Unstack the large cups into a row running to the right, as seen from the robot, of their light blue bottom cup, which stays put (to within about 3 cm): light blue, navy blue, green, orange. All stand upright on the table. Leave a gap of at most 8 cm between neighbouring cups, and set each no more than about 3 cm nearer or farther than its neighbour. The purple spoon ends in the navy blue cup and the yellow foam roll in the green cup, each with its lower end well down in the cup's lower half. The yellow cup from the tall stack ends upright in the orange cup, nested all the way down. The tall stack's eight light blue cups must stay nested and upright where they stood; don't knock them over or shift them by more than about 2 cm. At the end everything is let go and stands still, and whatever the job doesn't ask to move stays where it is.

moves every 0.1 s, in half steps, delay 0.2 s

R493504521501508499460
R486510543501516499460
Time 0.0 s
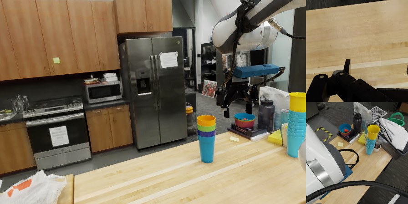C514 R570564410502600491403499476087e598474302

R478514571503524497460
R471518589501530496462
R468518598501532496471
R468520603500534494480
R467520608500536494490
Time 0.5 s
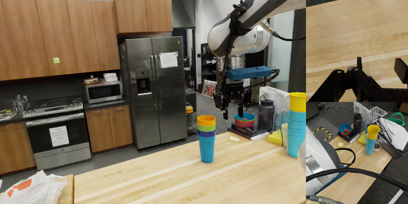C514 R568566417502600493401501486050e596472309

R467518605501536496500
R467518608503536494500
R470518608503536494500
R471516606503536494500
R472518608503536491500
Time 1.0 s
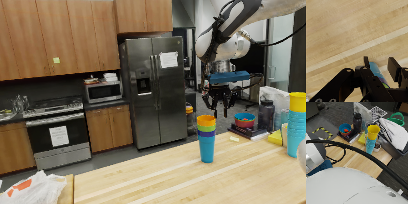C514 R562570434503600494400503507035e591470327

R472518610503536491500
R472518608503534491500
R471518609504534493500
R474518603503532494500
R477516595503530494500
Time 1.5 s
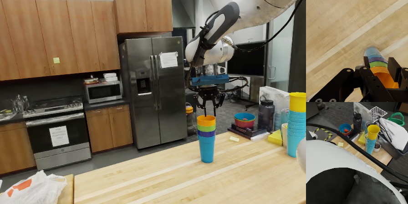C514 R556573450504600495404506528035e587472344

R481514582503526494500
R488508558500518494500
R489504545500514494500
R490500538500512494500
R492498534500512494500
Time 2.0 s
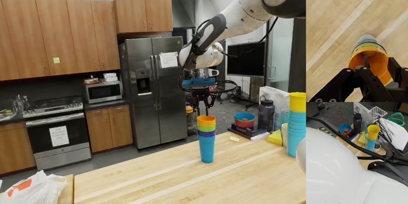C514 R552577464505600496409506542035e584476357

R493498530499512496500
R493500527499512496500
R493500524497510494500
R494500523497510494500
R494500523497510494500
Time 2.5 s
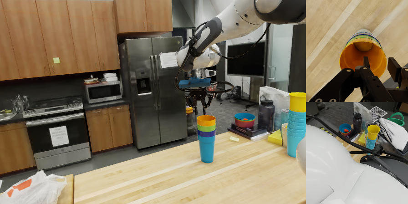C514 R551577469505600496412506547035e583478361

R497500517499508496500
R499498513499506496500
R501498507499504496500
R501496504499502496500
R503496503499502496500
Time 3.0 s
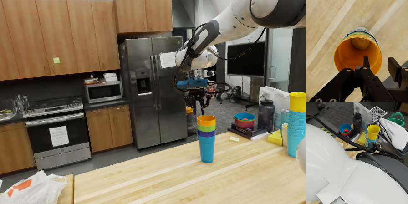C514 R550578472505600496414506550035e582480364

R503496503499502496500
R503496503499502496500
R503496503499502496500
R503496503499502496500
R500496503
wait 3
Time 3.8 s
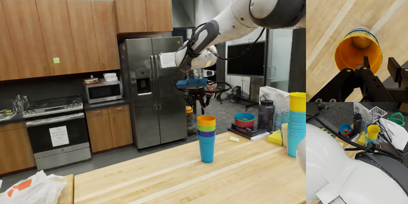C514 R550578472507600496414508551035e582480365

hold
hold
hold
hold
R497504506
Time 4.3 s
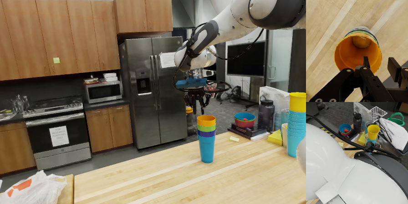C514 R550578473507600495414508551035e582481366

R492508511
R492524514
R493536513
R496536510
R497534511
R497528511
R497524511
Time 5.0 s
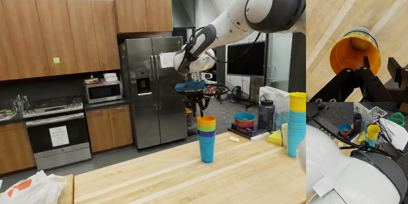C514 R549582473508599494414510551035e581482368

R497522509
R499516507
R500516506
R499516504
R500508503506500500465
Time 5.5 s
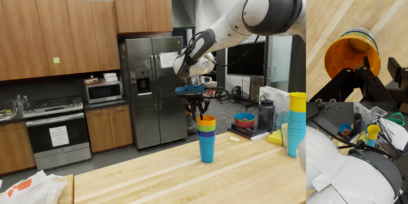C514 R549586474508599493414510551035e581484370

R501502499506500500465
R501500499504500501468
R501500499504500501478
R501500499504500501487
hold
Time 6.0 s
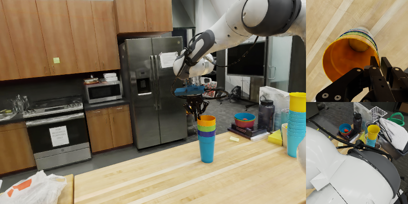C514 R549586474508599493415510551008e580484370

hold
hold
hold
R503500497
R503500497
hold
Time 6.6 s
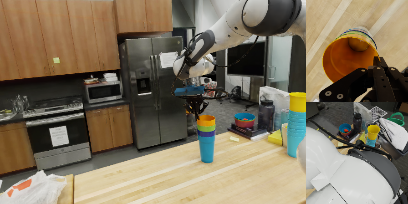C514 R549587474508600494414510551002e580484370

hold
hold
hold
hold
R504484493
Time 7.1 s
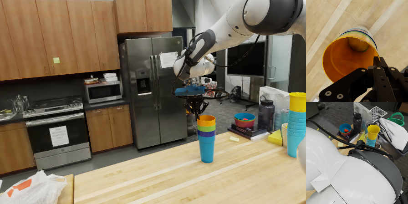C514 R549586474508600495414509551002e581483369

R504468487
R503438489
R501414487
R500382489
R497358494
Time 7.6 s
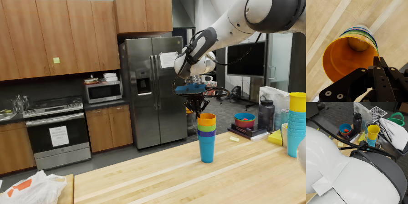C514 R549583474508600497415508551002e581482367

R503344503
R507340510
R533378515494498503497
R555418521494496503497
R574450522492496503497
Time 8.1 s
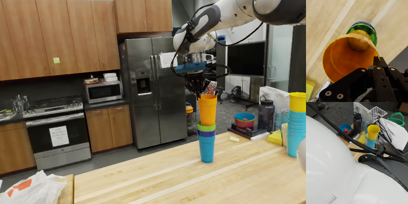C514 R551560474509600498416508553002e582479362

R554474517490494504497
R555492515490494504497
R557506519492494506497
R568516522492494506497
R554514519493494504497
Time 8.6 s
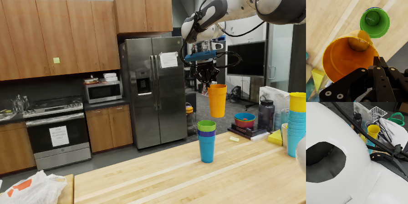C514 R565549477510599498416509554002e585478362

R551526522494494506497
R550536524496494507497
R557548528496494507497
R544542521496494507497
R544548521497494509497
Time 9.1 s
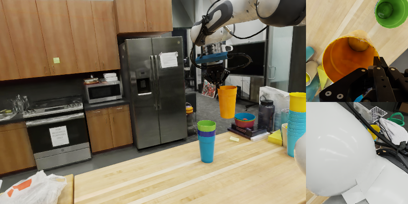C514 R578553480511599496416511553002e587479364

R544552521499494507497
R551560522499494507497
R538550518499494507497
R540552520499494507497
R544554521499494507497
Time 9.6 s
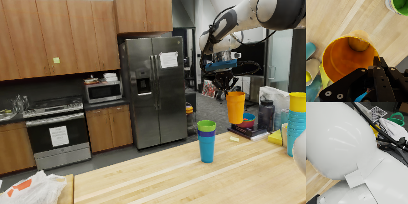C514 R589562483511599496416511553002e589481367

R551560522499496507497
R540548520497496509497
R543552522497496509497
R544554527499494507497
R553562529499494507497
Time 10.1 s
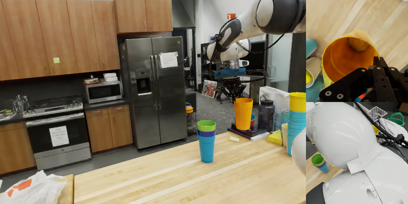C514 R600572485511599496416511553002e591483370

R540550525499494507497
R543554525499496507497
R545556528499496507497
R554560531499494507497
R543550528499494507497
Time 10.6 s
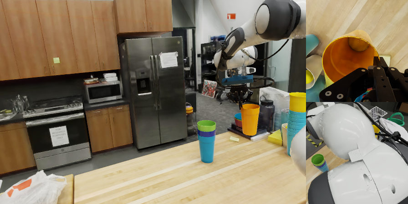C514 R610582488511599496416511553002e594486375

R543554531499496507497
R538558532499496507497
R540562534499496507497
R536556532499494507497
R526554528499494507497
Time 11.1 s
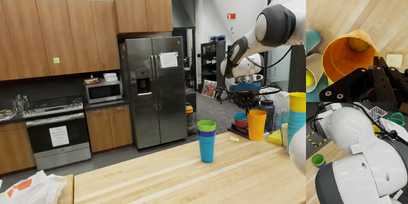C514 R620592490510599495416511553002e596490380

R513546524500496506497
R504540521500496506497
R500534520500496506497
R500530517500496506497
R502526516500496506497
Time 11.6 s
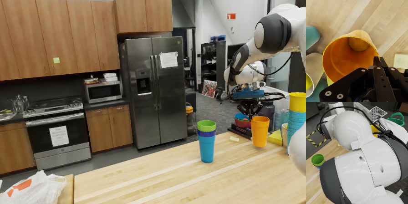C514 R625601491511599495416512553002e598494384

R503524514499496507497
R501524513499496507497
R501524513500496508497
R500520514501496507497
R500516514501496507533
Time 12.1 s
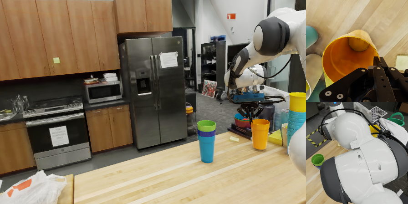C514 R625605491511599495416512553002e598495385

R497512511500496506533
R496508510499496507531
R496508510499496507521
R496508510499496507512
R496508510499496507500
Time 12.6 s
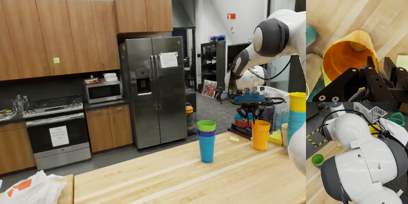C514 R626606492510599496416511553027e599496386

R496508510499496507500
R496508510499496507500
R499506510500496506500
R499504507
R497502506
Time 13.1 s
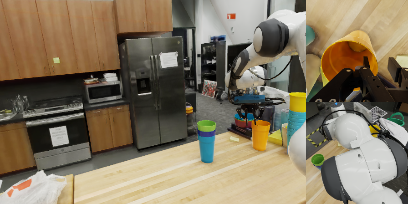C514 R626607492509600496415510552035e599496386

R496500504
R494498506
R496498504
R494500503
R494500503
R494500503
R494500503
R494500503
R494500503
R497500503
hold
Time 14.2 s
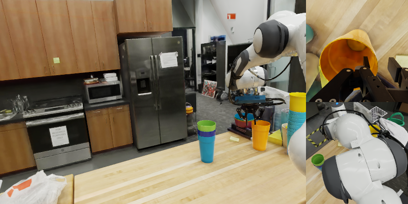C514 R626607493508600496414509551035e599497387

hold
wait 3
R499476499
R500452497
R473426490
R445408479
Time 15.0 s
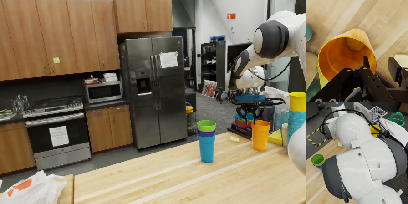C514 R625607494508600496414508551035e599497386

R421418469
R405436462
R404458455
R408472451497506497500
R412476450497506497500
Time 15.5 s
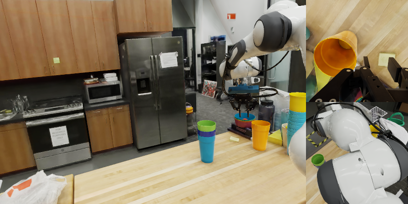C514 R614594494506600497413507549035e596492382

R418476450499506496500
R418472450499506496500
R418470447500506494500
R419470448499506493500
R419472448499506493500
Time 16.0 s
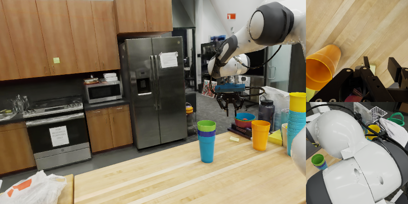C514 R596590490505600496413506549035e591488378

R420474450499506493500
R425474451500506492500
R425478451500504492500
R425482451500504492500
R426486452500504492500
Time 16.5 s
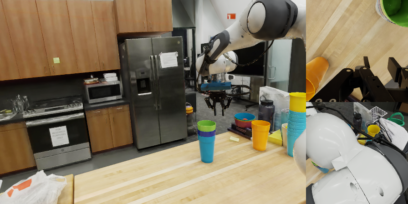C514 R578586485504600495413506549035e587485374

R428490454500506492500
R433494457501506493500
R442496459501506493500
R456496462501504493500
R477496469503504491500
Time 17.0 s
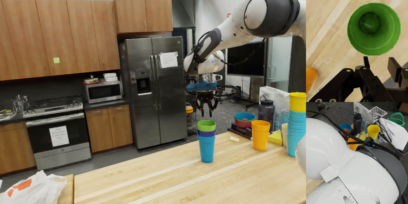C514 R562585480504600495413506549035e583484371

R486496472503506491500
R489496475503506491500
R487496476503506491500
R489496477503504491500
R491496477503504491500
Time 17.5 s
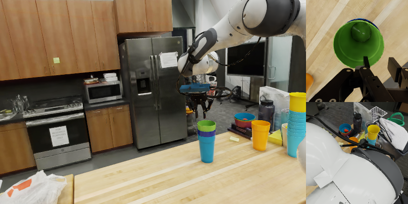C514 R553585478504600495413506550035e581484371

R494496477501504493500
R494496477501504493500
R494496477501504493500
R498496479503504491500
R503496480503506491500
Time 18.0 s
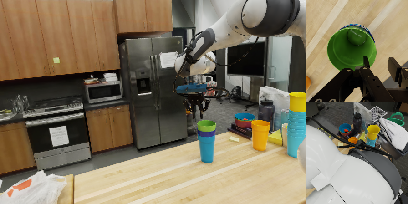C514 R549585476504600495413506549035e580484370

R507496482503506491500
R511496483501504493500
R511496483501504493500
R511496483501504493500
R511496483501504493500
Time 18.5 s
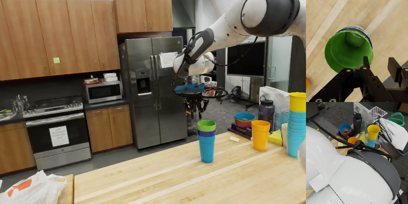C514 R548585476504600495413506550035e580484370

R511496483501504493500
R511496483501504493500
R510496484501504493500
R507496487501502496500
R506496491
R507498496
R506500497
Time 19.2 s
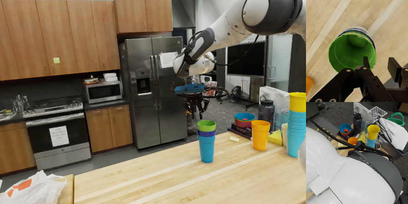C514 R548584474507600495414508551035e580483369

R506500500
R504500501
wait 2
R501518504
R501532504
R500532506
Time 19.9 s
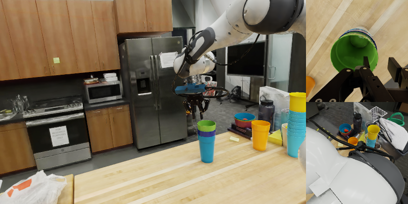C514 R549584474507600495414509551035e580483368

R496538510
R494538514
R494538514
R496536516
R496528516
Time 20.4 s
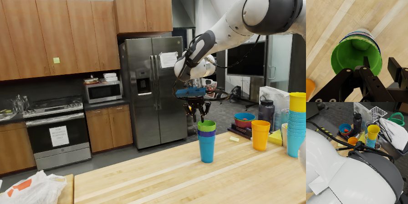C514 R550589472508600494414510551035e580483369

R494526517
R493526516
R493524516
R496516513503500500464
R497508511503500500464
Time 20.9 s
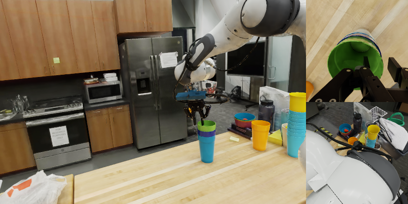C514 R550592473508600494414510551035e580484370

R496506513503500500468
R496506513503500500477
R496504513503500500487
R496506513
R496506513
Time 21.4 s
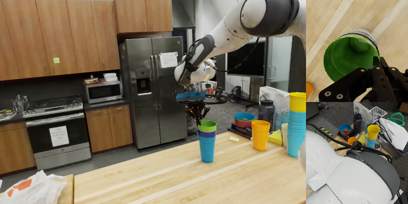C514 R550593472508600494414510551004e579484370

R496506513
R496506513
R496506513
R497506511
R496506510
R497504509
R497504509
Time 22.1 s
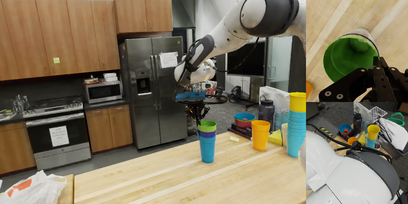C514 R549593473508600495414510551003e579484370

R497504509
R497504509
R497504509
R497504509
R499504507
R499504507
R500504506
R499504504
R499504504
R500504503
R500504503
R500504503
R500504503
R503486497
R503468491
R504438490
R503410489
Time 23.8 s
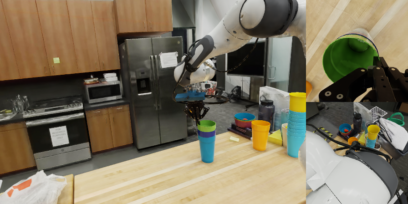C514 R549593474508600495414509551003e579484370

R504370487
R504342484
R514328486
R524328490
R551372494
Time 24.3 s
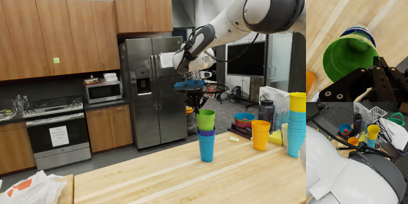C514 R549576476508600497415508552003e580482367

R572416498496496501496
R588454502493496501496
R571476497492496503496
R569492495492494503496
R568506497493494504496
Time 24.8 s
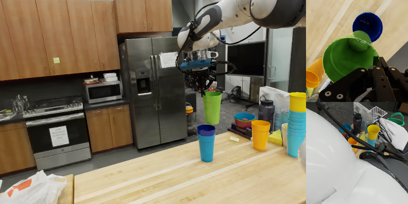C514 R560557479509600499416508554003e583480364

R576516500493494504496
R562516497493494504496
R557530500494494506496
R551544500497494506496
R554556502497494506496
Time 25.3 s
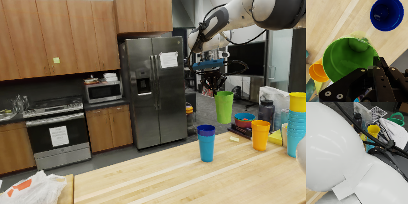C514 R574559481510599497416510554003e585480366

R542548497497494506496
R544550498497494506496
R545554500499494507496
R550560501499494507496
R541550498499494507496
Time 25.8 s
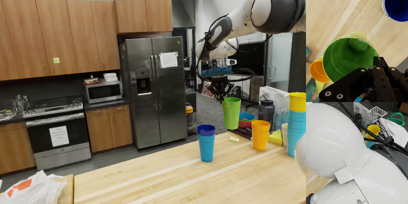C514 R584570484511599496416511553003e587482369

R541552498497494509496
R541556498497494509496
R544562501497496509496
R535552498497496509496
R525560497499496507496
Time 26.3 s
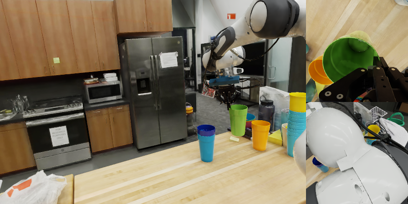C514 R594581487511599496416511553003e589485373

R517564494499496507496
R513568493499496507496
R511564491497496509496
R507554490497496509496
R503542489499496510496
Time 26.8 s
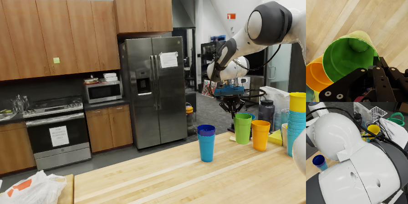C514 R600595488511599496416512553003e590488378

R497530486500496508496
R494522486500496508496
R496516484499496507496
R496512484499496507496
R494512486499498507496
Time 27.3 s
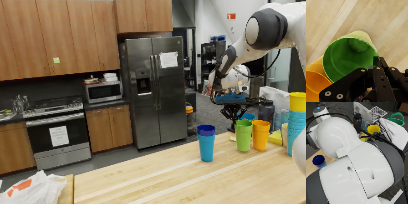C514 R601604488511599496416512552003e590491381

R494512486499498507496
R496512484499498507496
R494506486499498507532
R494502486499498507532
R494502486499498507530
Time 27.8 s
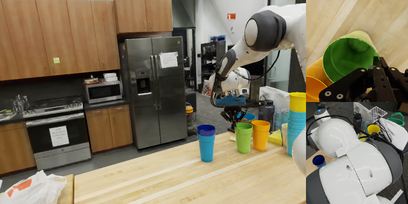C514 R601607488511599496416512552004e590492382

R494500486499498507521
R496498487499498507512
R496496487499498507500
R496494487499498507500
R497494489499498507500
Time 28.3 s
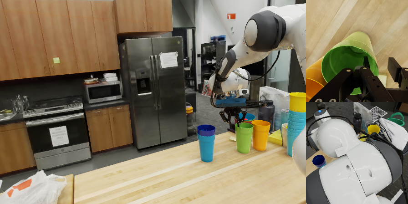C514 R601608488511599496415511552035e590492382

R497494489499498507500
R497494489500498506500
R497494489500498506500
R497494489500498506500
R497494489499498504500
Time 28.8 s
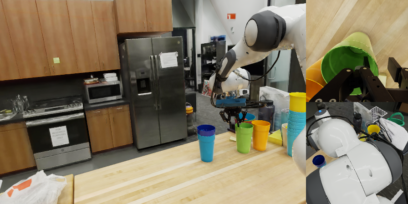C514 R601608488510599496415511552035e590492382

R499492487497498506500
R499492487497498506500
R499492487497498506500
R497492489497498506500
R496492487497498506500
R497492489
R496492487
R496492487
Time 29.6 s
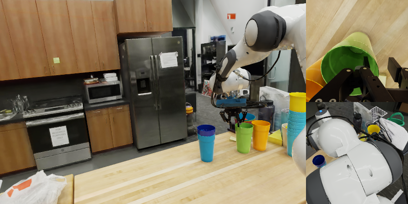C514 R601608488509599496415510552035e590492382

R496492487
R496492487
R496492487
R497492489
R497492489
R497494492
R497496492
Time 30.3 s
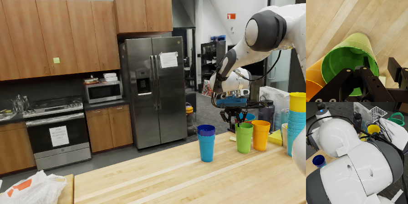C514 R601608487508600496415509552035e591492382

R496496493
R496496493
R497496494
R497496494
R497496494
R497498494
R497498494
R497498494
R499498496
R499498496
R499470496
R497444494
R463422489
R428410482
R405428479
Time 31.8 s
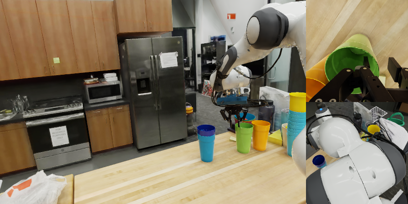C514 R601604486508600495415509552035e590490380

R397450477
R401472472
R432490478
R435494478501504496500
R435494478501506496500
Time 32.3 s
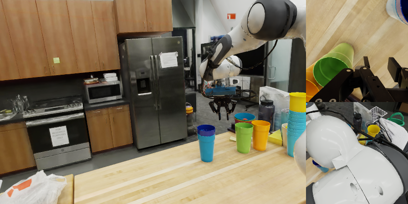C514 R583592483506600495413507549035e587485374

R422492476501506496500
R438492481501506496500
R433494479501504496500
R435498481500504494500
R433500479500506494500
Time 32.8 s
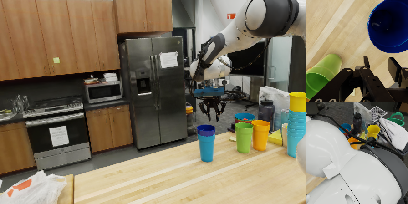C514 R569591479505600495413507549035e584484371

R438500481501506493500
R462500488501506493500
R473500490501504493500
R479500493501504493500
R480500494501504493500
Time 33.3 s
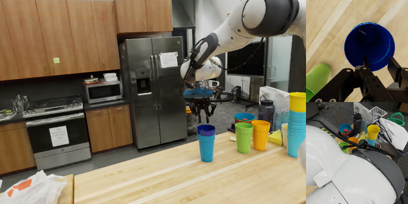C514 R556591476505600495413507549035e581484370

R479500493501506493500
R483500494501506493500
R484500496501504493500
R487500496501504493500
R486500497501504493500
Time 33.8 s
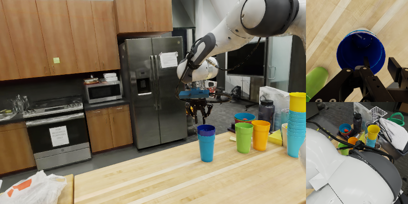C514 R551591474505600495413507550035e580484370

R489500497501504493500
R494500500501504493500
R499500501501506493500
R503500503503506491500
R504500504503504491500
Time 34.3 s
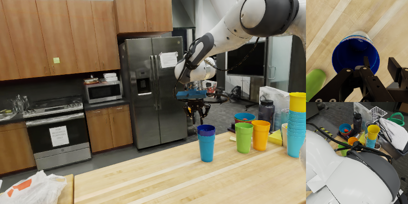C514 R549591474505600495413507549035e579484370

R504500504501504493500
R503500503501504493500
R504500504503504494500
R504500504503504494500
R504500504503504494500
R504500504503504494500
R504500504503504494500
R503500503503504494500
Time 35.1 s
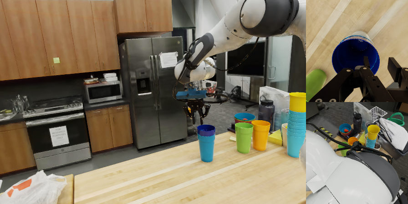C514 R549591473505600495413507550035e579484370

hold
hold
hold
hold
hold
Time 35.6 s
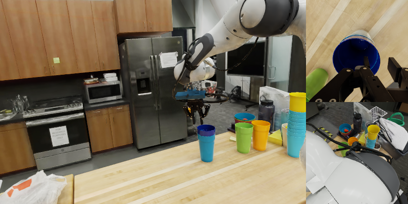C514 R549591474507600495414508551035e579484370

R503504511
R503508520
R502524521
R497538523
R494540523
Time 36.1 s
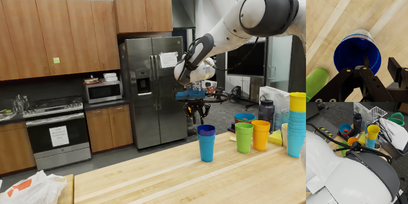C514 R549591474508600496415509552035e579484370

R496542521
R494538520
R496534518
R496530518
R496522516
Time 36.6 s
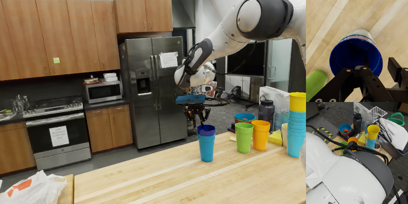C514 R550597475508600495415509551035e578485372

R497520514
R497520514
R497514511503500500464
R499508510501500499464
R497506509500500500468
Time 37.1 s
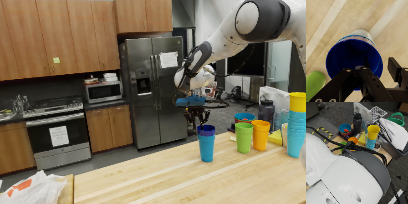C514 R549599475508600495415509551033e578486373

R497506509501500501477
R497506509501500501487
R497506509
R497506509
R497506509
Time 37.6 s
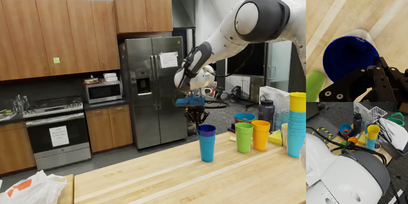C514 R549599475508600495415509551003e578487374

R499506507
R499506507
R499506507
R497506506
R497506506
R497506506
R499506504
R499506504
R499506504
R499506504
R499504504
R499504504
R499504504
R499504504
R499504504
R499504504
R499504504
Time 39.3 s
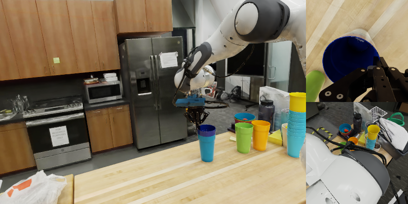C514 R549600476508600496415509552003e578487374

R500504503
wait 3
R500486494
R503470489
R503442489
R501414487
R500372486
R498342484
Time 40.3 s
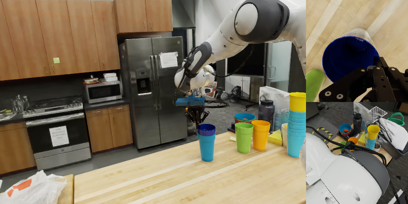C514 R550599477508600497415508552003e578487374

R506326486
R513322487
R540360491494496500496
R562400497494496500496
R579434499494496500496
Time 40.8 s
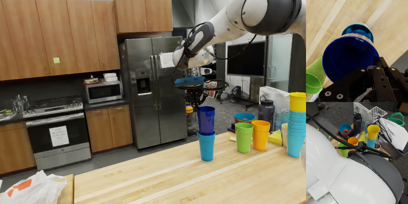C514 R551573479508600498415508553003e580483368

R562460494493498501496
R565480494493498501497
R566490495494498503496
R578498498494496503496
R561498495494496503496
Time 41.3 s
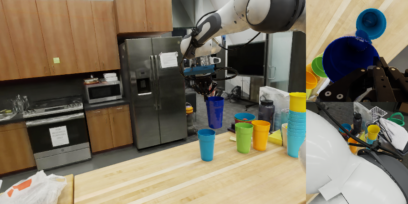C514 R563565482509600498416509553003e582482367

R544524495494496503496
R528548497
R524568498
R517552494
R511556491
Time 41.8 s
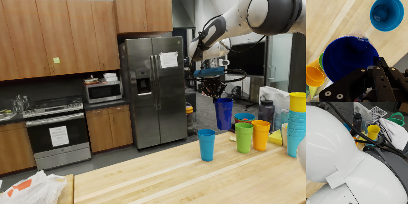C514 R574570484509599496415510552003e584483370

R503560489
R499572487
R497556486
R499558487
R499558487
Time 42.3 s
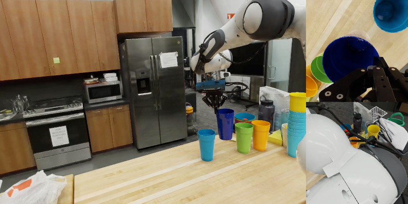C514 R576585485509599495415510552003e584486374

R499558487
R500556486
R499532487
R500522486
R500516486
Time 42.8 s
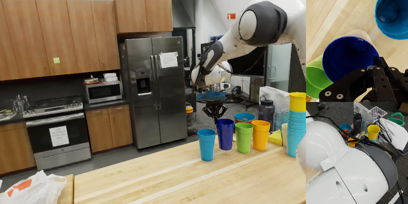C514 R576599485509599495415510551003e583488377

R498514484
R498514484
R498512484
R499508487
R499506487
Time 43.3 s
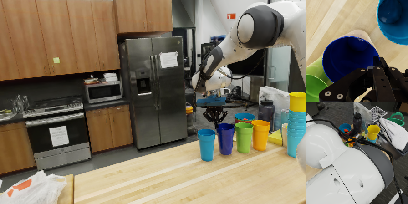C514 R576604484509599495415510551003e583490379

R499506487
R499504487
R500502486500500503532
R500502486500500503533
R500502486500500503531
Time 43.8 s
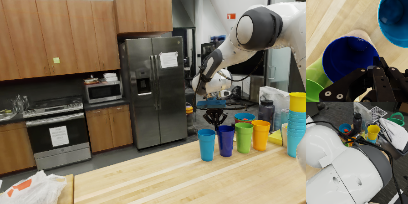C514 R576607484509599496415510551004e583491380

R499496487500500503521
R499490487500500503512
R499488487
R499488487
R497488486
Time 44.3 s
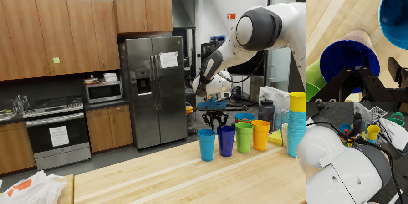C514 R576608484509599496415510551035e583491380

R497488486
R499488487
R499488487
R499488487
R499488487
R497486486
R496486487
R496488490
R496490490
R497492492
R496494493
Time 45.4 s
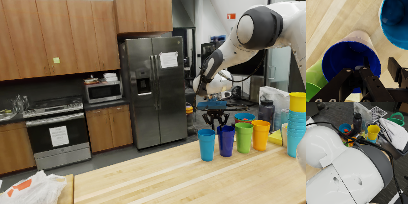C514 R576608484509600496415510552035e583490379

R496494493
R496494493
R496494493
R496492493
R496492493
R497494494
R497494494
R497496494
R497496494
R499496496
R499494496
R499494496
R497494497
R497494497
R499496496
R499496496
R499496496
R497496497
R497496497
R499470496
R499446496
R523414491497502500500
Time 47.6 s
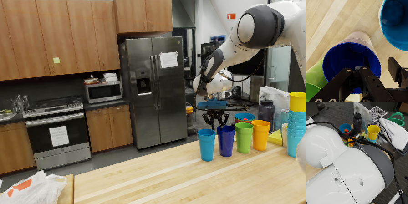C514 R576607483508600496415509552035e583489379

R547392481
R582388477494506497500
R609396472494506497500
R623408470493508496500
R626418467493508496500
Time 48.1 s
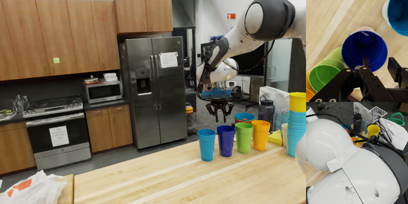C514 R583592482508600497416509554035e586485373

R623422467491508494500
R620420467491506494500
R620418470493506493500
R623416472493506493500
R626414472491508492500
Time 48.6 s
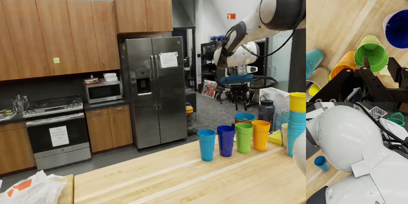C514 R607577477509599494420511559035e592480366

R627414474491508492500
R617426478493506490500
R606438481493504490500
R596448482491504492500
R566466487493502493500
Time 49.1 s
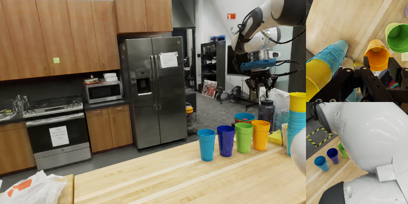C514 R630563472510599492424513564035e596478362

R569474490493500493500
R573482488493500493500
R579484488493500493500
R578486490493500493500
R555490495493498496500
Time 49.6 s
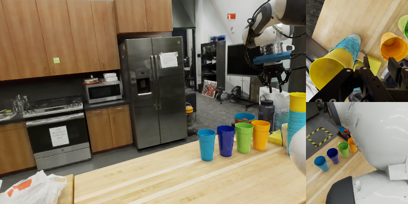C514 R641558469511599491425514565035e599478361

R547494498493498496500
R540496500493498496500
R538496501493498496500
R535496501493498496500
R534496503493498496500
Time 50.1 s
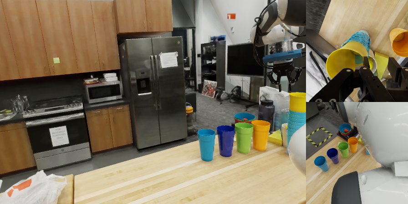C514 R651557467511599491426514565035e601478361

R533496501493498496500
R533498501493500496500
R533498501493500496500
R527496501494500497500
R521496504494498497500
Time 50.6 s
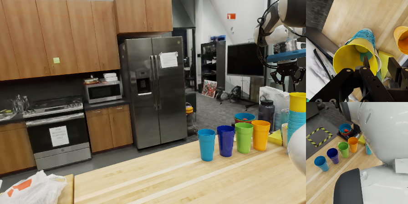C514 R655557466512599491426515565035e601479362

R516496504494498497500
R511496506494498497500
R511496506494500497500
R511496506494500497500
R511496506494500497500
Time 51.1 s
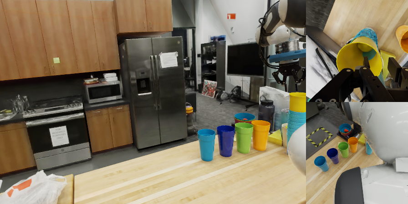C514 R657557466512599491426515565035e602479363

R511496506494500497500
R511496506494500497500
R509496506
R507498504
R506498503
hold
R503498497
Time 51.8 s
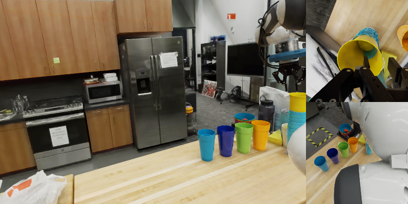C514 R658557467512599489426516565035e602480364

R503498497
R500498497
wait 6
R501502510
R503506523
R503524523
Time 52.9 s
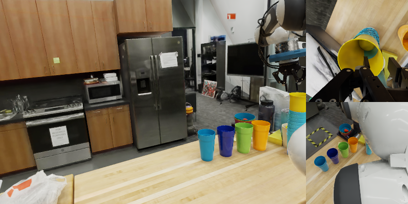C514 R658557467513599489426517565035e602481365

R503540520
R500536514
R501536513
R501534513
R500532511
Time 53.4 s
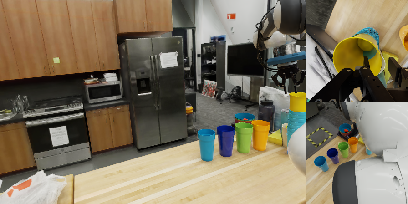C514 R659561469513598486426519564035e602482368

R500528508
R497528506
R499526504506500500500
R497528503506500500500
R497524503506502500500
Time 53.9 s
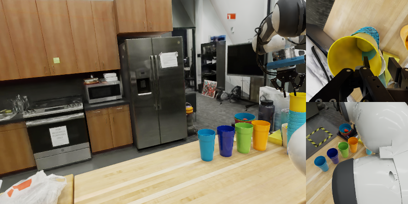C514 R659565470514598486425520564035e603483370

R496514501506502500464
R497504500506502500464
R497502500506502500468
R497502500506502500477
R497502500506502500487
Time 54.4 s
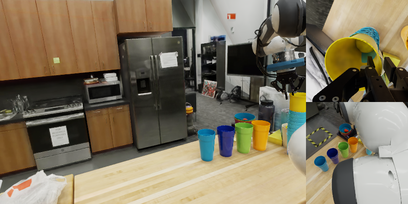C514 R659567470514598486425520563017e603483370

R497502500506502500495
R497502500506502500495
R497502497504502501495
R497502497
R496502499
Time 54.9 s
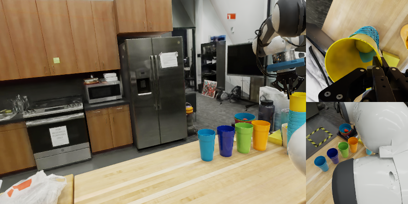C514 R659567470514598487425519563005e603483370

R496502499
hold
hold
hold
hold
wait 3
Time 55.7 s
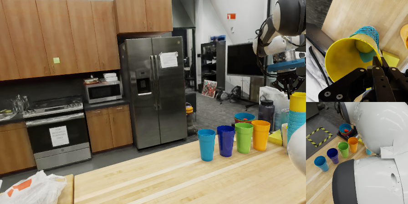C514 R659567469514598488425519564005e603483369

hold
R497502503
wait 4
R499486499
R500470494
R501442493
R501418493
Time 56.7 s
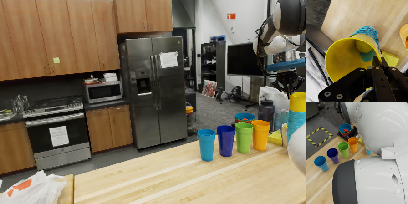C514 R659567469513598488426518565005e602482368

R499384496
R497362500
R469370526
R442386547
R427434563
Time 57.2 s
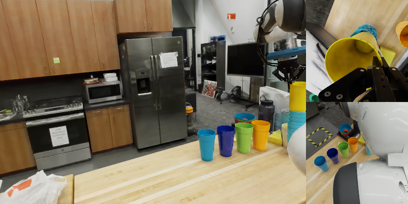C514 R658552470513599490426516566005e602481366

R424476571494498497495
R431508573493500496495
R458514551491502497495
R464526545493502499495
R465536541494502500495
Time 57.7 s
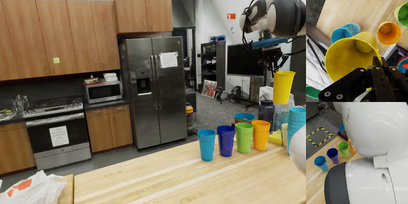C514 R643542480513599491425515564005e600484371

R456546544
R469532534
R472542537
R473552538
R471564541
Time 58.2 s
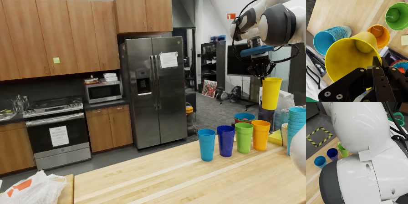C514 R634550486512599489425516564005e598488378

R479552533
R483560526
R487568521
R489580520
R493562513
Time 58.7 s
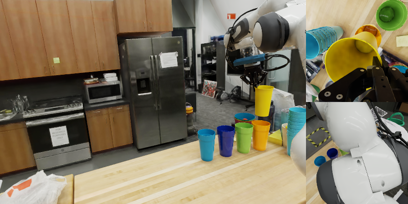C514 R629561492513599489425517564005e596492382

R497568509
R500574506
R500584503
R501566501
R501568499
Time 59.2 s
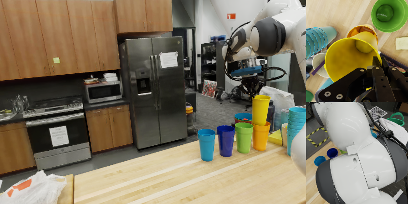C514 R628575494513599489425517564005e596494384

R501568501
R500570500
R501566501
R501544501
R501536501
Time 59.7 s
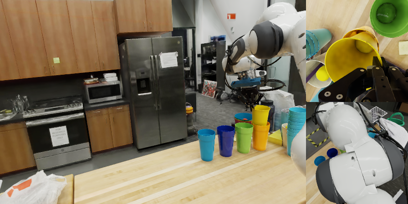C514 R628589494513599489426517565005e596496386

R501528501
R500528500
R501526499
R501526499
R501524501
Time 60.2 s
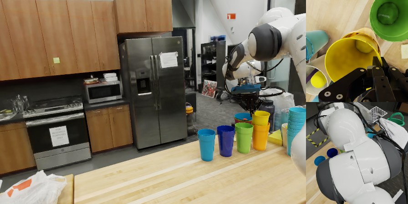C514 R628595493513599489426517565005e596498388

R501522501
R501522501
R501518501
R501512501499500499525
R500506503499500499525
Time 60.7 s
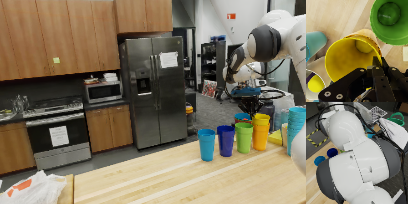C514 R628599493513599489426517565005e596498388

R501504504499500499523
R501502504499498499514
R501502504499498499505
R501504504
R503504503
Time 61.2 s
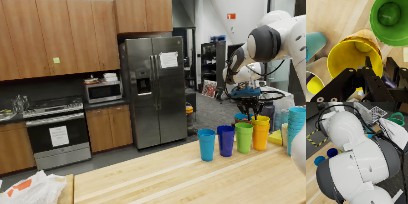C514 R628600493513599489426517565030e596498388

R503504503
R503504503
R503504503
R503504503
R503502503
R503502503
R504500504
R504498504
R504498504
R504498504
R504498504
R504498504
R504498504
R504498501
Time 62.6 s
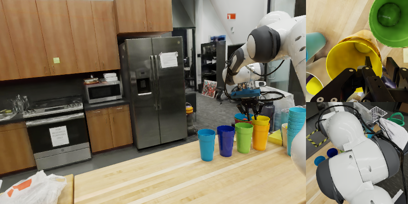C514 R627601493513599489426517565030e595499389

R504498499
R504498499
R504498499
R504498499
R504498499
R504498496
R503500497
R503500497
R503500497
R503498497
R503498497
R501498496
R501498496
R501498496
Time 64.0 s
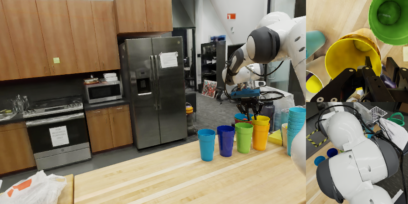C514 R628601494513598489426517564030e596499389

R501498496
R501498496
R501472496
R501444496
R500422497500506500500
R500408494501510501500
R504416490501526501500
R508430489503542500500
R520452489504552501521
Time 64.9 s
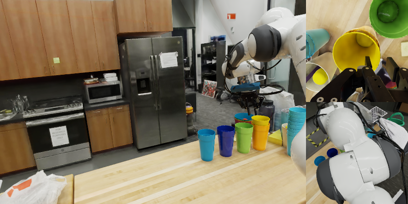C514 R628591494514598489427518566030e596498388

R525468491506558503521
R531484491507560504518
R535494493507560504508
R535502493507560504500
R535508496506560503500
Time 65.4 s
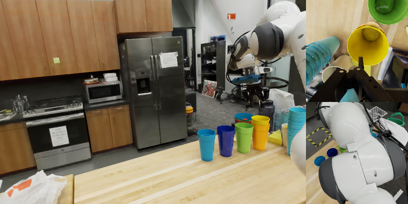C514 R634583493511599488451516586050e597497386

R534512497506560503500
R534514500506560503500
R535516501507560504500
R535514501507562504500
R537514503507562504500
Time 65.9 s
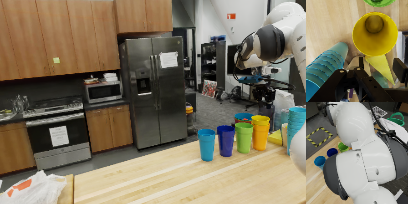C514 R643584491507599488484513598050e600498387

R538512504509560503500
R537512505509560503500
R538512507510560501500
R540514508510560501500
R541514510510562501500
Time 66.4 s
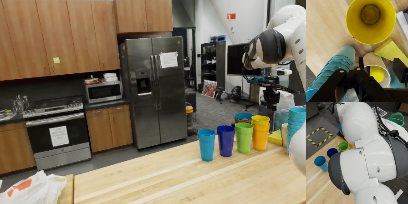C514 R651587489503599489520511597050e603499388

R542514511510562501500
R542514511511562500500
R544514512511560500500
R542514511511560500500
R544514510511560500500
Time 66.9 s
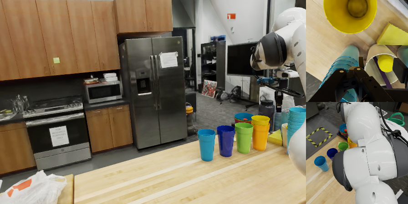C514 R660589488500600491554507584050e605501389

R544512510511562500500
R544514510513562501500
R544516510513562501500
R542520508511562500500
R540524508511560500500
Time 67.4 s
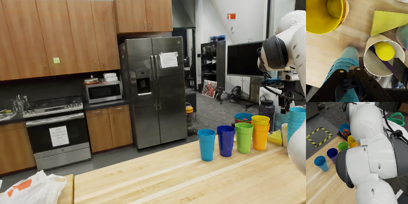C514 R668592488498600496580504560050e608503390

R526520508510544501500
R517522508507530501500
R513522507507518501500
R511522508507512501500
R511522508507510501500
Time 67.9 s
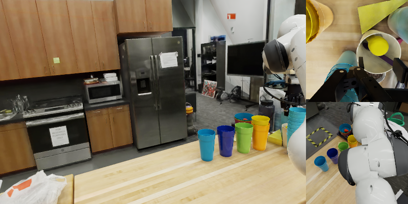C514 R674596487498600498593502537050e609505391

R510520507507508501500
R509518508507508501500
R509518508507508501500
R506514508507508501500
R506510508507506501500
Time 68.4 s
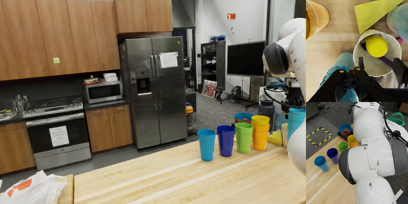C514 R675600487498600498593502536050e610507392

R503504508507506501500
R501500510507506501500
R501498510507506501500
R501498510507506501500
R501498510507506501500
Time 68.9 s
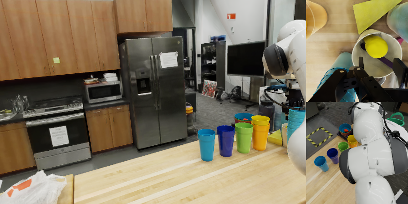C514 R676602487498600498594502535050e610507393

R501498510507506501500
R501500507507506501500
R501500501504504501500
hold
hold
hold
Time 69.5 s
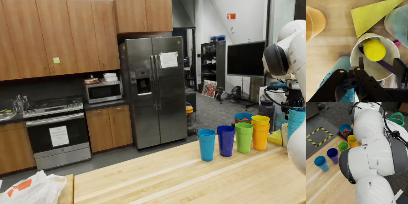C514 R676601489498600501594502533050e610507393

hold
R503516503501504493500
R507532507500508486500
R503548506499506487500
R500556503497504492500
R501542499496502493500
R504536499
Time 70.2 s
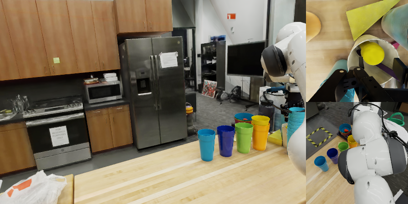C514 R677605490501600503595498530050e609508393

R503530500
R501528501
R500522500
R499522501
R497520503
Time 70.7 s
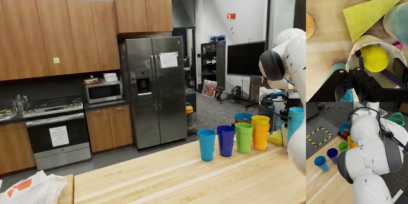C514 R677613489503600501596497529050e609511395

R496518504
R494516506
R493514504
R494506503500498500460
R494500500501498501460
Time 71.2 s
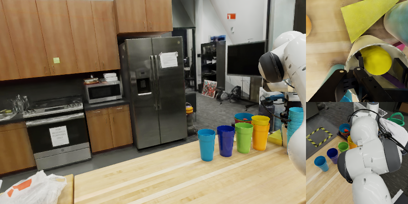C514 R678616489504600501596496529050e609512396

R494498500501498501460
R494498500501498501460
R493498499500498500460
R493498499500498500460
R493498499
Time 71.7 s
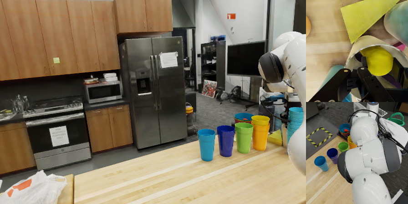C514 R678616489504600501596496529041e609513396

R493498499
R493498499
R494498497
R494498497
R494498497
R497498497
R497498497
R499480490
R500464483
R500436483
R501414484
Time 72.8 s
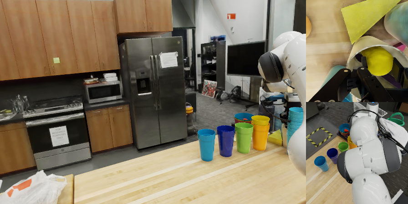C514 R678616489504600502596496529041e609512396

R499390487
R496376487
R494368492496484499490
R497366497496472499490
R486370497496458499490
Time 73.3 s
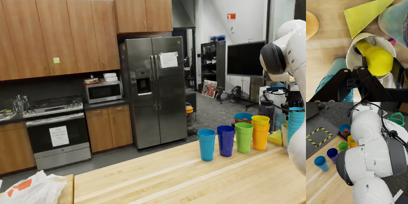C514 R677600489504600504595495530041e608505392

R477376494496450496490
R458388489496446496490
R436398488496444496490
R422420485497446497490
R414438479496450499490
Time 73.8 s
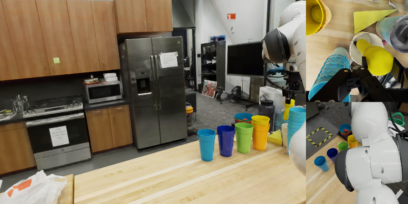C514 R673577490505600506584493553041e606497385

R426458475496458499490
R423470472494460497490
R421476472494458497490
R431482476497462497490
R426486478499462496490
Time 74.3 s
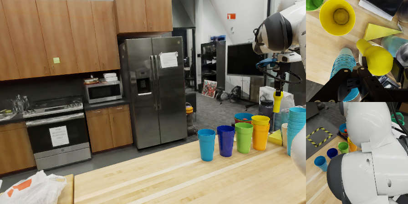C514 R657566490504600508566492575041e601489378

R425488479501460496490
R433492479501462496490
R429494481501460496490
R426496481500458494490
R436498482500464494490
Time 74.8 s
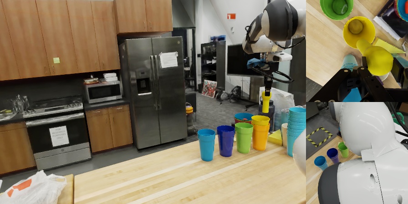C514 R641565488503600509546491588041e597484372

R432498483501462496490
R429500483501460496490
R440498483501464496490
R438506483501462493490
R435514486501458493490
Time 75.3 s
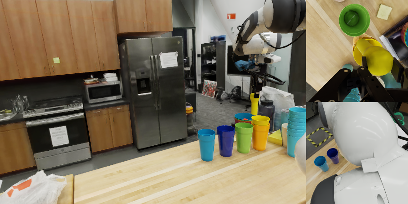C514 R625566487501600510524490597041e594480366

R445516488501464493490
R462540490501476496490
R482560493501486496490
R493578496501492496490
R501590499499494496490
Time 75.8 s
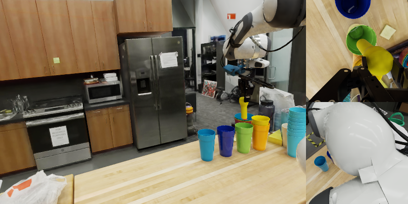C514 R611570486500599511505489599041e592479363

R507596504
R511598508
R511574511
R510572513
R510572513
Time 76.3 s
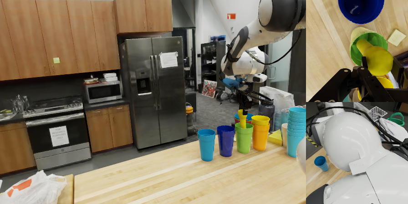C514 R610585484501599511502489599041e591480366

R510574513
R511570511
R513548513
R514540511
R513532510
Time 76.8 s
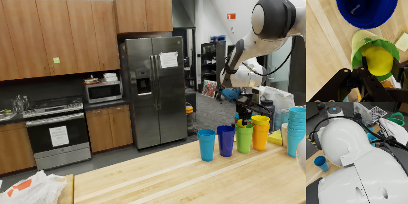C514 R609600484502599510502490599041e590484372

R513532510
R513530510
R513528510
R513526510
R513524510
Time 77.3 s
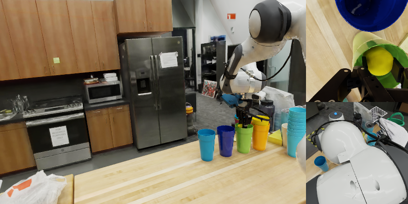C514 R610606484502599510502489599041e589486374

R513524510
R513520510
R513516510501500501514
R513510510501500501507
R511506511501498501507
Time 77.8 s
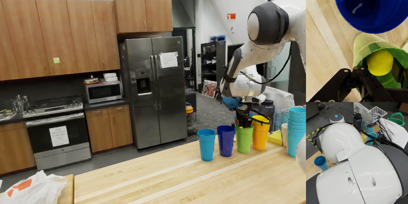C514 R610610483502599511502489599041e589487376

R510504510
R510504510
R511504508
R511504508
R511504508
R511504508
R511504508
R510504510
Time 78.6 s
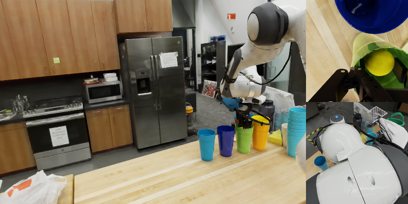C514 R610610483502599511502489599048e589487376

R507504510
R503502508
R501500510
R499500510
R500500508
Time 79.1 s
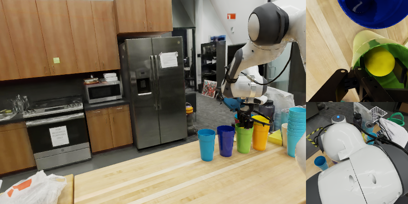C514 R611611483501599511501489599048e590487377

R501500510
R501500510
R501500510
R501500510
R501500510
R500500508
R500500506
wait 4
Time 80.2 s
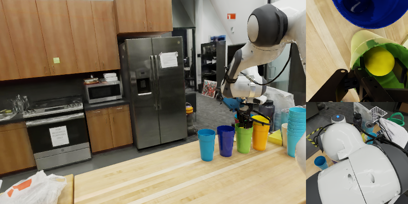C514 R611611485501599512501488599048e590488377

R500500497499500501505
R500500497499500501505
hold
hold
hold
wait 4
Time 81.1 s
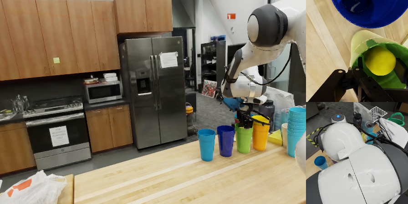C514 R611611485501599512501488599053e590488377

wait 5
R500488497
R501476496
R500464494
R501452493
R503434491
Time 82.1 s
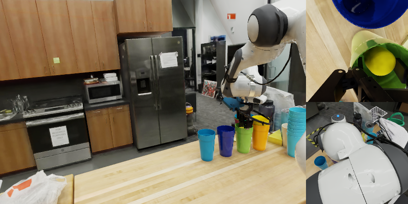C514 R611610485501599511501489599053e590488377

R504420490
R506434489
R507456487
R507478487500502494500
R507492487499502493500
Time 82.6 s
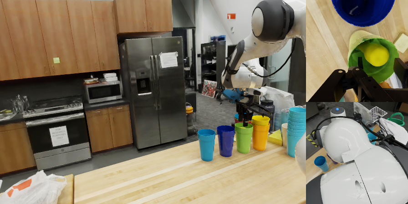C514 R610600486499599512501488599053e591485373

R507498487499502493500
R507498487499502493500
R507496487499504493500
R507496487499504493500
R506472489499504496500
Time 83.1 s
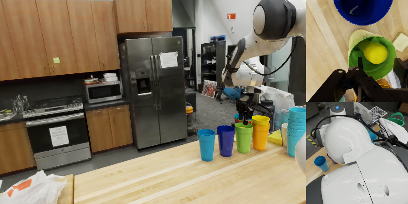C514 R611599485499599512500488599053e591484372

R506448489499504496500
R532424496497504492471
R561408504494506489471
R584428509494506486474
R596456516494506486484
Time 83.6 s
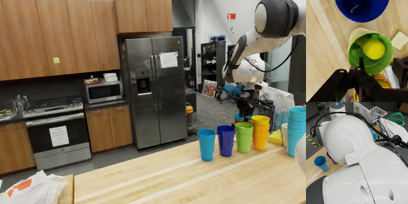C514 R612593486499599511500489599044e591483371

R601482521491506486494
R575500518493504487500
R578506524493502487500
R582508528493500484500
R596504530493500484500
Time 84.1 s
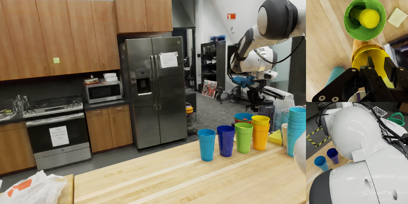C514 R626585487503600508502492600024e594484372

R578502524493500487500
R582502522493500487500
R586502521491500486500
R598502521493500484500
R578502518494500486500
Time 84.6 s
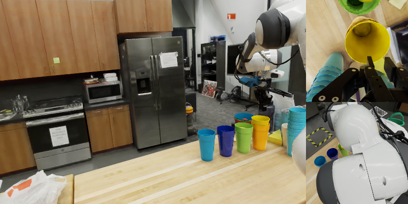C514 R640586491508600504503496600024e597490379

R582506514494500486500
R586508509491500486500
R600508506490500485500
R581506507493500487500
R582510499494500486500
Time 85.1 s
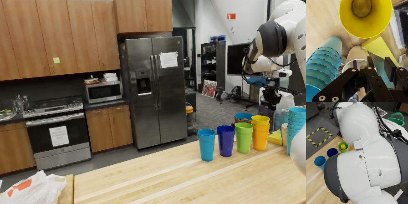C514 R654587492511599501503499600024e600495384

R583514492493500484500
R592516484491500483500
R573510488494500486500
R575514484493500487500
R573518483494500486500
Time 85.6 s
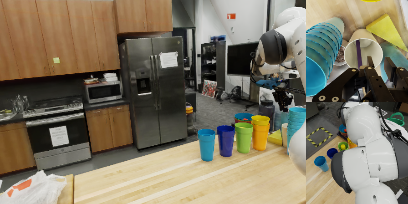C514 R669590490516599497504502600024e605500388

R576520480493500484500
R571520483494500486500
R559522491496500487500
R548522497499498487500
R540522503500498489500
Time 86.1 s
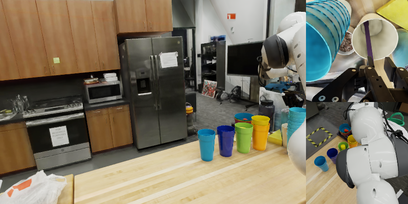C514 R680595485518598493505506600024e608503390

R534520505500498489500
R531516505500498489500
R528512505501498490500
R528510505501498490500
R528510505501498490500
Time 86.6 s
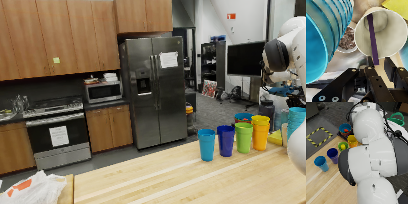C514 R684599484519598491506508600024e609505391

R528510505501496490500
R524506507501496490500
R520502508501498490500
R517498508503498491500
R517494508503498491500
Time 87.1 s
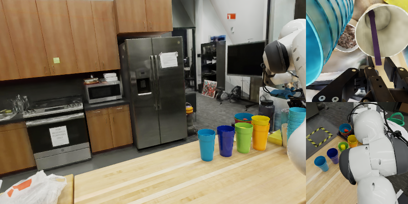C514 R686602483520598491506508600024e610506392

R517494508503498491500
R517494508503498491500
R516494510503498491500
R516494510503498491500
R514496506501498493500
R513496504500498492500
R511498503500498492500
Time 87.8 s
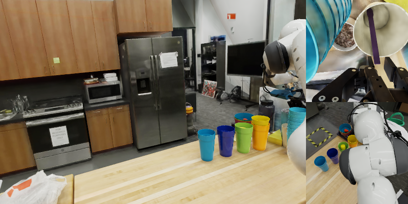C514 R686602484520598492505507600024e610506392

R516504507500498492500
R520512511501496490500
R523524511501496490500
R523530508500498492500
R523530506500498492500
R520522506500498494500
R517518506500498494500
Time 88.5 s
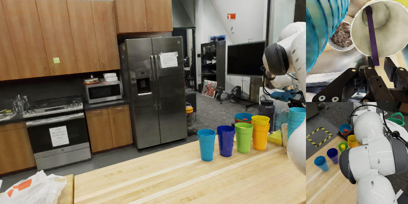C514 R687605485522597493505506600024e611508393

R516514507500498494500
R513512507503498494500
R513512507503498494500
R511512506
R509506506501498496476
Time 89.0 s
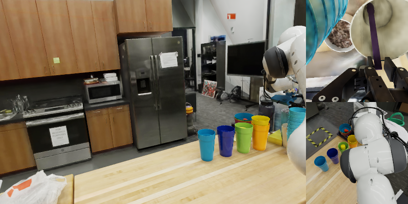C514 R689609484523597492505507600024e611510394

R507502504501498496476
R506500506501498496480
R506498506501498496488
R506498506501498496488
R506498506501498496488
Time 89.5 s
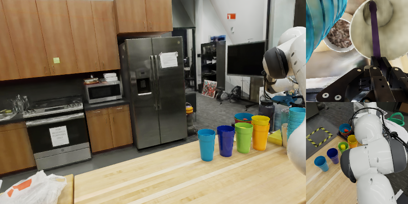C514 R690610484523597492504507600011e612510394

R506498506
R506498506
R504500504
R504500501
hold
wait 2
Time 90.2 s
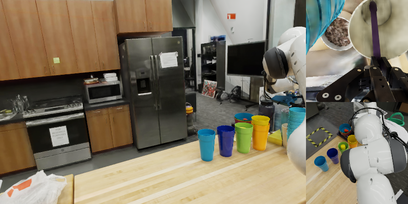C514 R690610485524597493504506600011e612511394

hold
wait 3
R499486496
R499470493
R496440493
R493412493
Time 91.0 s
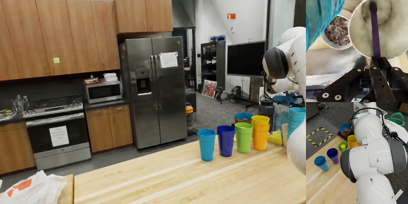C514 R691609485525597493503507600011e611510394

R489382492
R484364487
R476348487499504499490
R470342487497504494490
R448348485497504492490
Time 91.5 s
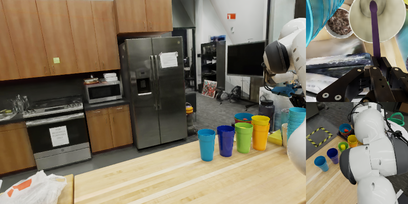C514 R691594486527596495503505600011e610505391

R426356484499504490490
R399372479499506490490
R382388474499506490490
R382414468499506493490
R389436464497506494490
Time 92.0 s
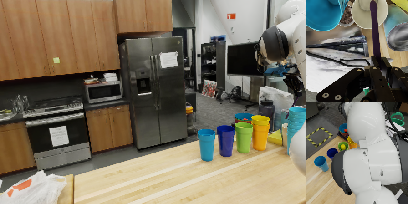C514 R681567488535594495502504600011e603496385

R401450461499506496490
R430468462497506497490
R430474462499506499490
R423478464499506496490
R411476465499506496490
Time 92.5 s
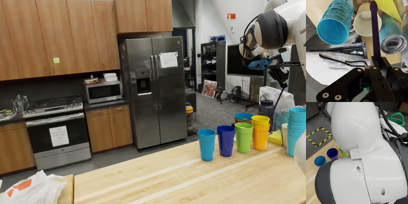C514 R662556487541591496502504600011e595488377

R425480465499506499490
R422484465499506499490
R421490464499506496490
R411492465499506496490
R425494468
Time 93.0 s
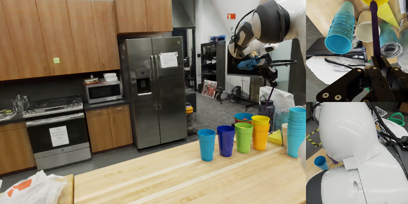C514 R650553486544589496503503600011e591485373

R422498468500504497490
R421500467499506496490
R411504465499506496490
R426502467500506497490
R425502468499504496490
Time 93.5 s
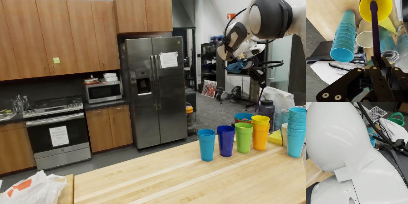C514 R634554485549587496503502600011e587483370

R423500467499506496490
R412502467499506496490
R429498469499506496490
R429500469499504496490
R426500469500504494490
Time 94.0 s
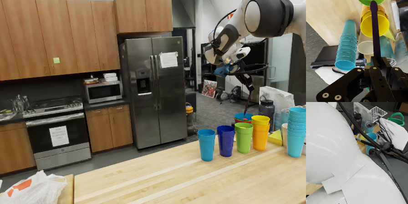C514 R618556484553585497503502600011e583482368

R418502469499506493490
R433500471499506496490
R432506472499506496490
R432512475499506493490
R425520476499506490490
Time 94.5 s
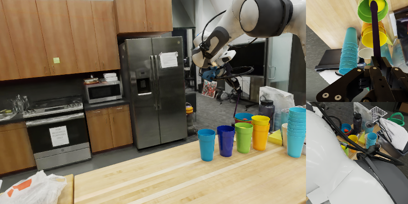C514 R604557483556583497503501600011e579482367

R442518479499506493490
R460540483497506494490
R479558487497506497490
R486578489499506499490
R490562493
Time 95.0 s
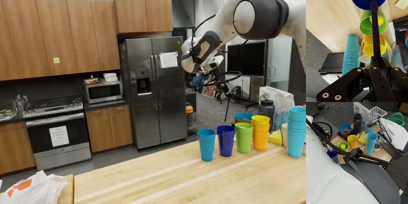C514 R591562481559580497503501600011e575483368

R491568494
R494574494
R497584494
R499568493
R500572494
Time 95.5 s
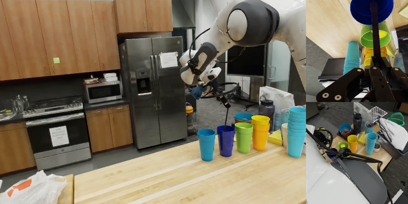C514 R590576481560580497504501600011e572486371

R500572494
R500574494
R501570493500506503490
R499548493500506503490
R499538493500506503490
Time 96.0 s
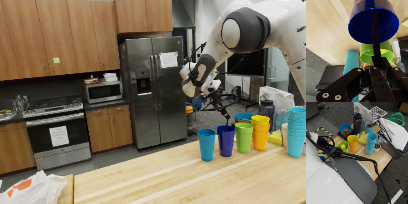C514 R590589481561579497503501600011e570489374

R499532493501504504490
R499530493500504506490
R500528492500504506490
R500524492501506504490
R499524490501506504490
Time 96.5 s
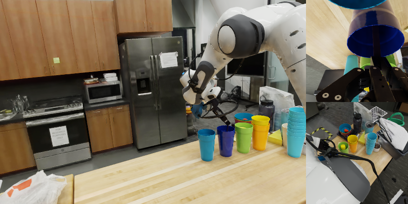C514 R590598481561579497503502600011e569492377

R499522490501506504490
R499522490501506504490
R500518492501506504490
R499512493501504504516
R499508493500504506516
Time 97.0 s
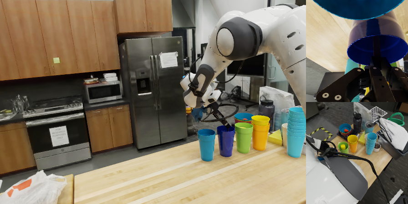C514 R590602480561579496504502600011e568493378

R499504493500506506516
R499502493501506504508
R499502493501506504500
R499502493501506504500
R499502493500504506500
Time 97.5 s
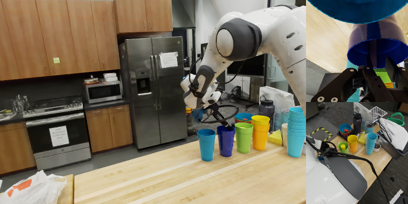C514 R590603480561579497503502600028e568494379

R499502493500504506500
R499502493500504506500
R497500492
R497500492
R497500492
R497500492
R497500492
R497500492
R496498493
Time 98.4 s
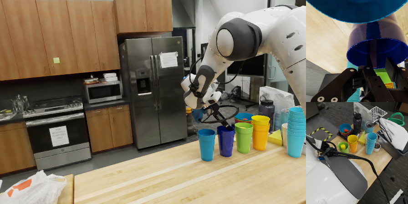C514 R590603480561579496504501600028e568494379

R497496494
R497496494
R499496496
R499498496
hold
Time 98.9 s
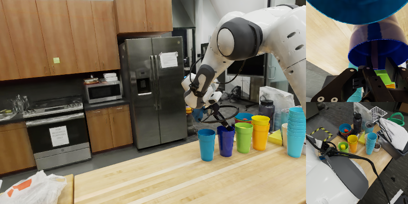C514 R590603480559580496505501600028e569493378

R490482499
R482464499
R472436500
R466412497
R466388497
R466372497
R469372497494500497500
R473376496494498497500
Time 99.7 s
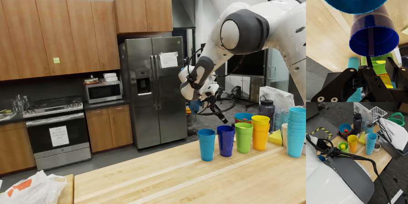C514 R585591480558581497506499600028e570490375

R483416497494498497500
R489454497493498496500
R497482497493498496500
R499496499493498496500
R499496499493498496500
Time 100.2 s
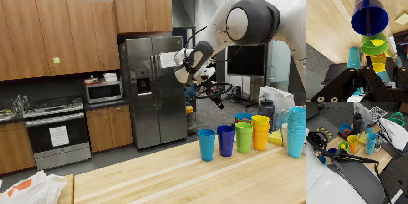C514 R581574480558581498506498600028e571486370

R499496499493498496500
R499496499493498496500
R499496499493498496500
R499496499493498496500
R499496501494500497500
R497498506
R500500506
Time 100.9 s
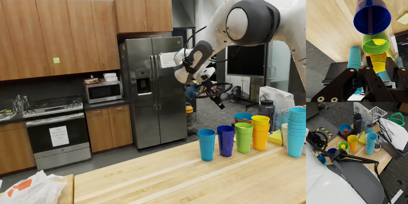C514 R581573479559581496506500600028e571486370

R501500507
R501500504
R501500504
R501500504
R501500504
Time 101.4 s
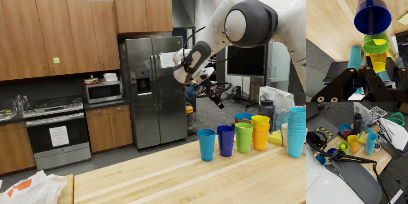C514 R581573480559581495506501600028e570487371

R501500504
R503500503
R503500503
R503500503
R503500503
R503498503
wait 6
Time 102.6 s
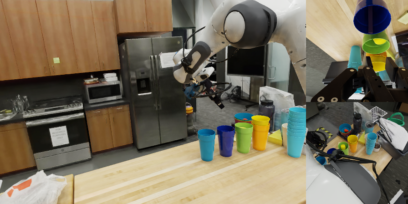C514 R581573480559580495506502600028e570487371

hold
hold
hold
hold
hold
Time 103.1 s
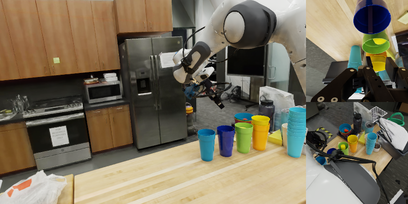C514 R581573480559580495506502600028e570487371

hold
hold
hold
hold
hold
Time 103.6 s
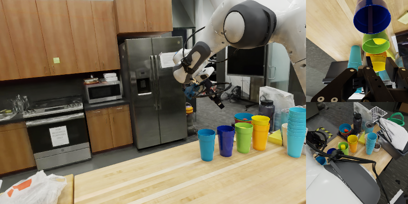C514 R581573480559580495506502600028e570487371

done
